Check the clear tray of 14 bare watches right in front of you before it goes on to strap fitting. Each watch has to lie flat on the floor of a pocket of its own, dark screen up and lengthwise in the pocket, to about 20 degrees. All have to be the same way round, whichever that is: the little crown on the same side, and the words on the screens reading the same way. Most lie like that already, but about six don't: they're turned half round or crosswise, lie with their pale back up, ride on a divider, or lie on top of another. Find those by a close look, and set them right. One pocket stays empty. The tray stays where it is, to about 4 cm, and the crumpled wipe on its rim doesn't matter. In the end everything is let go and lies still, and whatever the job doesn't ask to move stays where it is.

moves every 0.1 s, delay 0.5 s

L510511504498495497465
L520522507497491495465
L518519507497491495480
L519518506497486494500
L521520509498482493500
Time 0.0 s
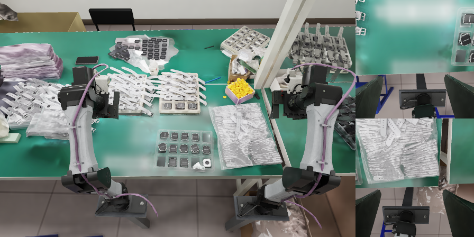C557 R600674361500587550600502498087 L426671364501588548600500498087

L519519507497484493500
L519521507496481492500
L521523510496478492500
L526528511494476491500
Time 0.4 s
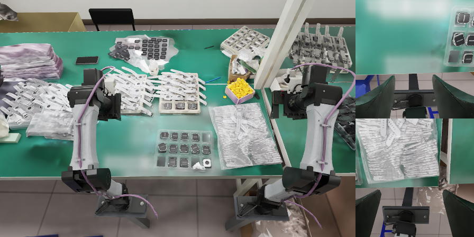C557 R600674361500587550600502498087 L432678366503590544600495502052

L526530511493474490500
L524528512494473491500
L523527511494472491500
L523527511494472492500
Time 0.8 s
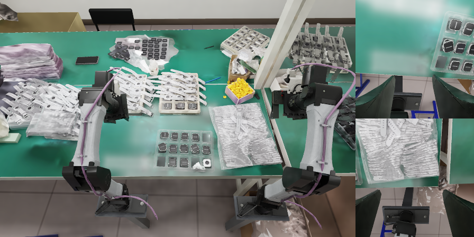C557 R600674361500587549600502498087 L438684368504591541598489517052

L523527511493472492500
L523527512493472493500
L522527512494472493500
L522528511494472493500
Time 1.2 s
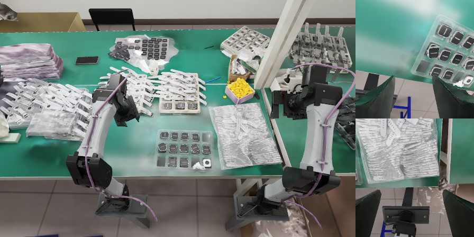C557 R600674361500587549600502498087 L447694372504594534590482539052

L522528511494472494500
L523529511493472495500
L523530511493472495500
L523532511493472495500
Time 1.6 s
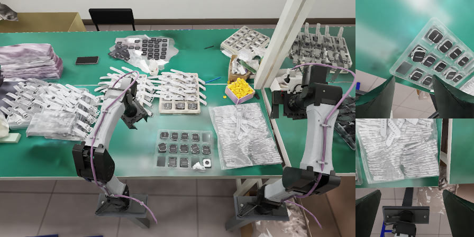C557 R600674361500587549600502498087 L454703375504596527576480562052

L523533511493471496500
L525535511493472496500
L525536510493472496500
L517526507495479497500
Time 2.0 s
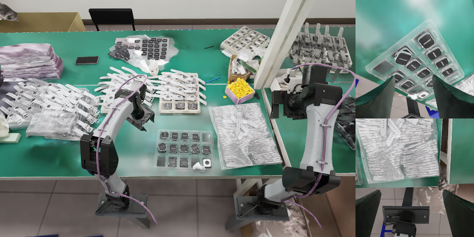C557 R600674361500587549600502498087 L461711378504598521559480578052

L514523505496482498500
L514521506497484498500
L514523505497486498500
L512523503496487499500
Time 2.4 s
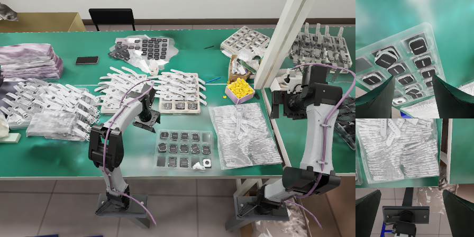C557 R600674361500587549600502498087 L469723381503599514534486593052

L508517502497490499500
L507514502498493498500
L505513501499494498500
L504513500498495499500
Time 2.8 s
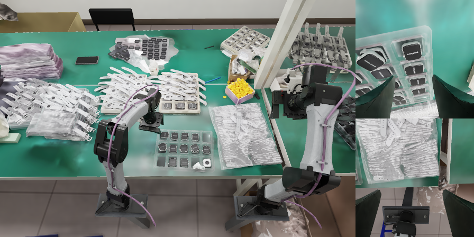C557 R600674361500587549600502498087 L473731384503599511517489598052

L504514499497496499500
L504514500498497499500
L504513499498497499500
L504511498498497499500
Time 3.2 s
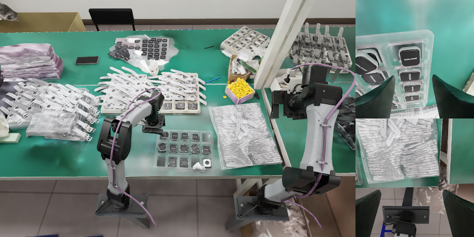C557 R600674361500587549600502498087 L475736385502600509508491599052

L504508499
L504506499
L504505499
L504505499
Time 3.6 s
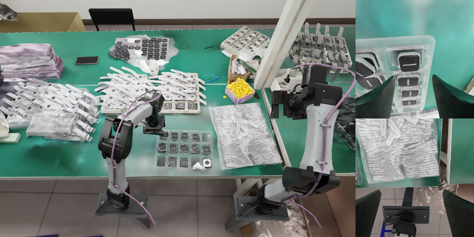C557 R600674361500587549600502498087 L475739385502600508504492600052

L504505499
L502504499
L501503500
hold
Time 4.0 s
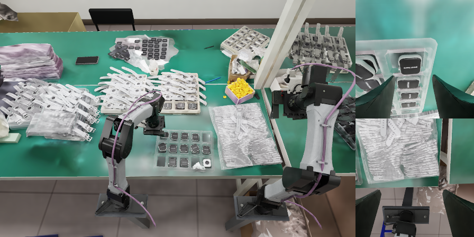C557 R600674361500587549600502498087 L475740385502600507502492600052

hold
hold
hold
L501502499499500500500
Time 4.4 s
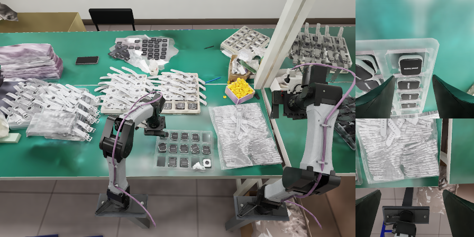C557 R600674361500587549600502498087 L476741385502600507502493600052

L503505497498501499500
L503508496497501499500
L502510496496500500500
L500510496496500501500
L500509497497500501500
L500506498
L500504498498501500500
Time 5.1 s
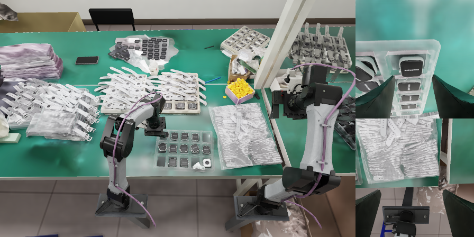C557 R600674361500587549600502498087 L476742384503600505502495600052

L500503499
hold
hold
L500498500
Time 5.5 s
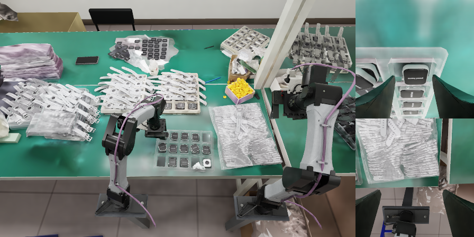C557 R600674361500587549600502498087 L476746383502600502502498600052

L500498501
L500498501
L500498501501500500475
L500498501501500500475
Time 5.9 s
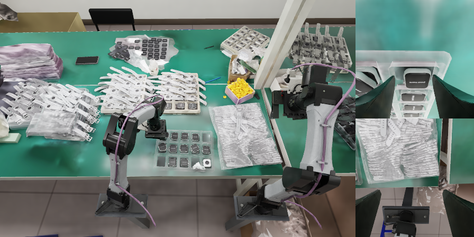C557 R600674361500587549600502498087 L476747383502600500502500600052

L500498501501500500486
L500498501501500500492
L500498501501500500492
L500498501501500500492
L501492502502500499490
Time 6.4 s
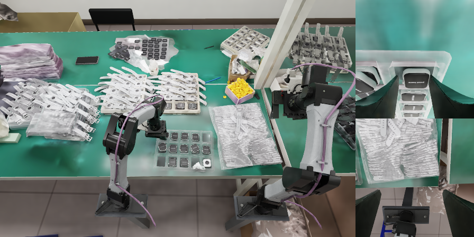C557 R600674361500587549600502498087 L476747383503600500502500600039

L501486503504500499490
L502479505506500498490
L503472507508500497490
L503467506507503497490
L502467504505505498490
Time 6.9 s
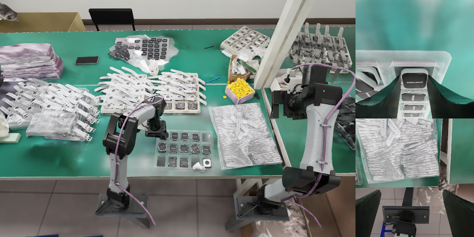C557 R600674361500587549600502498087 L476747383503600500502500600036

L503466505503510499490
L504463509504515499490
L505469511506528499490
L503480508506541500490
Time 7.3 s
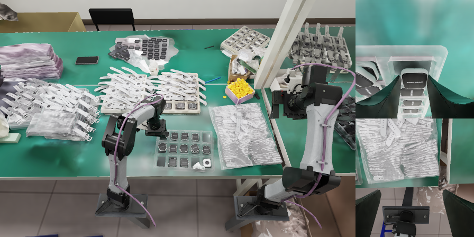C557 R600674361500587549600502498087 L476744383504600503502497600036

L502489505505554501490
L501496503504562503490
L500500501503568504490
L499501500503571504490
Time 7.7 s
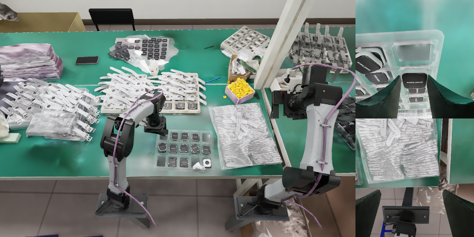C557 R600674361500587549600502498087 L477737383503600502512498599036

L500499501503568504490
L499498502503564503490
L498506504502550503490
L498513506501536502490
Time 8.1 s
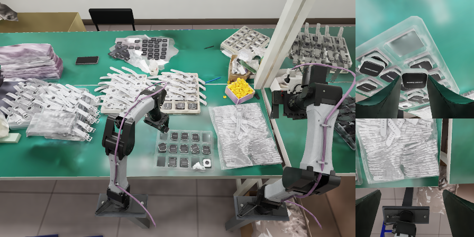C557 R600674361500587549600502498087 L478733385505600504558494581036

L497516506500523502490
L500515507501515501490
L501511507502511500490
L501511504501508500490
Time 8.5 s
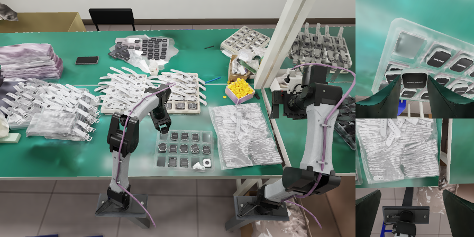C557 R600674361500587549600502498087 L478733383504600503595495530036

L500513501500506501490
L500515499499505502490
L499516497498505502490
L499516497498505502490
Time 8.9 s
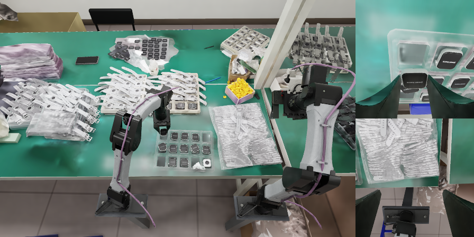C557 R600674361500587549600502498087 L477738384504600501600496507036

L499513497498504502490
L499510498498502501490
L499508498
L500507498
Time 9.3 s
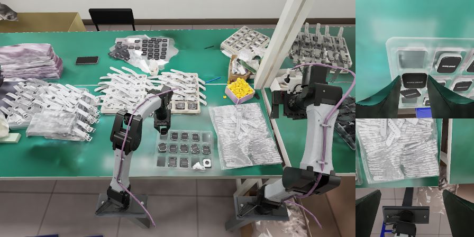C557 R600674361500587549600502498087 L478739385504600503600496501036

L499507498
L499507498
L499506498
L499504499
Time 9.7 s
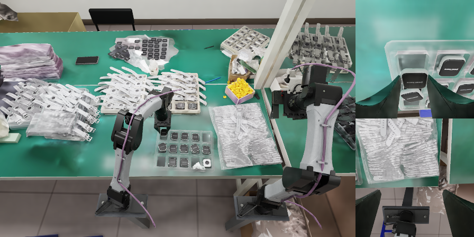C557 R600674361500587549600502498087 L478741385504600502600496499036

L500502499
hold
hold
hold
hold
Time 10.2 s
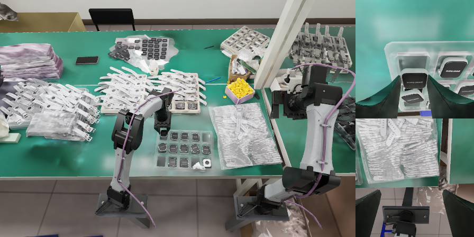C557 R600674361500587549600502498087 L477743385503600501600497498036

L500502500
L500505499499500501490
L499506498
L499508498498500502490
L499507498
L499506499498500501490
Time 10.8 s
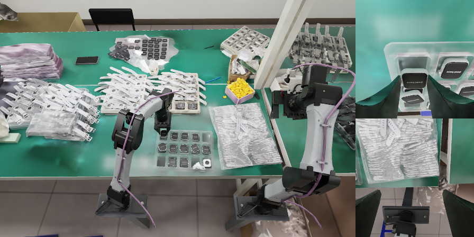C557 R600674361500587549600502498087 L478743384503600500600497498036

L499503500
L499501501
L499500501500500500514
L499499501500500500509
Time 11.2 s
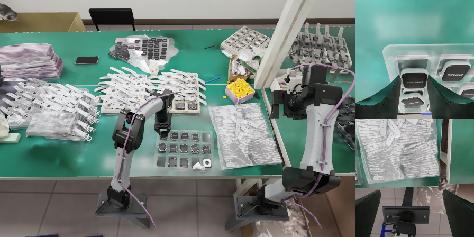C557 R600674361500587549600502498087 L478745384503600499600497498036

L499499501500500500506
L498499502
L499499502
hold
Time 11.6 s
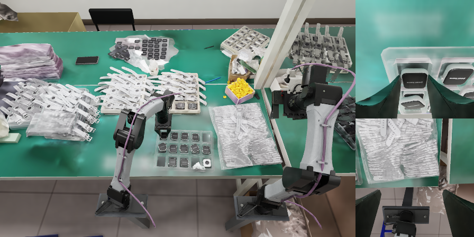C557 R600674361500587549600502498087 L478746383502600498600498498037

L500493503502500500500
L501487504504500499500
L502480507506500498500
L503473508508500497500
L502464507508504497500
L502456506508509497500
L503453504508516498515
L504455503509521497515
L505461497508525498509
L504465493508527498500
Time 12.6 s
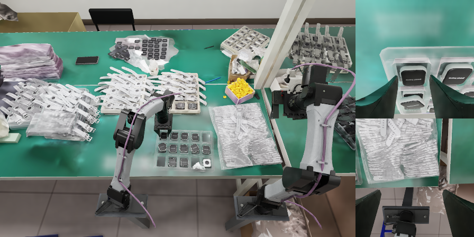C557 R600674361500587549600502498087 L478746383502600498600498497044

L504471490507528498500
L501475486506528498500
L499482482505528500500
L498487481504527500500
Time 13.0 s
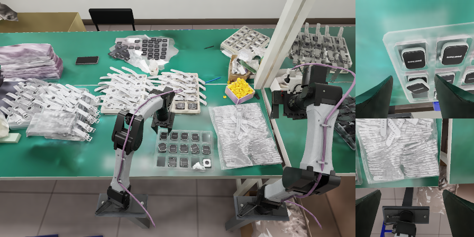C557 R600674361500587549600502498087 L477739382502600498599497485058

L500489482505527499500
L500489483505527499500
L500491484505528499500
L500494484505528499500
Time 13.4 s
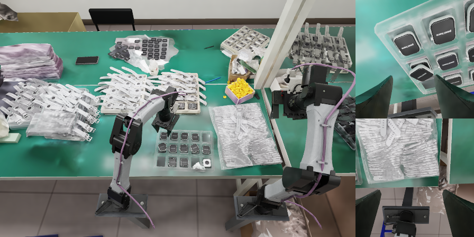C557 R600674361500587549600502498087 L479733378503600500590497456059

L499499485505527499500
L499501488504524499500
L499499492504520499500
L500499496504515499500
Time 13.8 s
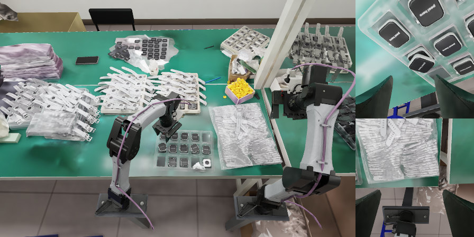C557 R600674361500587549600502498087 L479733371502600500574498433059

L500498498504511498500
L500498499504508498500
L500498499504507498500
L501498499504507498500
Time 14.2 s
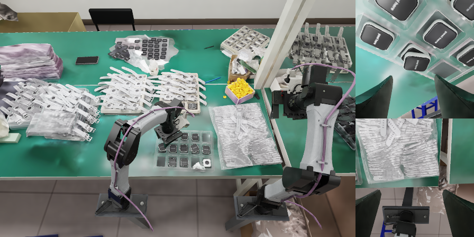C557 R600674361500587549600502498087 L479736366502600500554499416059

L501498498503507498500
L501496499503505498500
L501494499503503498500
L502493499503501497500
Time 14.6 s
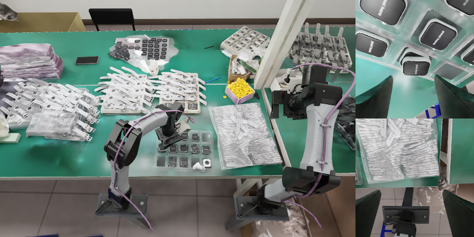C557 R600674361500587549600502498087 L478739365502600500545500411059

L502492499503501497500
L502492499503501498500
L501491499503500498500
L501492500503500498500
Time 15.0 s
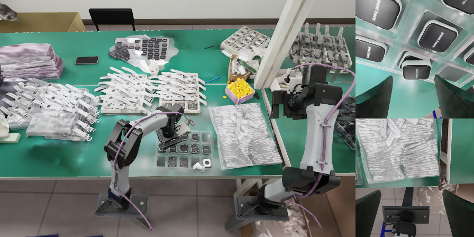C557 R600674361500587549600502498087 L478741365501600501539500408059

L501494500
L501498500
hold
hold
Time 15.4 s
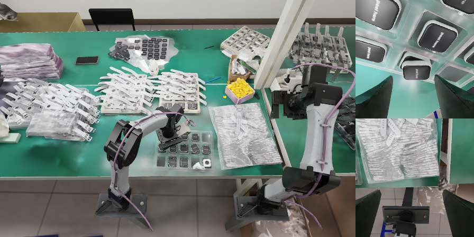C557 R600674361500587549600502498087 L478740365502600501539501408059

hold
hold
L499504499499500501500
L499507498498500501500
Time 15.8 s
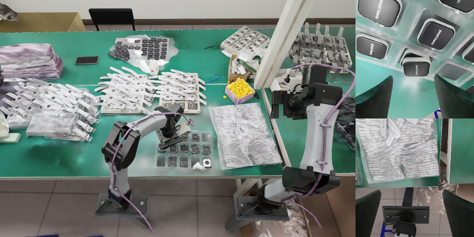C557 R600674361500587549600502498087 L478738365504600504538502408059

L498511497497500502500
L498514497496500503500
L497516496495500504500
L497519496494500504500
L497519496494500504500
L497516496495500504500
L497513497496500503500
L498511498496500503500
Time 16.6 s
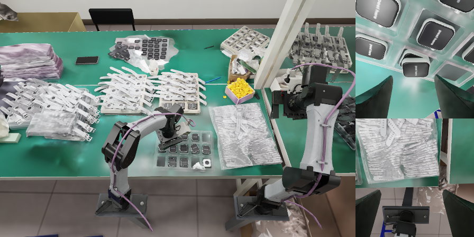C557 R600674361500587549600502498087 L478739365503600503538502408059

L498510498497500503500
L498510498497500503500
L498509498497500502500
L499508498497500502500
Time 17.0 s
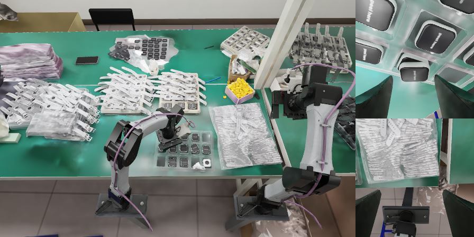C557 R600674361500587549600502498087 L478742364501600501538500408059

L499504499498500501474
L500501500499500500474
L500499501500500500485
L500498502500500500492
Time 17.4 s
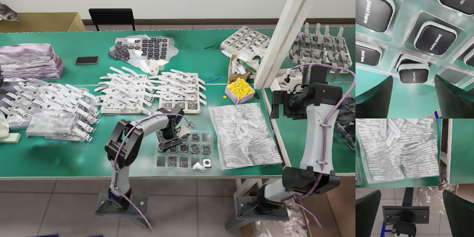C557 R600674361500587549600502498087 L478743364500600499538499408059

L501498502501500500492
L501499502501500499492
L502493504502500498490
L503487504504500497490
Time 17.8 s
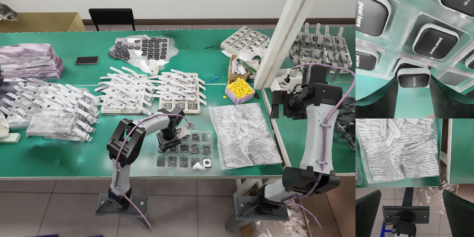C557 R600674361500587549600502498087 L477745363499600497538498408043

L505479506506500495490
L506472508508500494490
L505460505508504494490
L505452501507508495490
L505456489506513496490
L506463477506518496490
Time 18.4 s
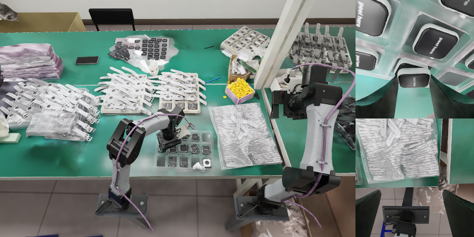C557 R600674361500587549600502498087 L477745363499600497538498408043

L504474478504515497490
L498491471502516498490
L495506467500517500490
L495507471500514500490
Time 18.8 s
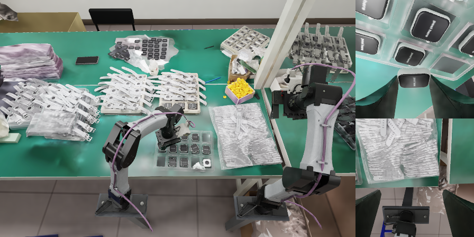C557 R600674361500587549600502498087 L477737362500600499535499406043

L499510481501513498490
L500513490502511497490
L498516490501511498490
L498514490500510499490
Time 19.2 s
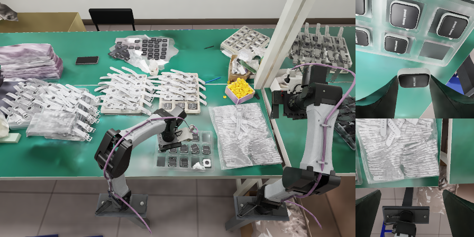C557 R600674361500587549600502498087 L478730354502600502519501402043

L499509492501508498490
L500507495501506498490
L500507496501504498490
L500507496501504498490
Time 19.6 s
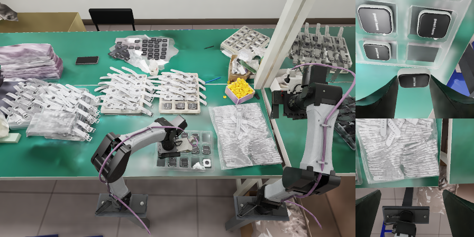C557 R600674361500587549600502498087 L478735348501600501507501400043

L499508495500504498490
L499509495500503499490
L499509496500503499490
L499507496
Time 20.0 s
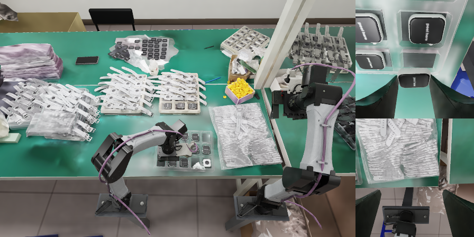C557 R600674361500587549600502498087 L477739347501600501500501400043

L498505495
L499504495
L499504495
L499504495
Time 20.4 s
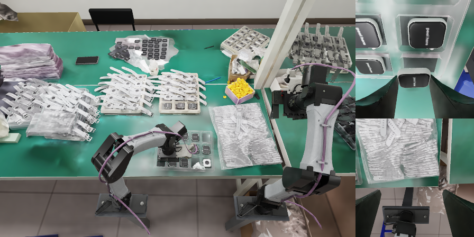C557 R600674361500587549600502498087 L478742347502600502498502400043

L498504496
L499503496
L500501498
hold
hold
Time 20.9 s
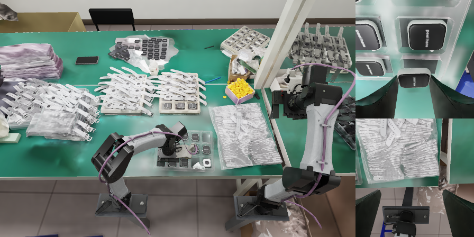C557 R600674361500587549600502498087 L478742347502600502497502400043

L501499499
L501498499
L501498500
L501498500
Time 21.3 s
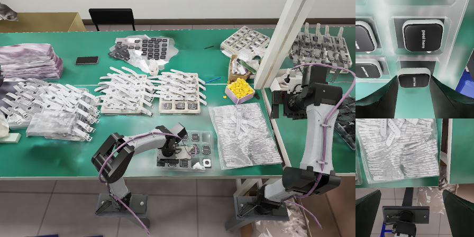C557 R600674361500587549600502498087 L477743346502600502496502400043

L501498500
L501498501
L501498501
hold
hold
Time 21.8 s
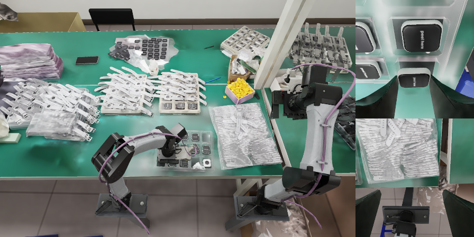C557 R600674361500587549600502498087 L477743346502600501496501400043

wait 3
L499503500499500501490
L498506499498500502490
L497509498497500503490
L496513497496500504490
L496514496495500505490
L495515496495500505490
L497511497496500504490
L497509498497500503490
L498508498497500502514
L498507498497500502511
L497508498498500503507
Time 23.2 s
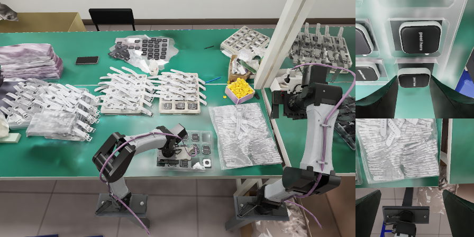C557 R600674361500587549600502498087 L477745345501600500496500400042

L497508499498500503500
L497506499498500502500
L498503500
L501495502502500499500
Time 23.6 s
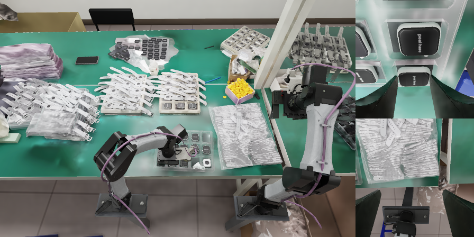C557 R600674361500587549600502498087 L477745345500600499496499400049

L504489504504500496500
L505482506506500494500
L507474508508500492500
L508468506507501492500
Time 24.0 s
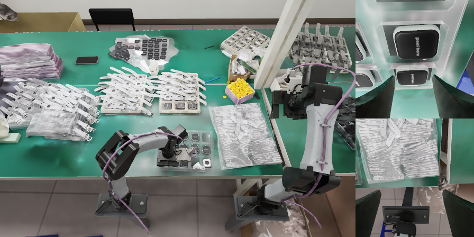C557 R600674361500587549600502498087 L476747344499600497496497400053

L506466504504503494500
L519464502501509493509
L535461502500514490509
L547467500499518488506
L550478496498520488500
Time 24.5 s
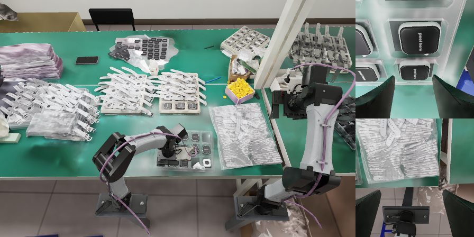C557 R600674361500587549600502498087 L477743345502600501496501400053

L535490496497515492500
L534498494496516493500
L537500494497517492500
L533498495498514492500
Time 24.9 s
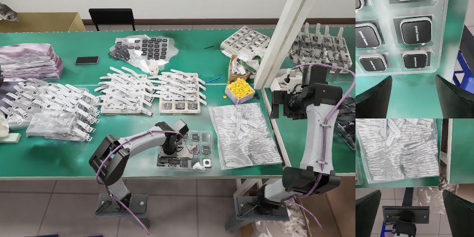C557 R600674361500587549600502498087 L482734345507600500487500401061

L530504496498513492494
L527507499499511492494
L526510499499511492500
L522509497499510494500
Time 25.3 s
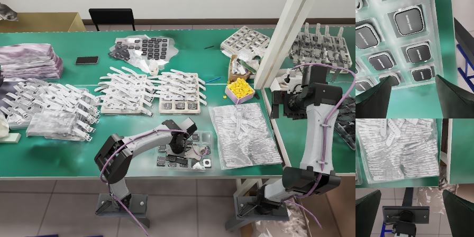C557 R600674361500587549600502498087 L493732344514599495470499405061

L515505497498507495500
L510506497499505496500
L508506499499504496500
L504509498499504498500
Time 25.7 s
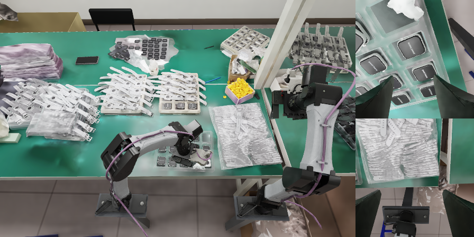C557 R600674361500587549600502498087 L501735343519598491458500409056

L500512496498503500500
L498514496498503500500
L498513495498502500500
L498511495498502500500
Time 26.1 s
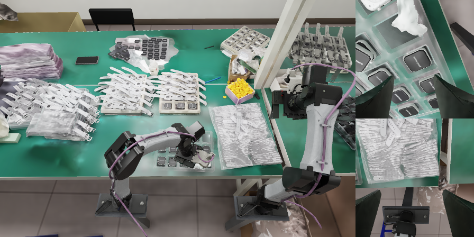C557 R600674361500587549600502498087 L506737344524597490452502412056

L498508496
L498506496
L499505497
L498504497
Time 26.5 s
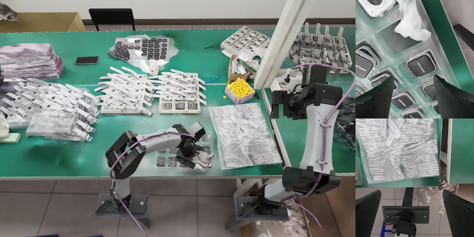C557 R600674361500587549600502498087 L507740344525596489449503414056

L498504497
L499504497
L499503497
L499502498
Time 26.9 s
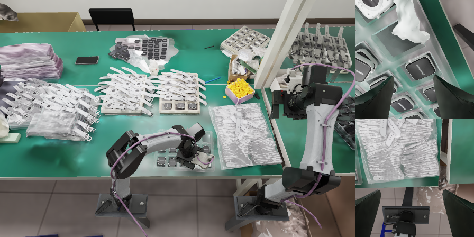C557 R600674361500587549600502498087 L507741344525596488448503415056

hold
hold
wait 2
L499504499499498501500
L498507498498496502500
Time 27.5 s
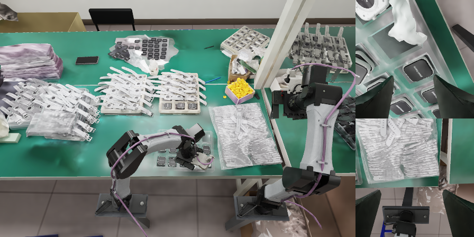C557 R600674361500587549600502498087 L506742343525596487448502415056

L497507498497496502500
L497507498497496503500
L498506498498497503500
L498506498498497502500
L497507498498497503500
L497509498497498503500
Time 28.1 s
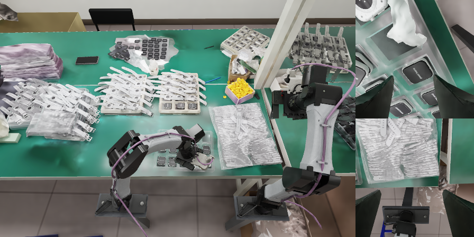C557 R600674361500587549600502498087 L506743343524596486448501415056

L497509498498498503500
L497508497498498503500
L497508497498498503500
L497508498498498503500
L497508498498497503500
L497508498498497503500
L497508498498497503481
L496508498498497503481
L497508500498498503488
L496509500499499503500
L497508500499499503500
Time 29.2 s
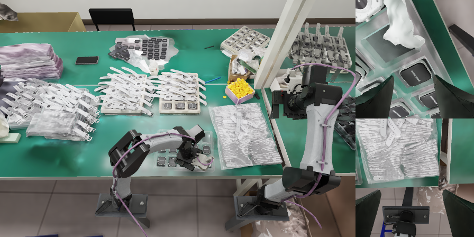C557 R600674361500587549600502498087 L506744342523596485449499414056

L497508499499499503500
L497508499499499503500
L497508500499499503500
L497508500499499503500
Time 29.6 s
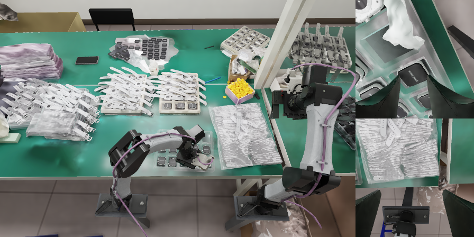C557 R600674361500587549600502498087 L506744342523596485450499414037

L497508500499499503500
L497508500499499503500
L496508500499499503500
L497508500499499503500
L497508499499499503500
L497508499499499503500
L497508500499499503500
L496508500499499503500
L496508500499499503500
L497508499499499503500
L497508499499499503500
L498502501500499501500
L500496502501499500500
L501490503502499498500
L503485504503499496500
L504478504505499494500
L506470505506499492500
L509458505505495495500
L512448504504491499500
L527449505504486502516
L542454507506483503516
L535472506505485504509
L532487504504482507500
L534489504504479509500
L529488506505483505500
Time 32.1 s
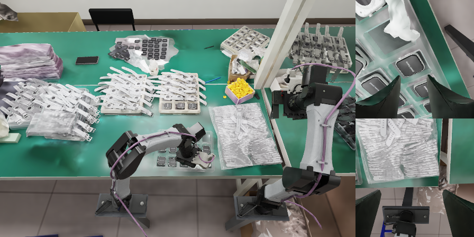C557 R600674361500587549600502498087 L507736341522596485453498412040

L530494504506481505500
L531497504506480506500
L528498506506483504500
L519506504506485504500
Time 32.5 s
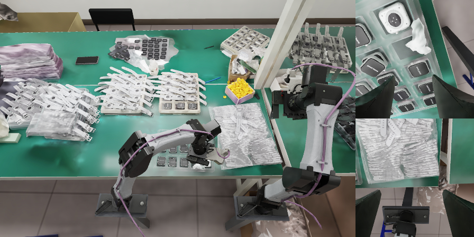C557 R600674361500587549600502498087 L519730341516598489464495407052

L513507505506486503500
L513507506506487502500
L511506505505489502500
L509501505505491501500
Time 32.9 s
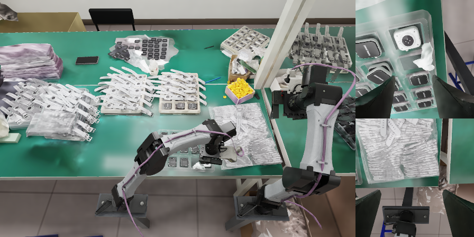C557 R600674361500587549600502498087 L529732341509599492479494402052

L507498505505493500500
L506496506505494499500
L506497506505495499500
L506499506505496499500
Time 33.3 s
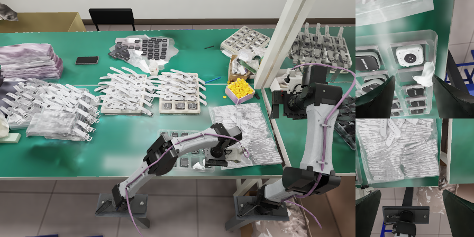C557 R600674361500587549600502498087 L533738341504600494490495401052

L506500505505496499500
L505501505505496500500
L503499504504497500500
L503498504504498500500
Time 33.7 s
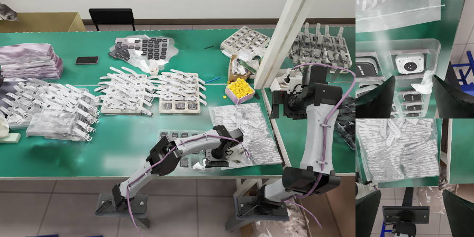C557 R600674361500587549600502498087 L533742341501600495496495400052

L503495504504498499500
L503494504504498499500
L502494504504498500500
L502494504504498500500
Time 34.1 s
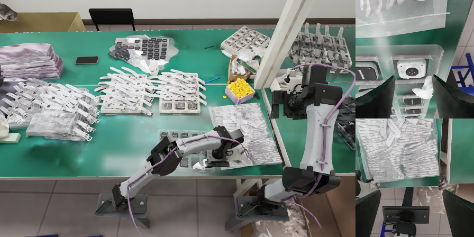C557 R600674361500587549600502498087 L534744341501600496498496400052

L502494504503499499500
L503495503
L503495502
L503495502
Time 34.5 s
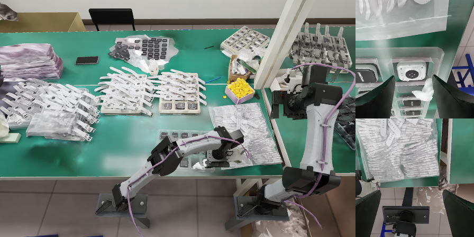C557 R600674361500587549600502498087 L534744341501600496498496400052

L503495501
L502496501
L501497500
L501498500
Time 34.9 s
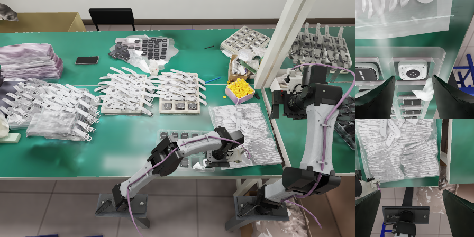C557 R600674361500587549600502498087 L534744342501600498499498400052

L501498500
L501498500
L501498500
L500498500
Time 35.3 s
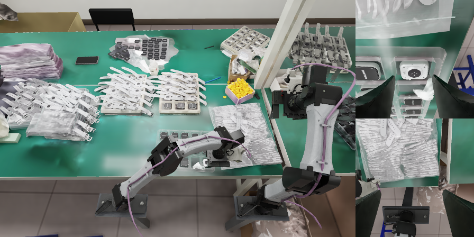C557 R600674361500587549600502498087 L535743342501600499500499400052

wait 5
L499501500500500501500
L499504500
L499505500
L498507499500500502500
L497510499499500503500
L497511499499500503500
L497512498499500503500
L497514498499500504500
L497514498499500504500
L497514498499500504500
L497514498499500504500
L497514499498500504500
L497512499498500503500
L497507499
L498502500500500501481
L498500500500500501481
L498500500500500501489
L499500500500500500492
L500500500500500500492
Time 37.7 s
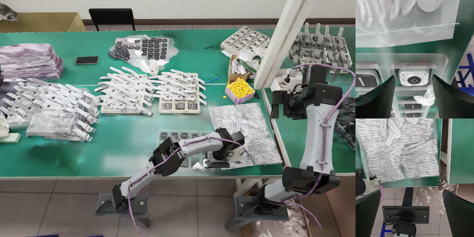C557 R600674361500587549600502498087 L535747342499600498499498400052

L499500500500500500492
hold
hold
hold
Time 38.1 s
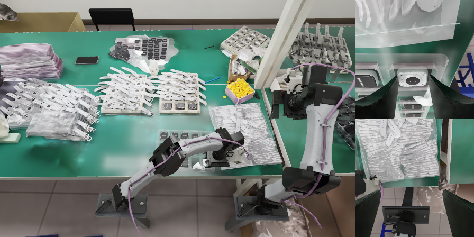C557 R600674361500587549600502498087 L534747342499600498499498400042

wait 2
L500494500500500499490
L501488500501500497490
L503481501502500495490
L504474502502500494490
L504466502502496490490
L504459502501493486490
L503457503500488482490
L501459503497483479490
L495465504494481479490
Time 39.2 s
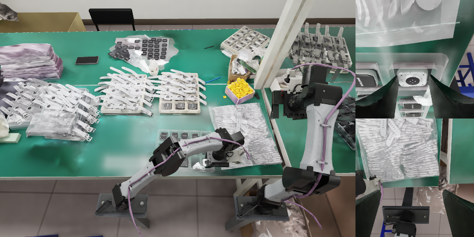C557 R600674361500587549600502498087 L534747342498600498499498400042

L492470503492480479490
R486507499502494503465 L492473501490481479490
R473514498504488507465 L493474499489481479490
R474512496504489507480 L497477497491487484490
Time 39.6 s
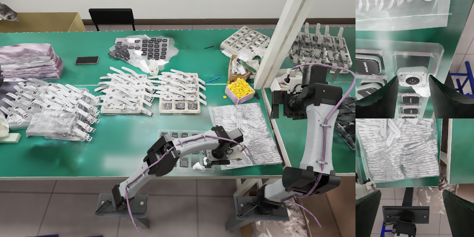C557 R600674361500587549600502498087 L535739342509600501505500400042

R468510495506485509500 L496478496490488484490
R464511497508481510500 L497478497490487482490
R459514495509477512500 L493477499488485480490
R458515495510475512500 L493474501487484478490
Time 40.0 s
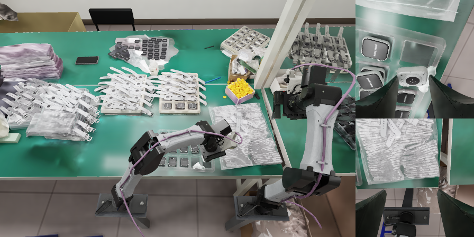C557 R599676362498587550600503499062 L532734345529596501524493403042

R458513494511475512500 L493475500485485478490
R458512494511474513500 L492476497483486478490
R459511494512474513500 L492477496482487479490
R459511494512473512500 L492477495482488479490
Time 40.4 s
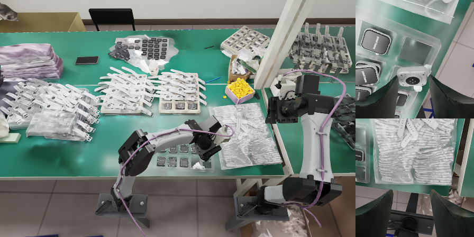C557 R591680361484583554599510513052 L530731345543590499536482409042

R459511493513473512500 L493476496481489478490
R460510492513473512500 L492476495481490478490
R460510491513474512500 L491477495480491478490
R460509491513474512500 L490477494479492479490
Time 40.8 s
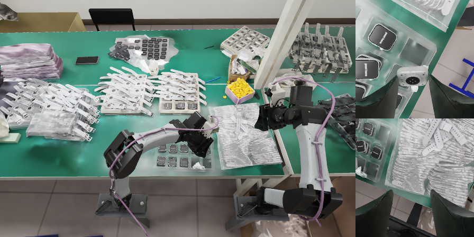C557 R581686360463574557592518535052 L526728348561579500546464419042

R460510490513474512500 L490477494478493479490
R461510490513474513500 L489477494478494479490
R461510489513475513500 L488476494477496479490
R460510488513475513500 L487476493476497480490
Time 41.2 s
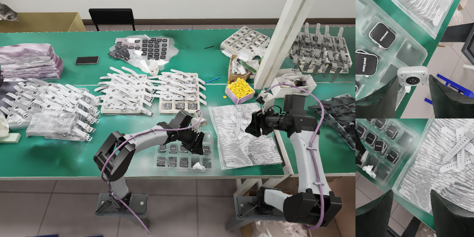C557 R571691359443562554579522558052 L523725350576565500548443433042

R459511486512475514500 L487476493476498480490
R459511485511475515500 L486479493475499480490
R458514484509476515500 L483482493473501482490
R456517483507477516500 L481489493469502484490
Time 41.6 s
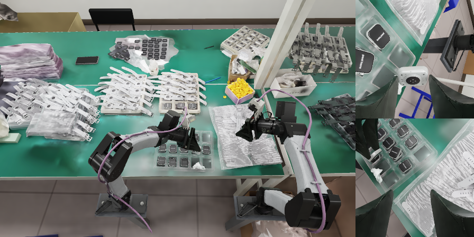C557 R561696358425548546560520577052 L520722352588547500540424449042

R456520481503478516500 L480491493468504486490
R456523479498480516500 L480492494468505487490
R468521479493485512500 L484494493472505492490
R471523478488488509500 L491497493476505497490
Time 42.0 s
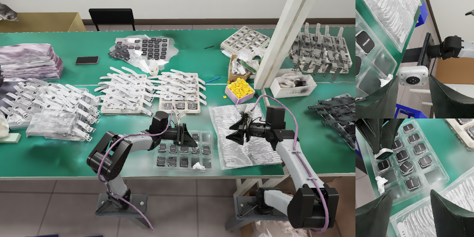C557 R550700358411530534538509592052 L517715354597524501522410463042

R473519483490490508500 L497496494484504499490
R473520485491490507500 L500494497491503499490
R478521486488492505500 L500495499494502499490
R484518488489494503500 L501496499497502499490
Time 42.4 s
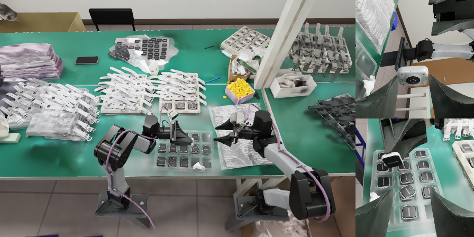C557 R536704358402510518517493598052 L512711356600503499503402480042

R487513490490497502500 L501497499498502499490
R489510493492498501500 L501497500
R489509494493499500500 L500497500
R490508497494500500500 L500497500
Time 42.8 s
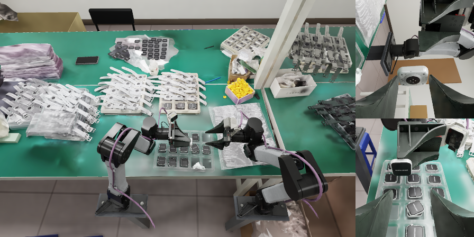C557 R527707355400500507507492599052 L511711355600500497500400496042

R490506499496501500500 L500497500
R490505501497501500500 L501497500
R491504502 L501497501
R493502503 L501498501
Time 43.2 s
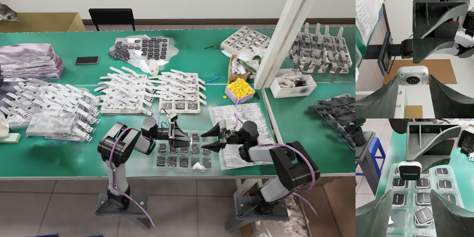C557 R523710352400498501502497600052 L511711355600500497500400500042

R496500503
R497499503
R497499503
R497499503
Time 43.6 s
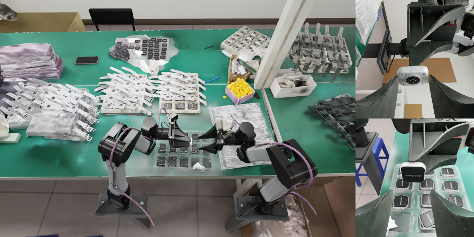C557 R520711351400498500500500600052 L511710355600499495499400500042

R497499503
R498499503
R499499502
hold
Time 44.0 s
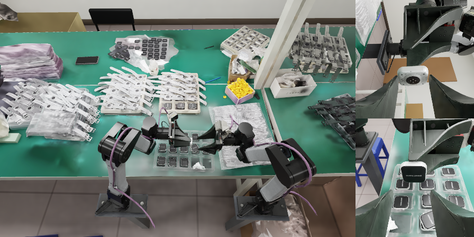C557 R519712351400498501501500600052 L511710355600499495499400499042

hold
hold
R496498500502500502500
R493496500504500505500
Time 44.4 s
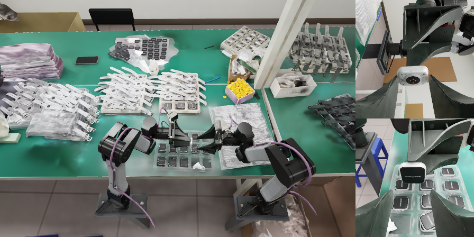C557 R519712351400498501501501600052 L511710355600499495499400499042

R489495502503500505500
R487496504499501503500
R488497504
R491497504499502500500
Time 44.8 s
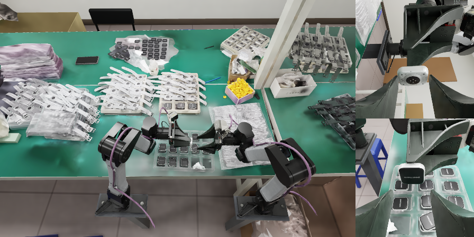C557 R518711352400497502502500600052 L511710355600499495499400499042

R494501503
R496503501498501499500
R497504498
R498506498
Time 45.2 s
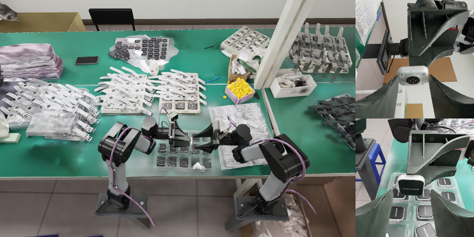C557 R514709352400492500501495600052 L511710355600499495499400499042

R500506499
R501505499
R501503499
R501503499
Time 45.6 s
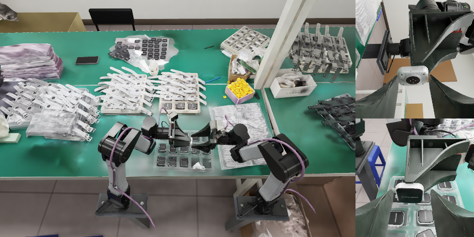C557 R512709352400492501501496600052 L511710355600499495499400499042

R501503499
R501503499
R501503499499500499475
R501503498499500499475
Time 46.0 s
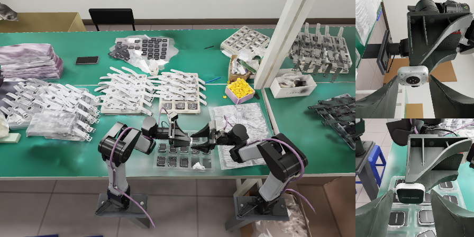C557 R511709352400492501502497600052 L511710355600499495499400499042

R501503498499500499486
R502502499499501499492
R501502499499501500492
R501501499500500500492
R501501499 L499498499
R501501500 L499498499
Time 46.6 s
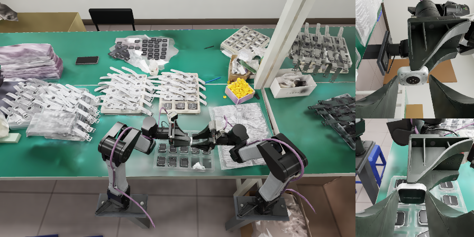C557 R511710352400492501501497600036 L511710356600499496499400499042

L500498499
L500498499
L499498499
L499498500
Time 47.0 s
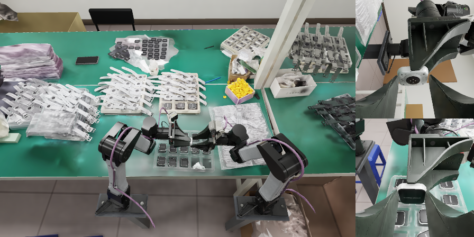C557 R511710352400493501502497600036 L511710356600499495499400499042

L500498499
L500498499
L500498499
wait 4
L500498499501501500518
L500498500501500500518
L500499500501500500513
R500497500
R500497500 L500502501
R500497500 L500502501
R506498500498500498490 L492502501
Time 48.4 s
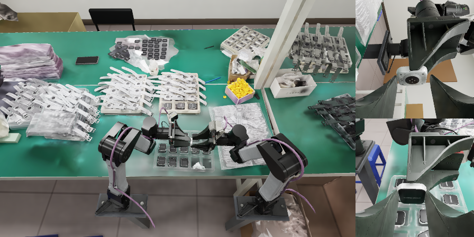C557 R511711352400493501502498600036 L511710355600499495499400498052

R513499499496500497490 L484501501501499502500
R516503498492501493490 L471496503503496507500
R515507496490502490490 L460490504507493510500
R510500495496501493490 L465489500514495508500
R508496499499502494490 L466490500519496509500
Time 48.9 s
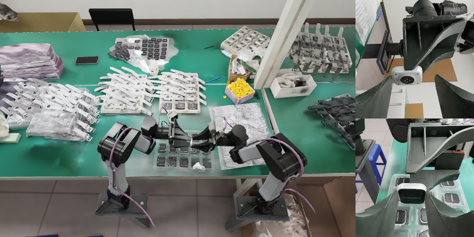C557 R511711351400494501501499600036 L511709355600499495499400499060

R508499501496503491490 L465493503518495513500
R506496504498503493490 L471489508521496510500
R505490511502505493490 L471483513528496512500
R506493511498507491490 L468486514524494517500
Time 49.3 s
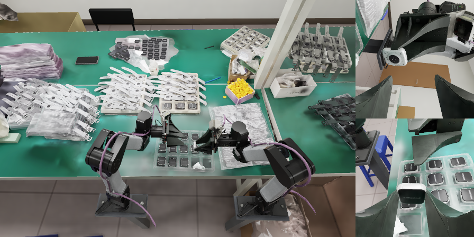C557 R516716349400506503504517598036 L502707357600509500509401507060

R504492512501506493490 L475493514521495514500
R504491513501507493490 L474492517523496516500
R505493511497508490490 L469494514517494519500
R506496509493510488490 L462491516517493523500
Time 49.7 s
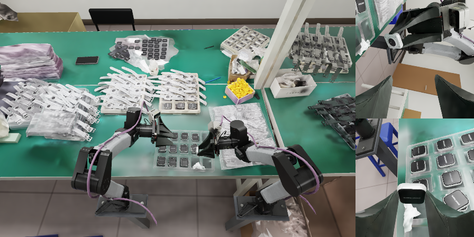C557 R519720345402518501507531595036 L491703355597523505522403505060

R505495512494511487490 L461488518519493525500
R504496511494512487490 L460488518518493526500
R503496510493513487490 L459491516515493527500
R503496509492514486490 L458491516513493528500
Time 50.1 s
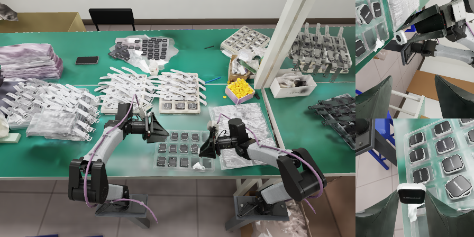C557 R522723345405530504516541590036 L483697355592537514538407496060

R504496509491515486490 L457491516512493529500
R503496510491516486490 L455490515510493529500
R503498509491516486490 L453490515509492529500
R503499509491517485490 L452490515508492530500
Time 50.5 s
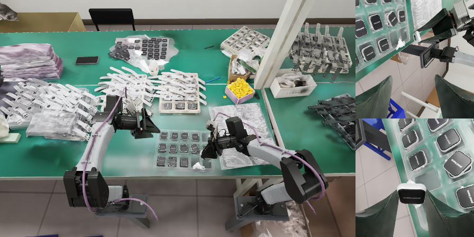C557 R525726344412547507533550580036 L472691357580555526559420489060

R504502509490517485490 L451491515506492530500
R504504509490518485490 L449491515504492529500
R504504509491518485490 L448491516502492529500
R502501509495514489490 L459497514501494523500
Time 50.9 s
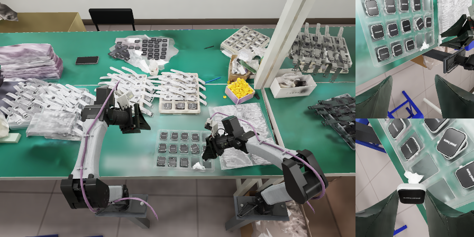C557 R527728343423563510552553567036 L461685358561571536579439487060

R501500509496513489490 L459496513501495521500
R501501508495513488490 L455493511499494521500
R500501508496512489490 L458492512499494520500
R501502508496514488490 L460493512499495518500
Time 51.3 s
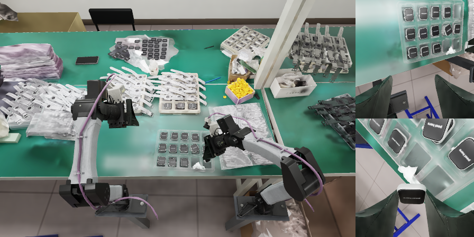C557 R529730343437577510570551550036 L449678360537581545593464489060

R502502507495514487490 L464495510498496516500
R501501508497512489490 L469498509498497513500
R501503509497514488490 L479502508498498509500
R502504507496516486490 L486505506497499505500
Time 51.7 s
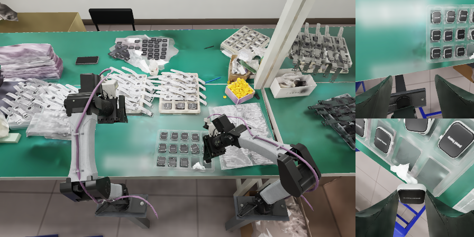C557 R530732342449585510582544537036 L438673362518585549598483493060

R502507507496518484490 L490506505497499503500
R501508508497517484490 L492507505497498503500
R500505510499514487490 L493507505497498502500
R500503510501511490490 L494507505497498502500
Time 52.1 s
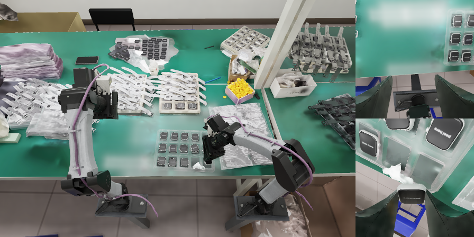C557 R531735342462592508590535524036 L429670363505586550600496496060

R499503510502509492490 L495506505497499502500
R499503508502508493490 L496504503
R499505507501507493490 L497501501
R499503507501506493490 L499499500
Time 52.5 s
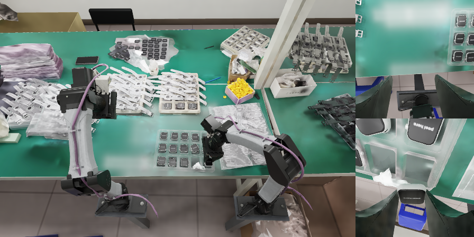C557 R532738341479598505597521508036 L428669363504586550600498496060

R498500507502504495490
R498497507503502497490
R498496507504501498490
R498496507503501498490
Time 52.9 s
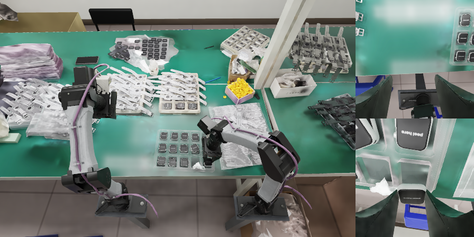C557 R532741342487599504599513499036 L427671364502588548600499497060

R498496506503500499490
R498497505
R500499502
R499499502
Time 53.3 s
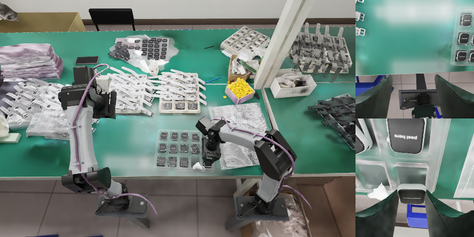C557 R532743342491600504599509495036 L427671364501588548600500497060

hold
hold
hold
hold
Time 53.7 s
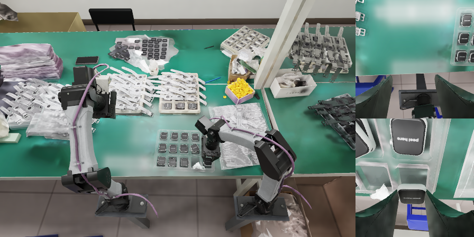C557 R532742343492600506600508495036 L427671364501588548600500497060

R499504501
R498508502
R499511501499500499490
R500512500498500498490
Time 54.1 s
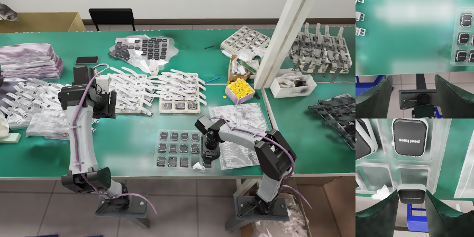C557 R531742344492599507600508495036 L427671364501588548600500497060

R501510498498500498490
R501508499498500499490
R500504500
R500502501
R499501501500500500514
R499501501500500500509
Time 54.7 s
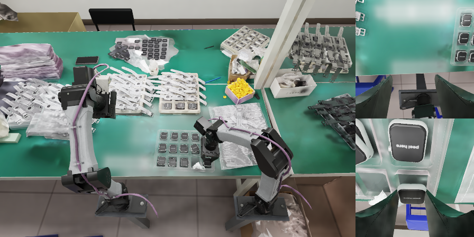C557 R532745344494600504600506495036 L427671364501588548600500497060

R499501501500500500505
R502502500
R501501500
hold
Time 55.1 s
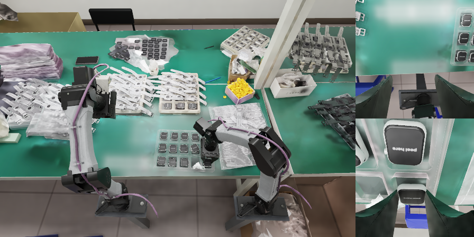C557 R532746343495600503600505495037 L427671364501588548600500497060

hold
R500495502502501502500
R498489504504500503500
R497482505506500505500
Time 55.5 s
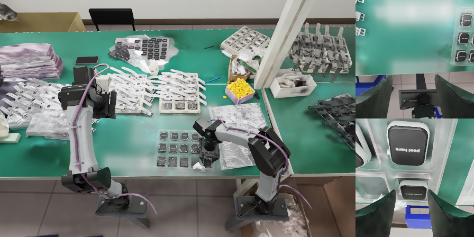C557 R531746343495600503600505495044 L427671364501588548600500497060

R496474507508500507500
R495465507507504506500
R496462506505507504500
R490462515502515502510
R484462524502521501510
R479470531502526501506
R480484531499528499500
R483494528497529498500
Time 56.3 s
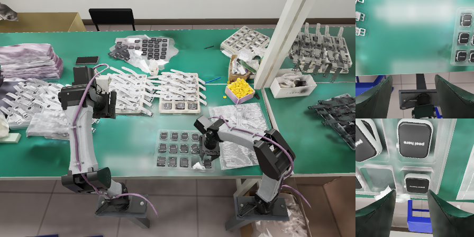C557 R530740344492599507600508495044 L427671364501588548600500497060

R483496529498530498500
R484496530499531498500
R484497530500531498500
R485499530501531498500
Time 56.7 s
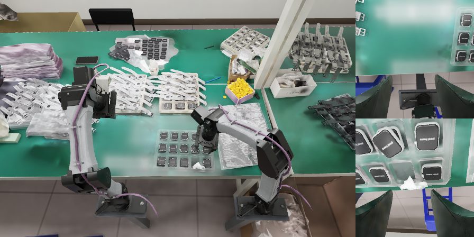C557 R524729352493599510597509477054 L427671364501588548600500497060

R486500530501531498500
R485502530501531498500
R485504530501531497500
R485509530501531497500
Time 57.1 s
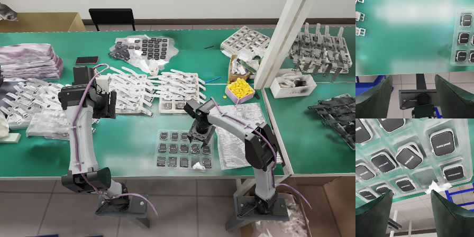C557 R517728360499600508587505451054 L427671364501588548600500497060

R484512530502531497500
R487517525502528497500
R491519520502525498500
R494518515501521498500
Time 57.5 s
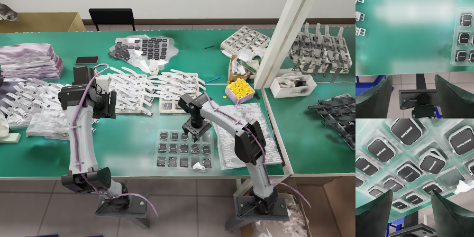C557 R511728370504600508570503429054 L427671364501588548600500497060

R496513510501516498500
R498512506501512498500
R500511503501509498500
R500511501501506499500
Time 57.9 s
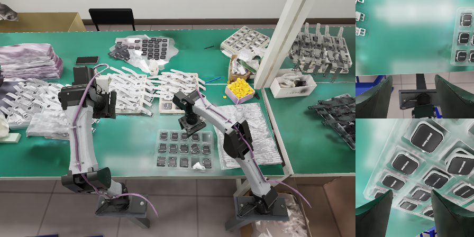C557 R505733379509599507547502412054 L427671364501588548600500497060

R500513499500505498500
R502515496499504497500
R502514496499504498500
R502516496499504498500
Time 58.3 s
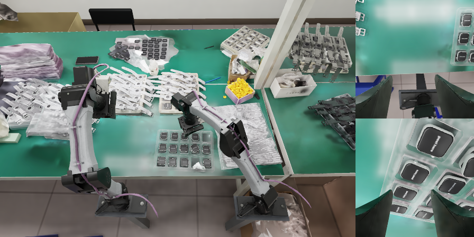C557 R504737382511599506533502406054 L427671364501588548600500497060

R502512495498503498500
R501507496499502498500
R501506496
R501506496
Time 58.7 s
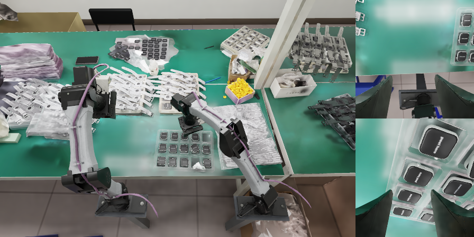C557 R504740384511599507528504404054 L427671364501588548600500497060

R501506496
R501506496
R502506496
R502505497
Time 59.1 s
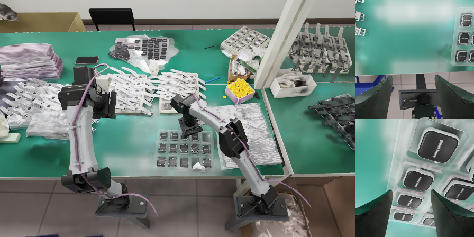C557 R504742384512599507526504403054 L427671364501588548600500497060

R501503499
hold
hold
hold
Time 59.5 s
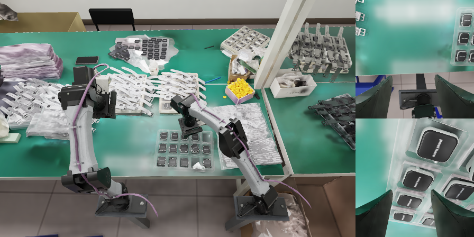C557 R504742383513599507526503403054 L427671364501588548600500497060

hold
hold
R501502498499495499500
R501505496498491499500
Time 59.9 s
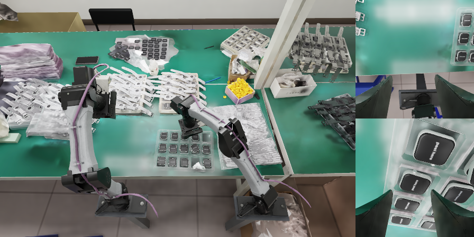C557 R504743382514599506525502403054 L427671364501588548600500497060

R502508496497491498500
R502510496497493498500
R501509497498495499500
R500505499499497499500
R500502499
R500501499
hold
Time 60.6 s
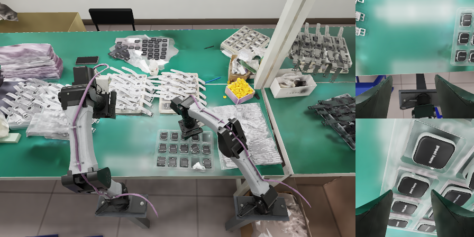C557 R505745382515599505530500404054 L427671364501588548600500497060

R498498500
R499497500
R498498500
R498498500500498501481
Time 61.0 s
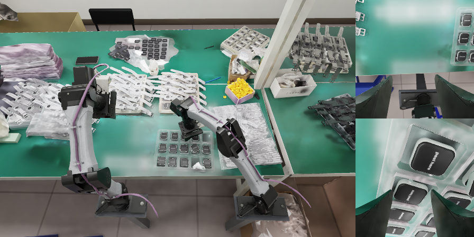C557 R505748381516599504531498405054 L427671364501588548600500497060

R498498500500498501481
R499498501500499501488
R499498501500500501489
R499498502500501501489
R498492502501501502490
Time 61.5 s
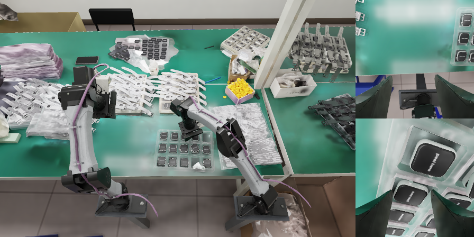C557 R505748381517599504532498405051 L427671364501588548600500497060

R498487503502501503490
R498481503503501504490
R497474503504501505490
R498469503505501507490
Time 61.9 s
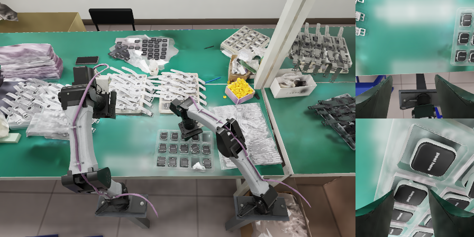C557 R505748381516599504534498406047 L427671364501588548600500497060

R498464502506501510490
R499462501507500514490
R499465500506500518490
R502468498505500519490
R504471497504500520490
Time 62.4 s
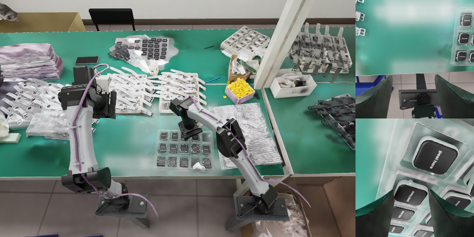C557 R504747382515599505534499406047 L427671364501588548600500497060

R505477496503483511490
R504481494504467503490
R502485495507449496490
R501485498509439494490
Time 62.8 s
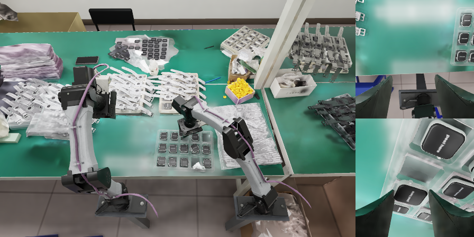C557 R502740383501599513534512407047 L427671364501588548600500497060

R501492501510432492490
R504502498509429489490
R505505497509428488490
R505502498510427488490
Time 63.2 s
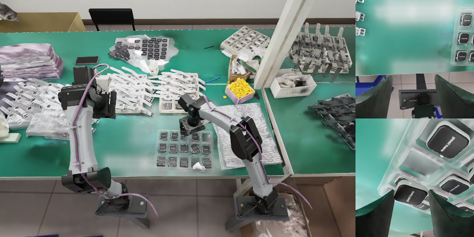C557 R503736382490598515548518414047 L427671364501588548600500497060

R502499497511426489490
R501499497511426489490
R502500499511426488490
R503501501511426487490
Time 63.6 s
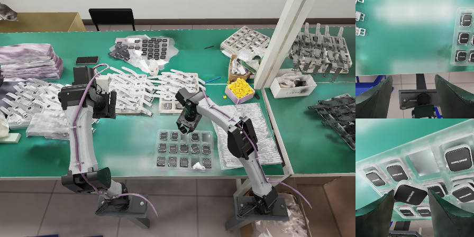C557 R503733381487598517591518463047 L427671364501588548600500497060

R504501502511427487490
R504500502511427487490
R504500502511427487490
R505499502511427487490
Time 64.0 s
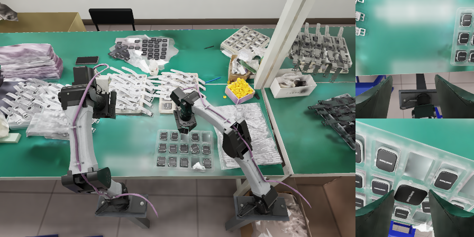C557 R504733380485597517594509534047 L427671364501588548600500497060

R504493502511431488490
R502483503512435491490
R497484503506454498490
R494490501499471502490
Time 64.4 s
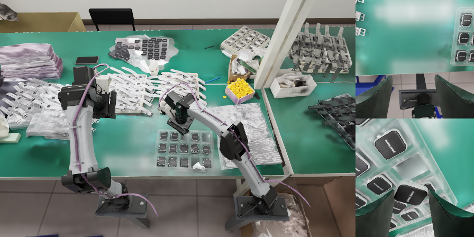C557 R505734380484598515547494588047 L427671364501588548600500497060

R493496499494485503490
R492502499493492505490
R494511498493496504490
R499515496492498503490
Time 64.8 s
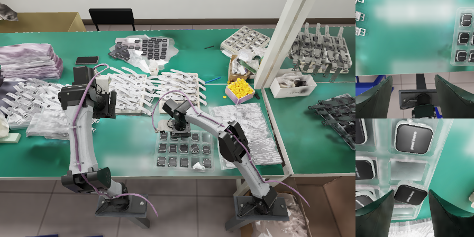C557 R507739380487599511481486597047 L427671364501588548600500497060

R501513498493499503490
R501509499494500503490
R501508499494500503490
R501509499494500503490
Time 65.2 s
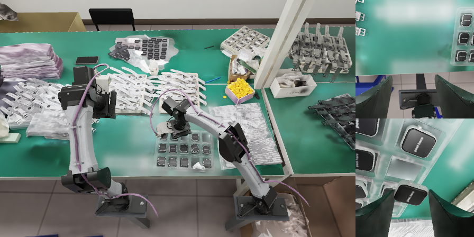C557 R505737381485599507463488592047 L427671364501588548600500497060

R501507499495500502490
R501504499496501502490
R501501499496501502490
R501500499497501503490
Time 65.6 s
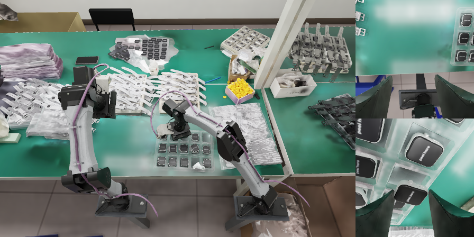C557 R504741380485599502461492592047 L427671364501588548600500497060

R501501499497501503490
R502501498496501502490
R502501499497501501490
hold
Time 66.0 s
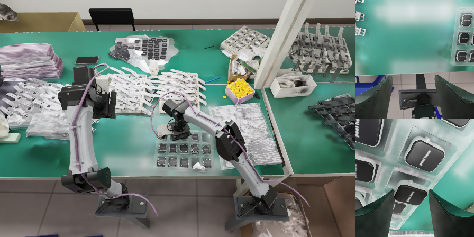C557 R504743380484599500460494592047 L427671364501588548600500497060

hold
hold
hold
hold
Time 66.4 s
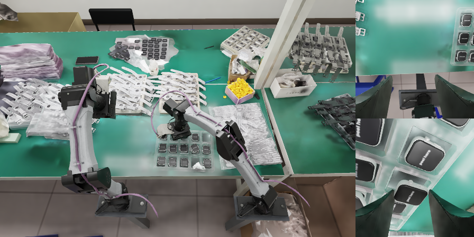C557 R504743380483599498461495592047 L427671364501588548600500497060

hold
hold
R502504498499500499490
R504508496498500498490
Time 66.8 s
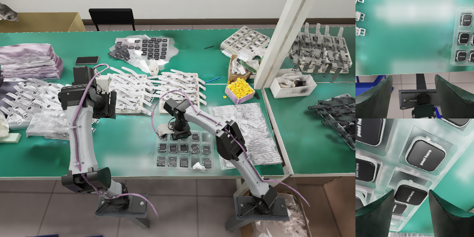C557 R504743380482598497461496592047 L427671364501588548600500497060

R504511496497500497490
R505515495497500497490
R504514496497500497490
R504510496498500498490
R503507497
R503505497
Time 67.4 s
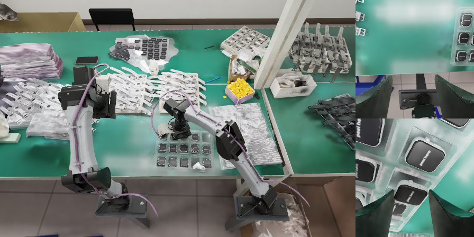C557 R504744380483598497461496592047 L427671364501588548600500497060

R503505497499500499514
R503505497499500499505
R503505497
R502504498
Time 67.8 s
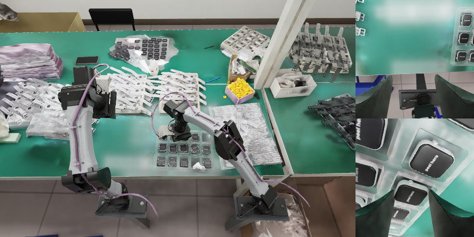C557 R505747379485599494461499592047 L427671364501588548600500497060

R501502499
hold
hold
R499493499
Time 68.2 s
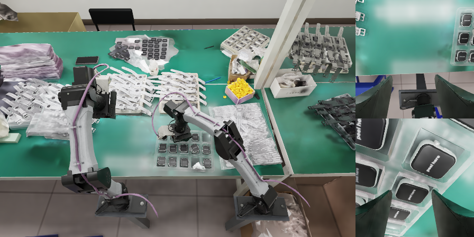C557 R506747379486599494461500592054 L427671364501588548600500497060

R498487500501500501500
R496480503504500503500
R495473505505500504500
R496464503504501503500
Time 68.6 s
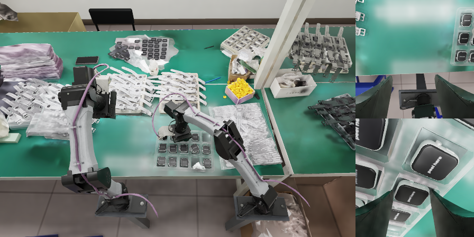C557 R506748379486599494461500592052 L427671364501588548600500497060

R496455501504502503500
R493446488505507501500
R491444476505511499500
R489449467506514497500
R486457464507515497500
R491467463507516496500
R498480461505517494500
R500487461505518493500
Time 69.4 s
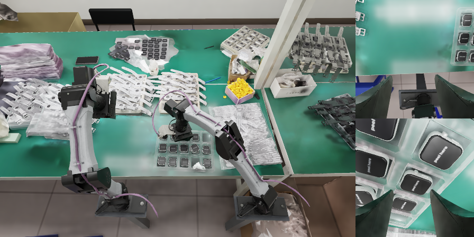C557 R508742375489599491464505593051 L427671364501588548600500497060

R499489462505517494500
R496495470506516496500
R496498478507514497500
R497500485507512498500
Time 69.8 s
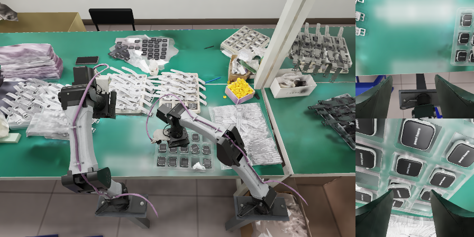C557 R504734362494600493474505597051 L427671364501588548600500497060

R498498489507510499500
R497494493507508500500
R496492498506506501500
R495491502506505502500
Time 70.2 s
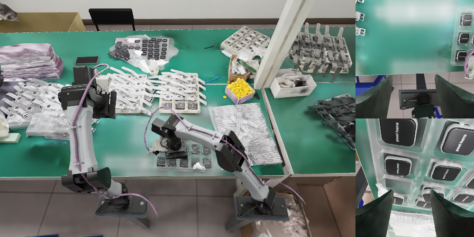C557 R505737348503600493488508599051 L427671364501588548600500497060

R495493504506504502500
R496495503506503501500
R497497503505502501500
R497498502505502501500
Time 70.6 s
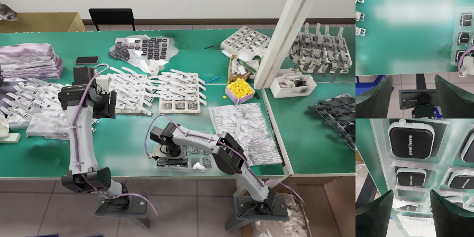C557 R506742343507600493497507600051 L427671364501588548600500497060

R497498502505501501500
R497495502505501501500
R496492503505501501500
R496491503505501501500
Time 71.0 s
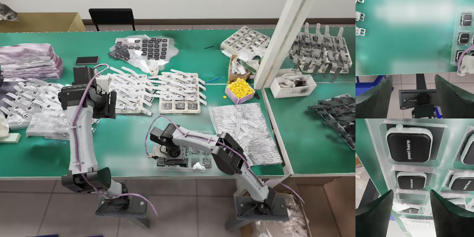C557 R505743342507600495500505600051 L427671364501588548600500497060

R495491503505500501500
R495491503505500501500
R495491503504500501500
R496491504503501502500
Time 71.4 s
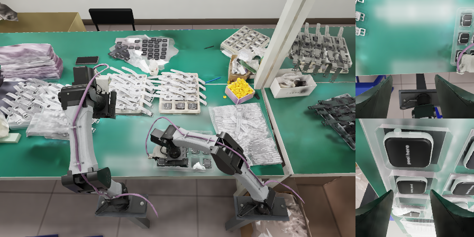C557 R505745342507600495501505600051 L427671364501588548600500497060

R496491504502501502500
R496492504502500502500
R497493503
R499495501
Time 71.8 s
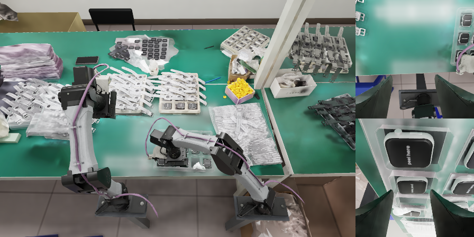C557 R505745342508600496501503600051 L427671364501588548600500497060

R499497500
hold
hold
hold
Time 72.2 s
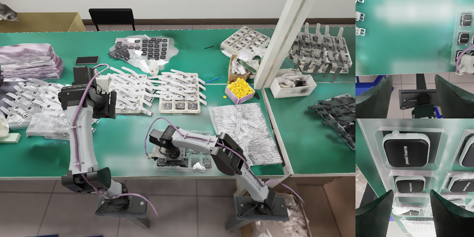C557 R504744343507600499501501600051 L427671364501588548600500497060

hold
R501504498499503499500
R502507497499506499500
R502508497499507499500
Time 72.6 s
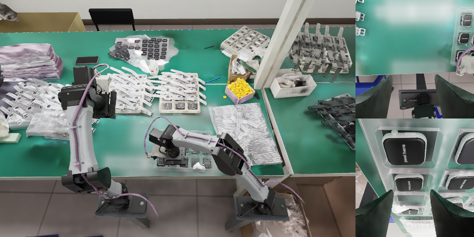C557 R504743343506600499501500600051 L427671364501588548600500497060

R503510496498505497500
R505513496497503496500
R504515497497502496500
R504517497497501496500
R505519497497501496500
R505519496497501496500
R506519496496501495500
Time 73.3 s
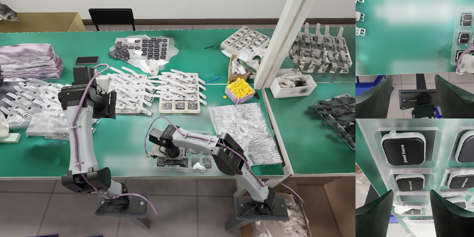C557 R504743343506600500506500600051 L427671364501588548600500497060

R506519496496501495500
R506519496497501495500
R506519496497501495500
R506519496496501495500
R506517496497501496481
R504511497498501497481
R503504498499501499490
R503504498499501499491
R503504498499500499491
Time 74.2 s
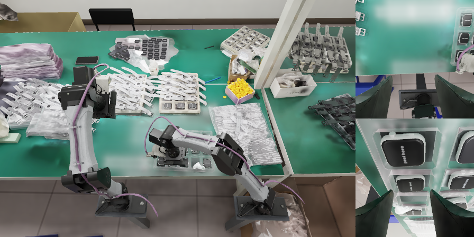C557 R504744343507600499506501600051 L427671364501588548600500497060

R503504499499500499491
R503504499
R503503499
R503503498
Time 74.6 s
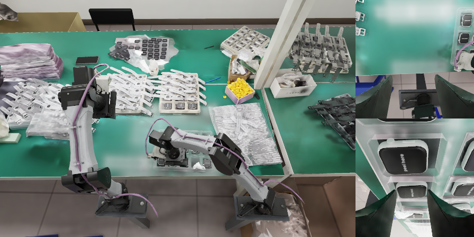C557 R505747342509600498507502600043 L427671364501588548600500497060

R502503498
R503503498
R503503499
R503503498
R503503498
R503503498
R503503498
R503503498
R503503498
R503503498
R501497499500500500490
R500491500501500502490
R498484501502500504490
R497477502503500506490
R495468503503502507490
R494458503503504508490
R492443504504510511490
R490430504505515514490
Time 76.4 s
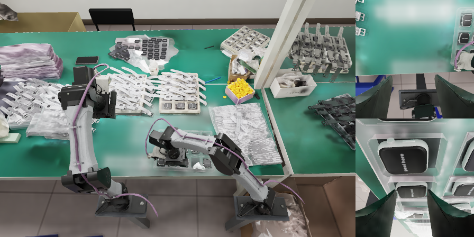C557 R505747342509600498507502600043 L427671364501588548600500497060

R489439507506529514490
R488455508506541513490
R492470505504554509490
R493477502502562507490
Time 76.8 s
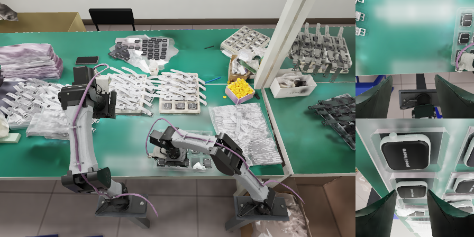C557 R505745341509600497509502600043 L427671364501588548600500497060

R492477502502567506490
R492477501502569506490
R493477501502570506490
R494476500502571506490
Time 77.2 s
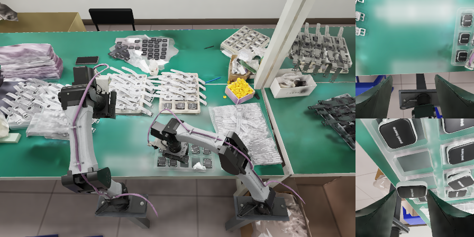C557 R504734342503600499536500593043 L427671364501588548600500497060

R491475503503572506490
R491475504504572506490
R491476505504572506490
R492476505503572506490
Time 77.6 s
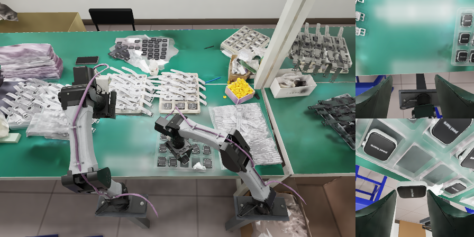C557 R504734341504600499585498553043 L427671364501588548600500497060

R492476507503568506490
R492477508503564505490
R500478516503548506490
R509479524504533506490
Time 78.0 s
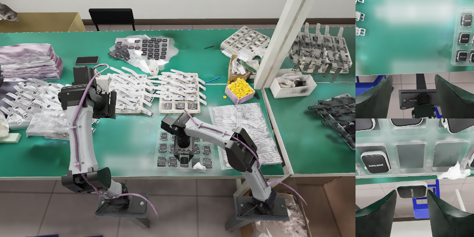C557 R503734341504600498599496486043 L427671364501588548600500497060

R519479532504524506490
R524479536504520506490
R522479532504516507490
R522480531504516507490
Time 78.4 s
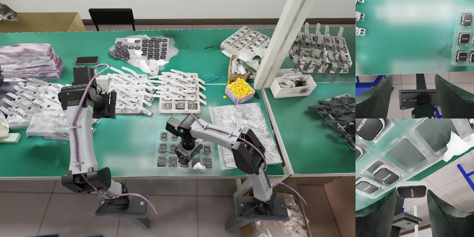C557 R502734341504600497571495430043 L427671364501588548600500497060

R523480531504517507490
R518480528504514506490
R520481529505515506490
R521483531505516506490
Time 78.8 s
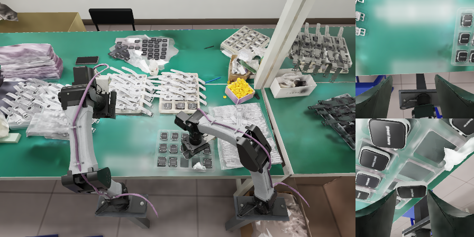C557 R509734351503600496548495413043 L427671364501588548600500497060

R518483526504514506490
R520484528504515506490
R521488529504516506490
R520489527504515505490
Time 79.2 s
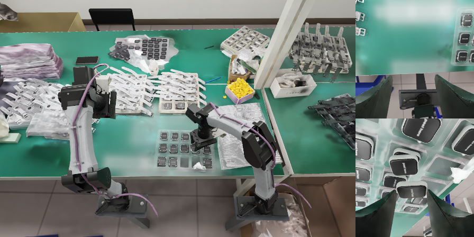C557 R517735360501600496533496406043 L427671364501588548600500497060

R519494525503513504490
R514498521503511504490
R512501519502509503490
R511503515501508502490
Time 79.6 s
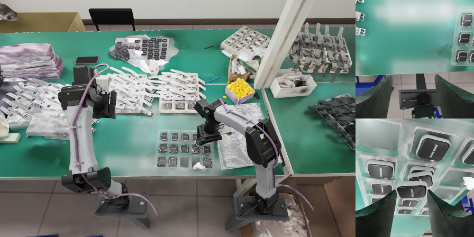C557 R524735369497600496517496401043 L427671364501588548600500497060

R508503513501506502490
R505503509501505502490
R502503507501503502490
R501503505501503502490
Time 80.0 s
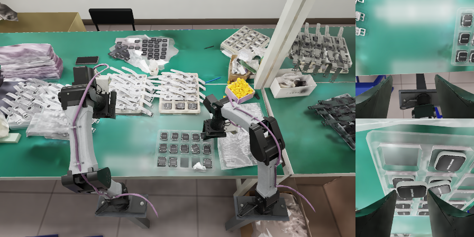C557 R531736376494600498503498400043 L427671364501588548600500497060

R500503505501503502490
R501503505501503501490
R501503506502503501490
R501501505
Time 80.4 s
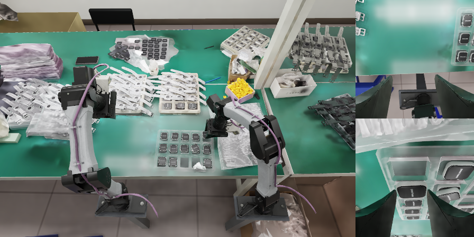C557 R534739379494600498497498400043 L427671364501588548600500497060

R501498505
R500496505
R500495506
R500495505
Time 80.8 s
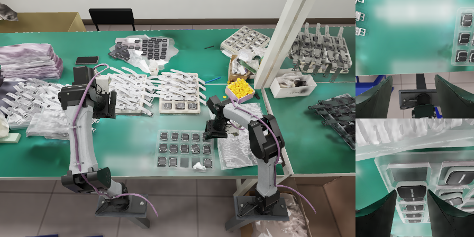C557 R534742380493600498494498400043 L427671364501588548600500497060

R500495505
R500495505
R500495504
R499495504
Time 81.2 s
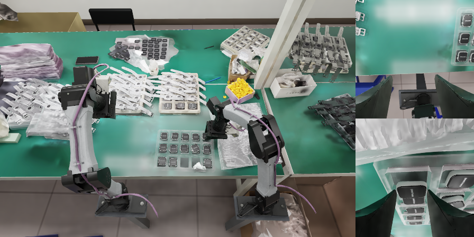C557 R534743380493600498493498400043 L427671364501588548600500497060

R499495503
R499495503
R499495503
R499495503
R499496503
R499496503
R499496503
R499496502
R499497501
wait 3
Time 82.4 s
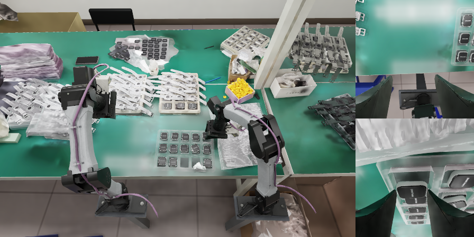C557 R534743380493600499493498400043 L427671364501588548600500497060

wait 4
R501502499500498499490
R503506498499496498490
R503509497498496498490
R503511497497496498490
R503513496497497498490
R503515495496497498490
R504516495496498497490
R504516495496498497490
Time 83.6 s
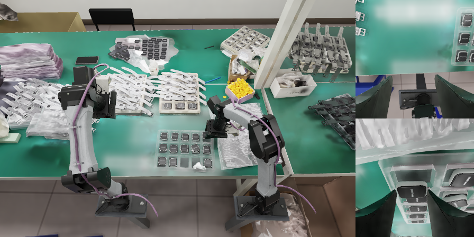C557 R534742381493600499493499400043 L427671364501588548600500497060

R504516495496498497514
R504516495496498497510
R504516495496498497507
R504516495496498497500
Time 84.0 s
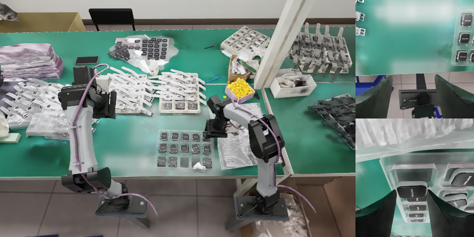C557 R534742381492600500495500400043 L427671364501588548600500497060

R504514495496498498500
R503509497498499498500
R502498500501500499500
R501490501503500500500
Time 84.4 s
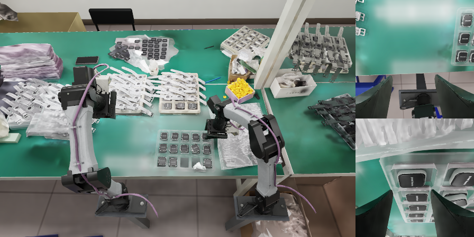C557 R534742381492600500495499400053 L427671364501588548600500497060

R500483503504500501500
R499476504506500502500
R498468505508492502500
R498462505508484502500
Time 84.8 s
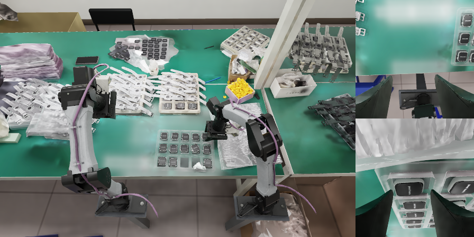C557 R534746380494600497496497400053 L427671364501588548600500497060

R497461503508477501500
R496465502508474501500
R494469498508472500500
R492472496507471500500
R490476494507471499500
R487479493507470500500
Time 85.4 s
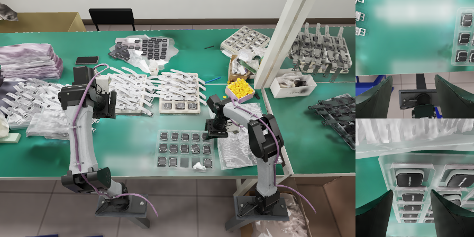C557 R534741380493600499505499400053 L427671364501588548600500497060

R486484490506469499500
R487486489505470499500
R487489489505470498500
R487492489504470498500
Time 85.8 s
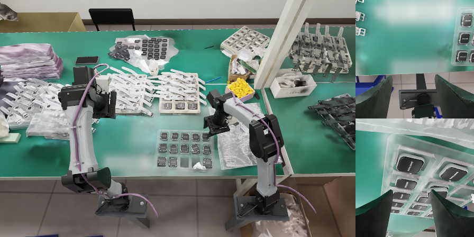C557 R533734380493600500530502405053 L427671364501588548600500497060

R487495489503470498500
R488498489503470498500
R488501489503470497500
R488501489503470497500
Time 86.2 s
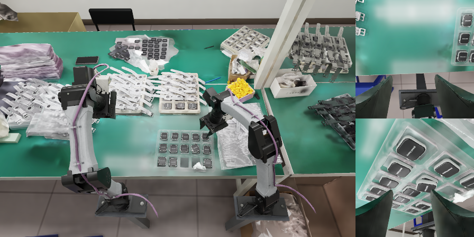C557 R529730377493600503557506418053 L427671364501588548600500497060

R488500489503470497500
R489500489502470497500
R488501489502471498500
R488502490502471498500
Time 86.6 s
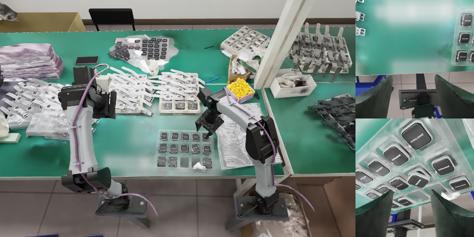C557 R526728373493600504578508438053 L427671364501588548600500497060

R488504489502470498500
R488504489503470498500
R488506488502470498500
R488507489502470497500
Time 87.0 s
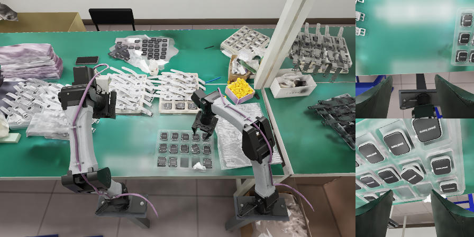C557 R523729370494600504593507463053 L427671364501588548600500497060

R489511491502471498500
R491512493502474498500
R493511495502479499500
R496511496502484498500
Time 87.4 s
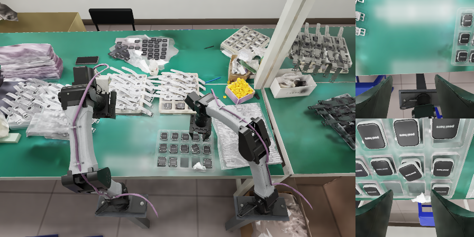C557 R520730366494600504599506491053 L427671364501588548600500497060

R498512496501487498500
R499514495500489498500
R500516494499490498500
R500517493499491498500
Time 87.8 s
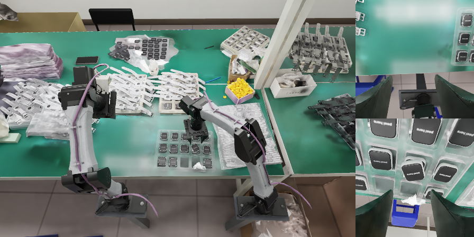C557 R517733363494600504598505519053 L427671364501588548600500497060

R500514492499492498500
R499510492499495498500
R499508493499496498500
R499507493
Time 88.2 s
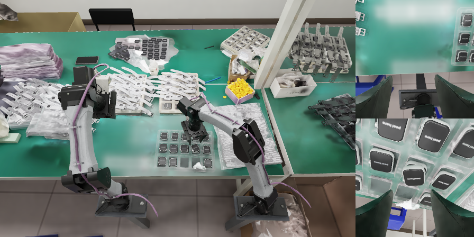C557 R517735364494600505595504531053 L427671364501588548600500497060

R499507494
R499507494
R499505494
R500504496
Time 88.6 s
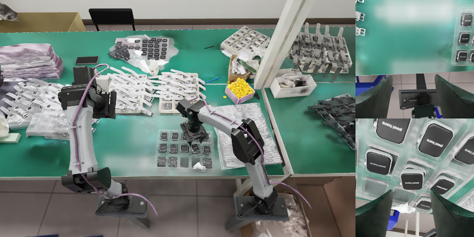C557 R517737363494600505593504536053 L427671364501588548600500497060

R500502499
hold
hold
hold
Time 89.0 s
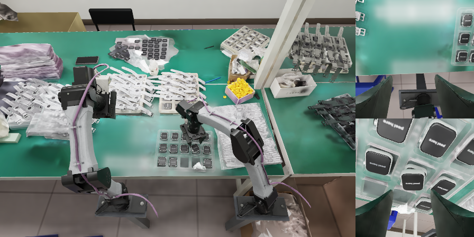C557 R517738362495600505593503538053 L427671364501588548600500497060

R500502500499501500500
R500505499
R501509499498501499500
R502510498497501498500
R502511497497501498500
R502509498497501498500
R501506498
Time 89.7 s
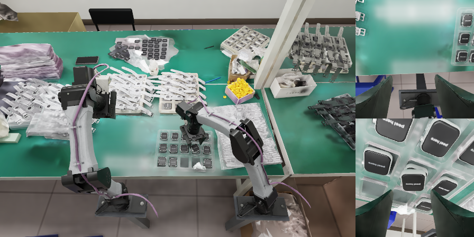C557 R517739362496600504592502538053 L427671364501588548600500497060

R501505499
hold
hold
hold
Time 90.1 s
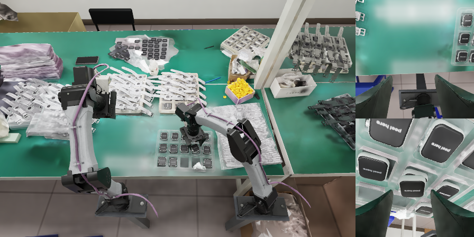C557 R517743361498600502592501538053 L427671364501588548600500497060

hold
hold
hold
R500499500499501500474
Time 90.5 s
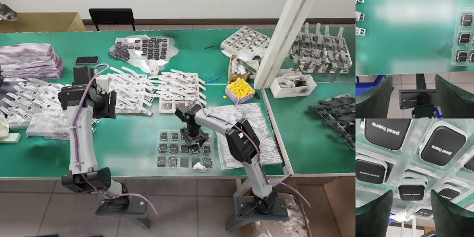C557 R518744361499600500592501538053 L427671364501588548600500497060

R500499500499500500474
R500499500499500500486
R499499500499500500491
R499499500500500500491
R498499501500500500491
R498493502501500501490
R497487503503500503490
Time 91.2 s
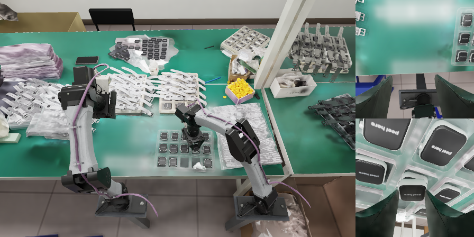C557 R518744361499600500592501538036 L427671364501588548600500497060

R496480505505500505490
R495473505506500506490
R494460501505504505490
R491447498505507505490
R481446490505512505490
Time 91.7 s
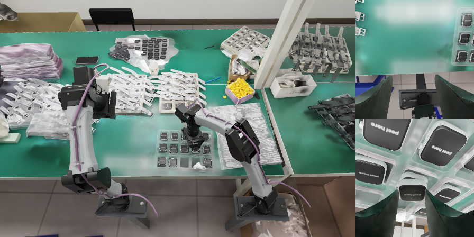C557 R518744361499600500592501538036 L427671364501588548600500497060

R472452482506515506490
R471462477505514505490
R471476473504516504490
R471485473503519504490
R477488475503517503490
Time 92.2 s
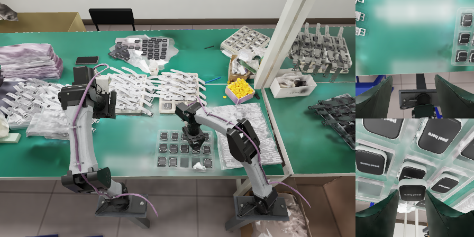C557 R518739360501600499594500534036 L427671364501588548600500497060

R483497480502516503490
R489502487503514503490
R493504491502512503490
R494501492502509503490
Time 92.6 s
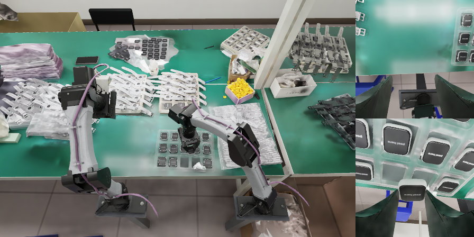C557 R510734352500600500598500522036 L427671364501588548600500497060

R494497493503507503490
R495497494503505503490
R497496496502503503490
R498496498502502503490
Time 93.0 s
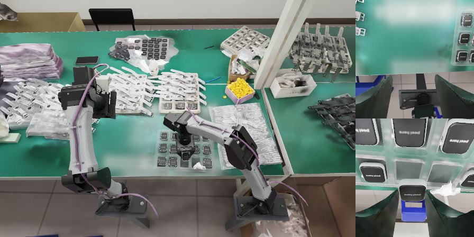C557 R505738346501600499600499507036 L427671364501588548600500497060

R498496498502502502490
R498498498502502502490
R498499498502502502490
R499498497
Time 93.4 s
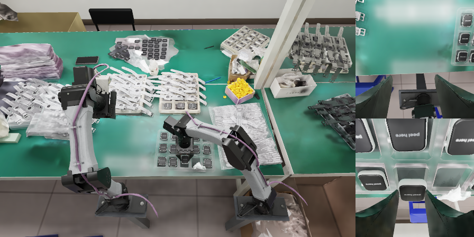C557 R504742344501600499600499500036 L427671364501588548600500497060

R500496497
R500495497
R499495498
R499494498
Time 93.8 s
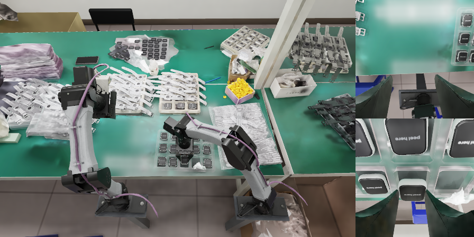C557 R503743344501600500600499497036 L427671364501588548600500497060

R499493498
R499493498
R498492499
R498491501502499502490
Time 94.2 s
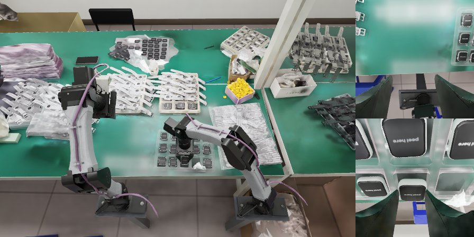C557 R503744344501600500600499496036 L427671364501588548600500497060

R499493501
R500496501
hold
hold
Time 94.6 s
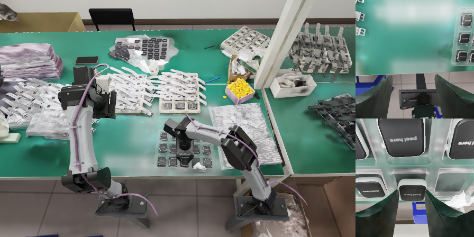C557 R504745343501600500600499496036 L427671364501588548600500497060

hold
R501503500
R502506500499500499490
R502508499499500498490
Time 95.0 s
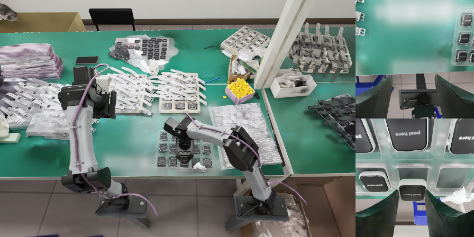C557 R503743343499600501600501497036 L427671364501588548600500497060

R502510499498500497490
R503511499498500497490
R503513498498500497490
R503513498498500497490
R503512498498500497490
R503512498498500497514
R503512499498500497509
R503512499498500497505
R503512499498500497500
R503512499498500497500
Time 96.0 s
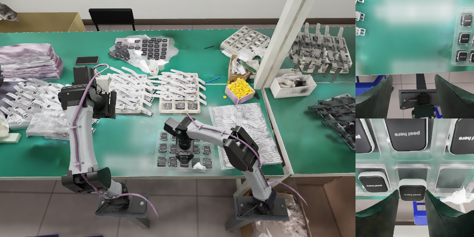C557 R503743343499600501600501497036 L427671364501588548600500497060

R502510499498500497500
R501506500
R499496502501500501500
R497488503503500503500
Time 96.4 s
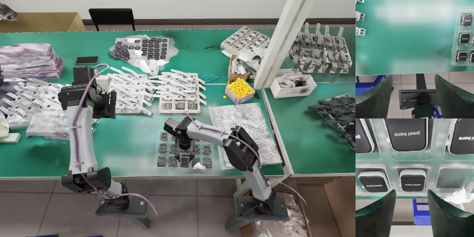C557 R503743343499600501600501497044 L427671364501588548600500497060

R496480504504500505500
R495473505505500506500
R502458506507500506500
R510443506508500505500
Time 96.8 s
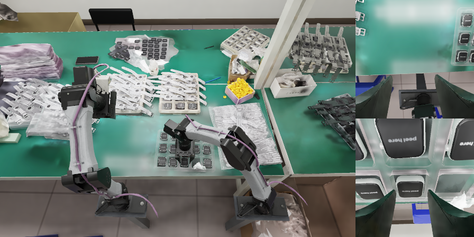C557 R504746343502600499600498497044 L427671364501588548600500497060

R528434509509500504500
R540434513511499504500
R552439516512500504500
R560446514512500501500
R563451511512499500500
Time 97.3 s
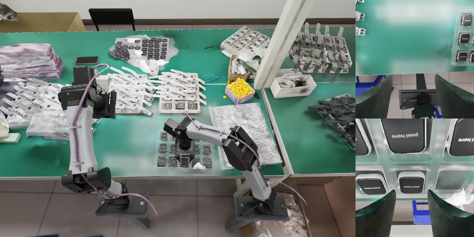C557 R504742343500600501600500497044 L427671364501588548600500497060

R563454510512498499500
R565455509512497498500
R565456509512497498500
R558462507511497498500
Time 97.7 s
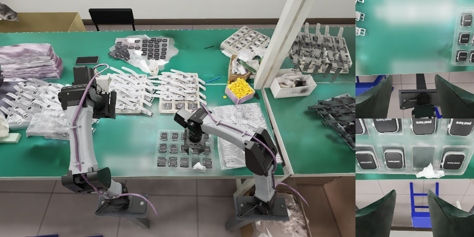C557 R516724346497600509600503496044 L427671364501588548600500497060

R551468505510497498500
R546472503509497498500
R534480500506497498500
R534479500506497498500
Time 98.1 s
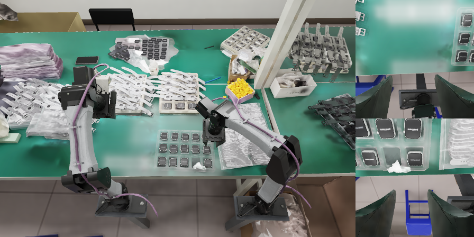C557 R535710350498598519600503495044 L427671364501588548600500497060

R536478500506497499500
R542473502508498499500
R532475500507498500500
R530474500508497500500
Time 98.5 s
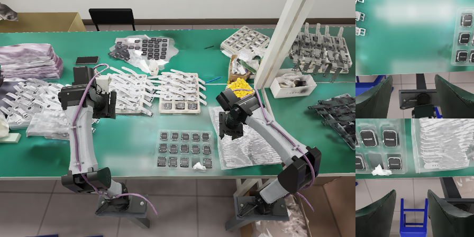C557 R551701354498596529600503495044 L427671364501588548600500497060

R532471502508497501500
R537467503509497501500
R526470501509496502500
R525471501509495502500
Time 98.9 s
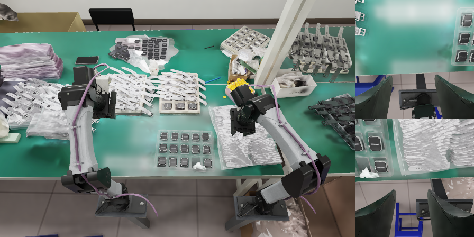C557 R562697355501595532600501495044 L427671364501588548600500497060

R528471500508495502500
R534468502509496502500
R524472500508496502500
R522473500508495502500
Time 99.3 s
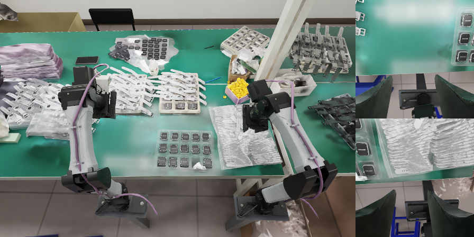C557 R574692357503593536600499494044 L427671364501588548600500497060

R521475500507495502500
R522475501507496502500
R518480502505495501500
R513484502504495502500
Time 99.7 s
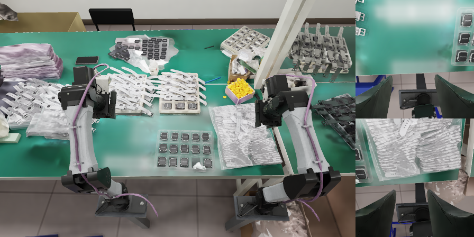C557 R585686359503591541600499493044 L427671364501588548600500497060

R510486501504496502500
R507487501504496502500
R505487500504497502500
R505488500504497502500
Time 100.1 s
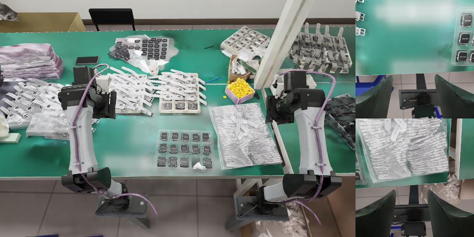C557 R593680360503589545600500494044 L427671364501588548600500497060

R505488500504498502500
R505488500504498502500
R504488500504498502500
R502489500504498502500
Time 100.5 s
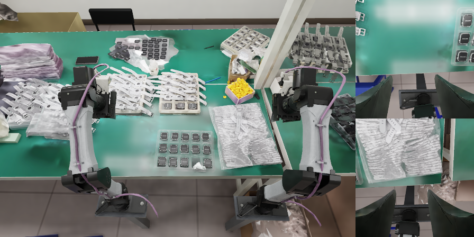C557 R598678361502589546600500495044 L427671364501588548600500497060

R499491500503498502500
R497492499503498502500
R497492499503498502500
R497492499503498502500
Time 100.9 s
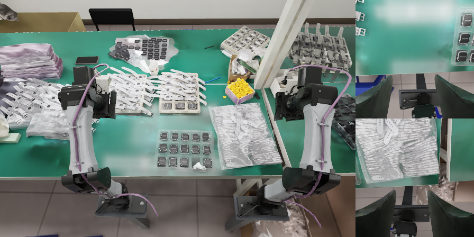C557 R600676361502588547600500496044 L427671364501588548600500497060

R497492499503498502500
R498493499503499502500
R499495499
R499497499
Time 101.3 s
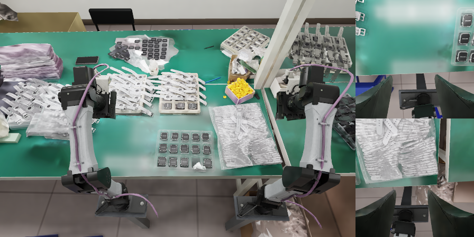C557 R601676361502588547600500496044 L427671364501588548600500497060

R499497499
R500498498
R500498498
R500498498
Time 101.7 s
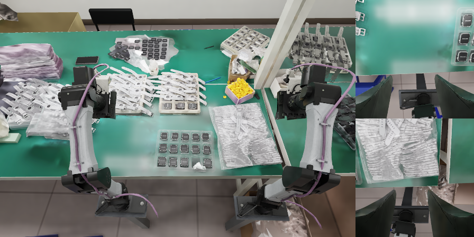C557 R601675362500587548600502497044 L427671364501588548600500497060

R500498499
hold
hold
hold
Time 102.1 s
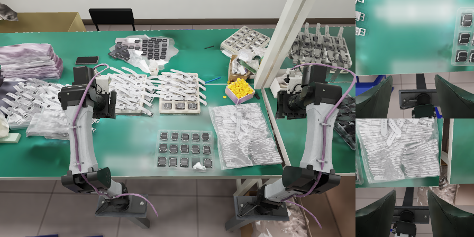C557 R600674362499587549600502498044 L427671364501588548600500497060

hold
hold
hold
hold
hold
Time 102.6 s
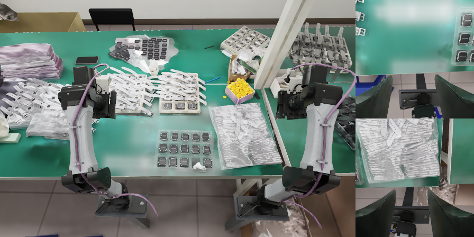C557 R600674361499587549600502498044 L427671364501588548600500497060

hold
hold
hold
hold
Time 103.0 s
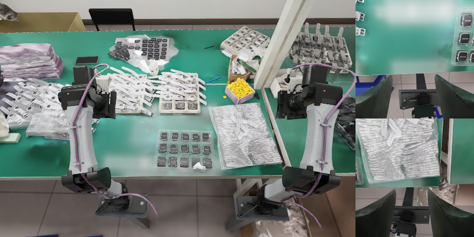C557 R600674361499587549600502498044 L427671364501588548600500497060

hold
hold
hold
hold
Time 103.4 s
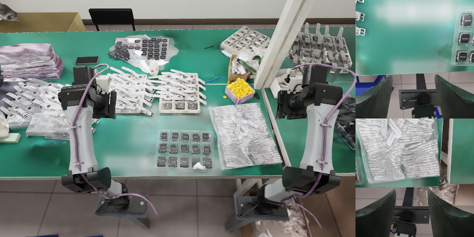C557 R600674361499587549600502498044 L427671364501588548600500497060

done
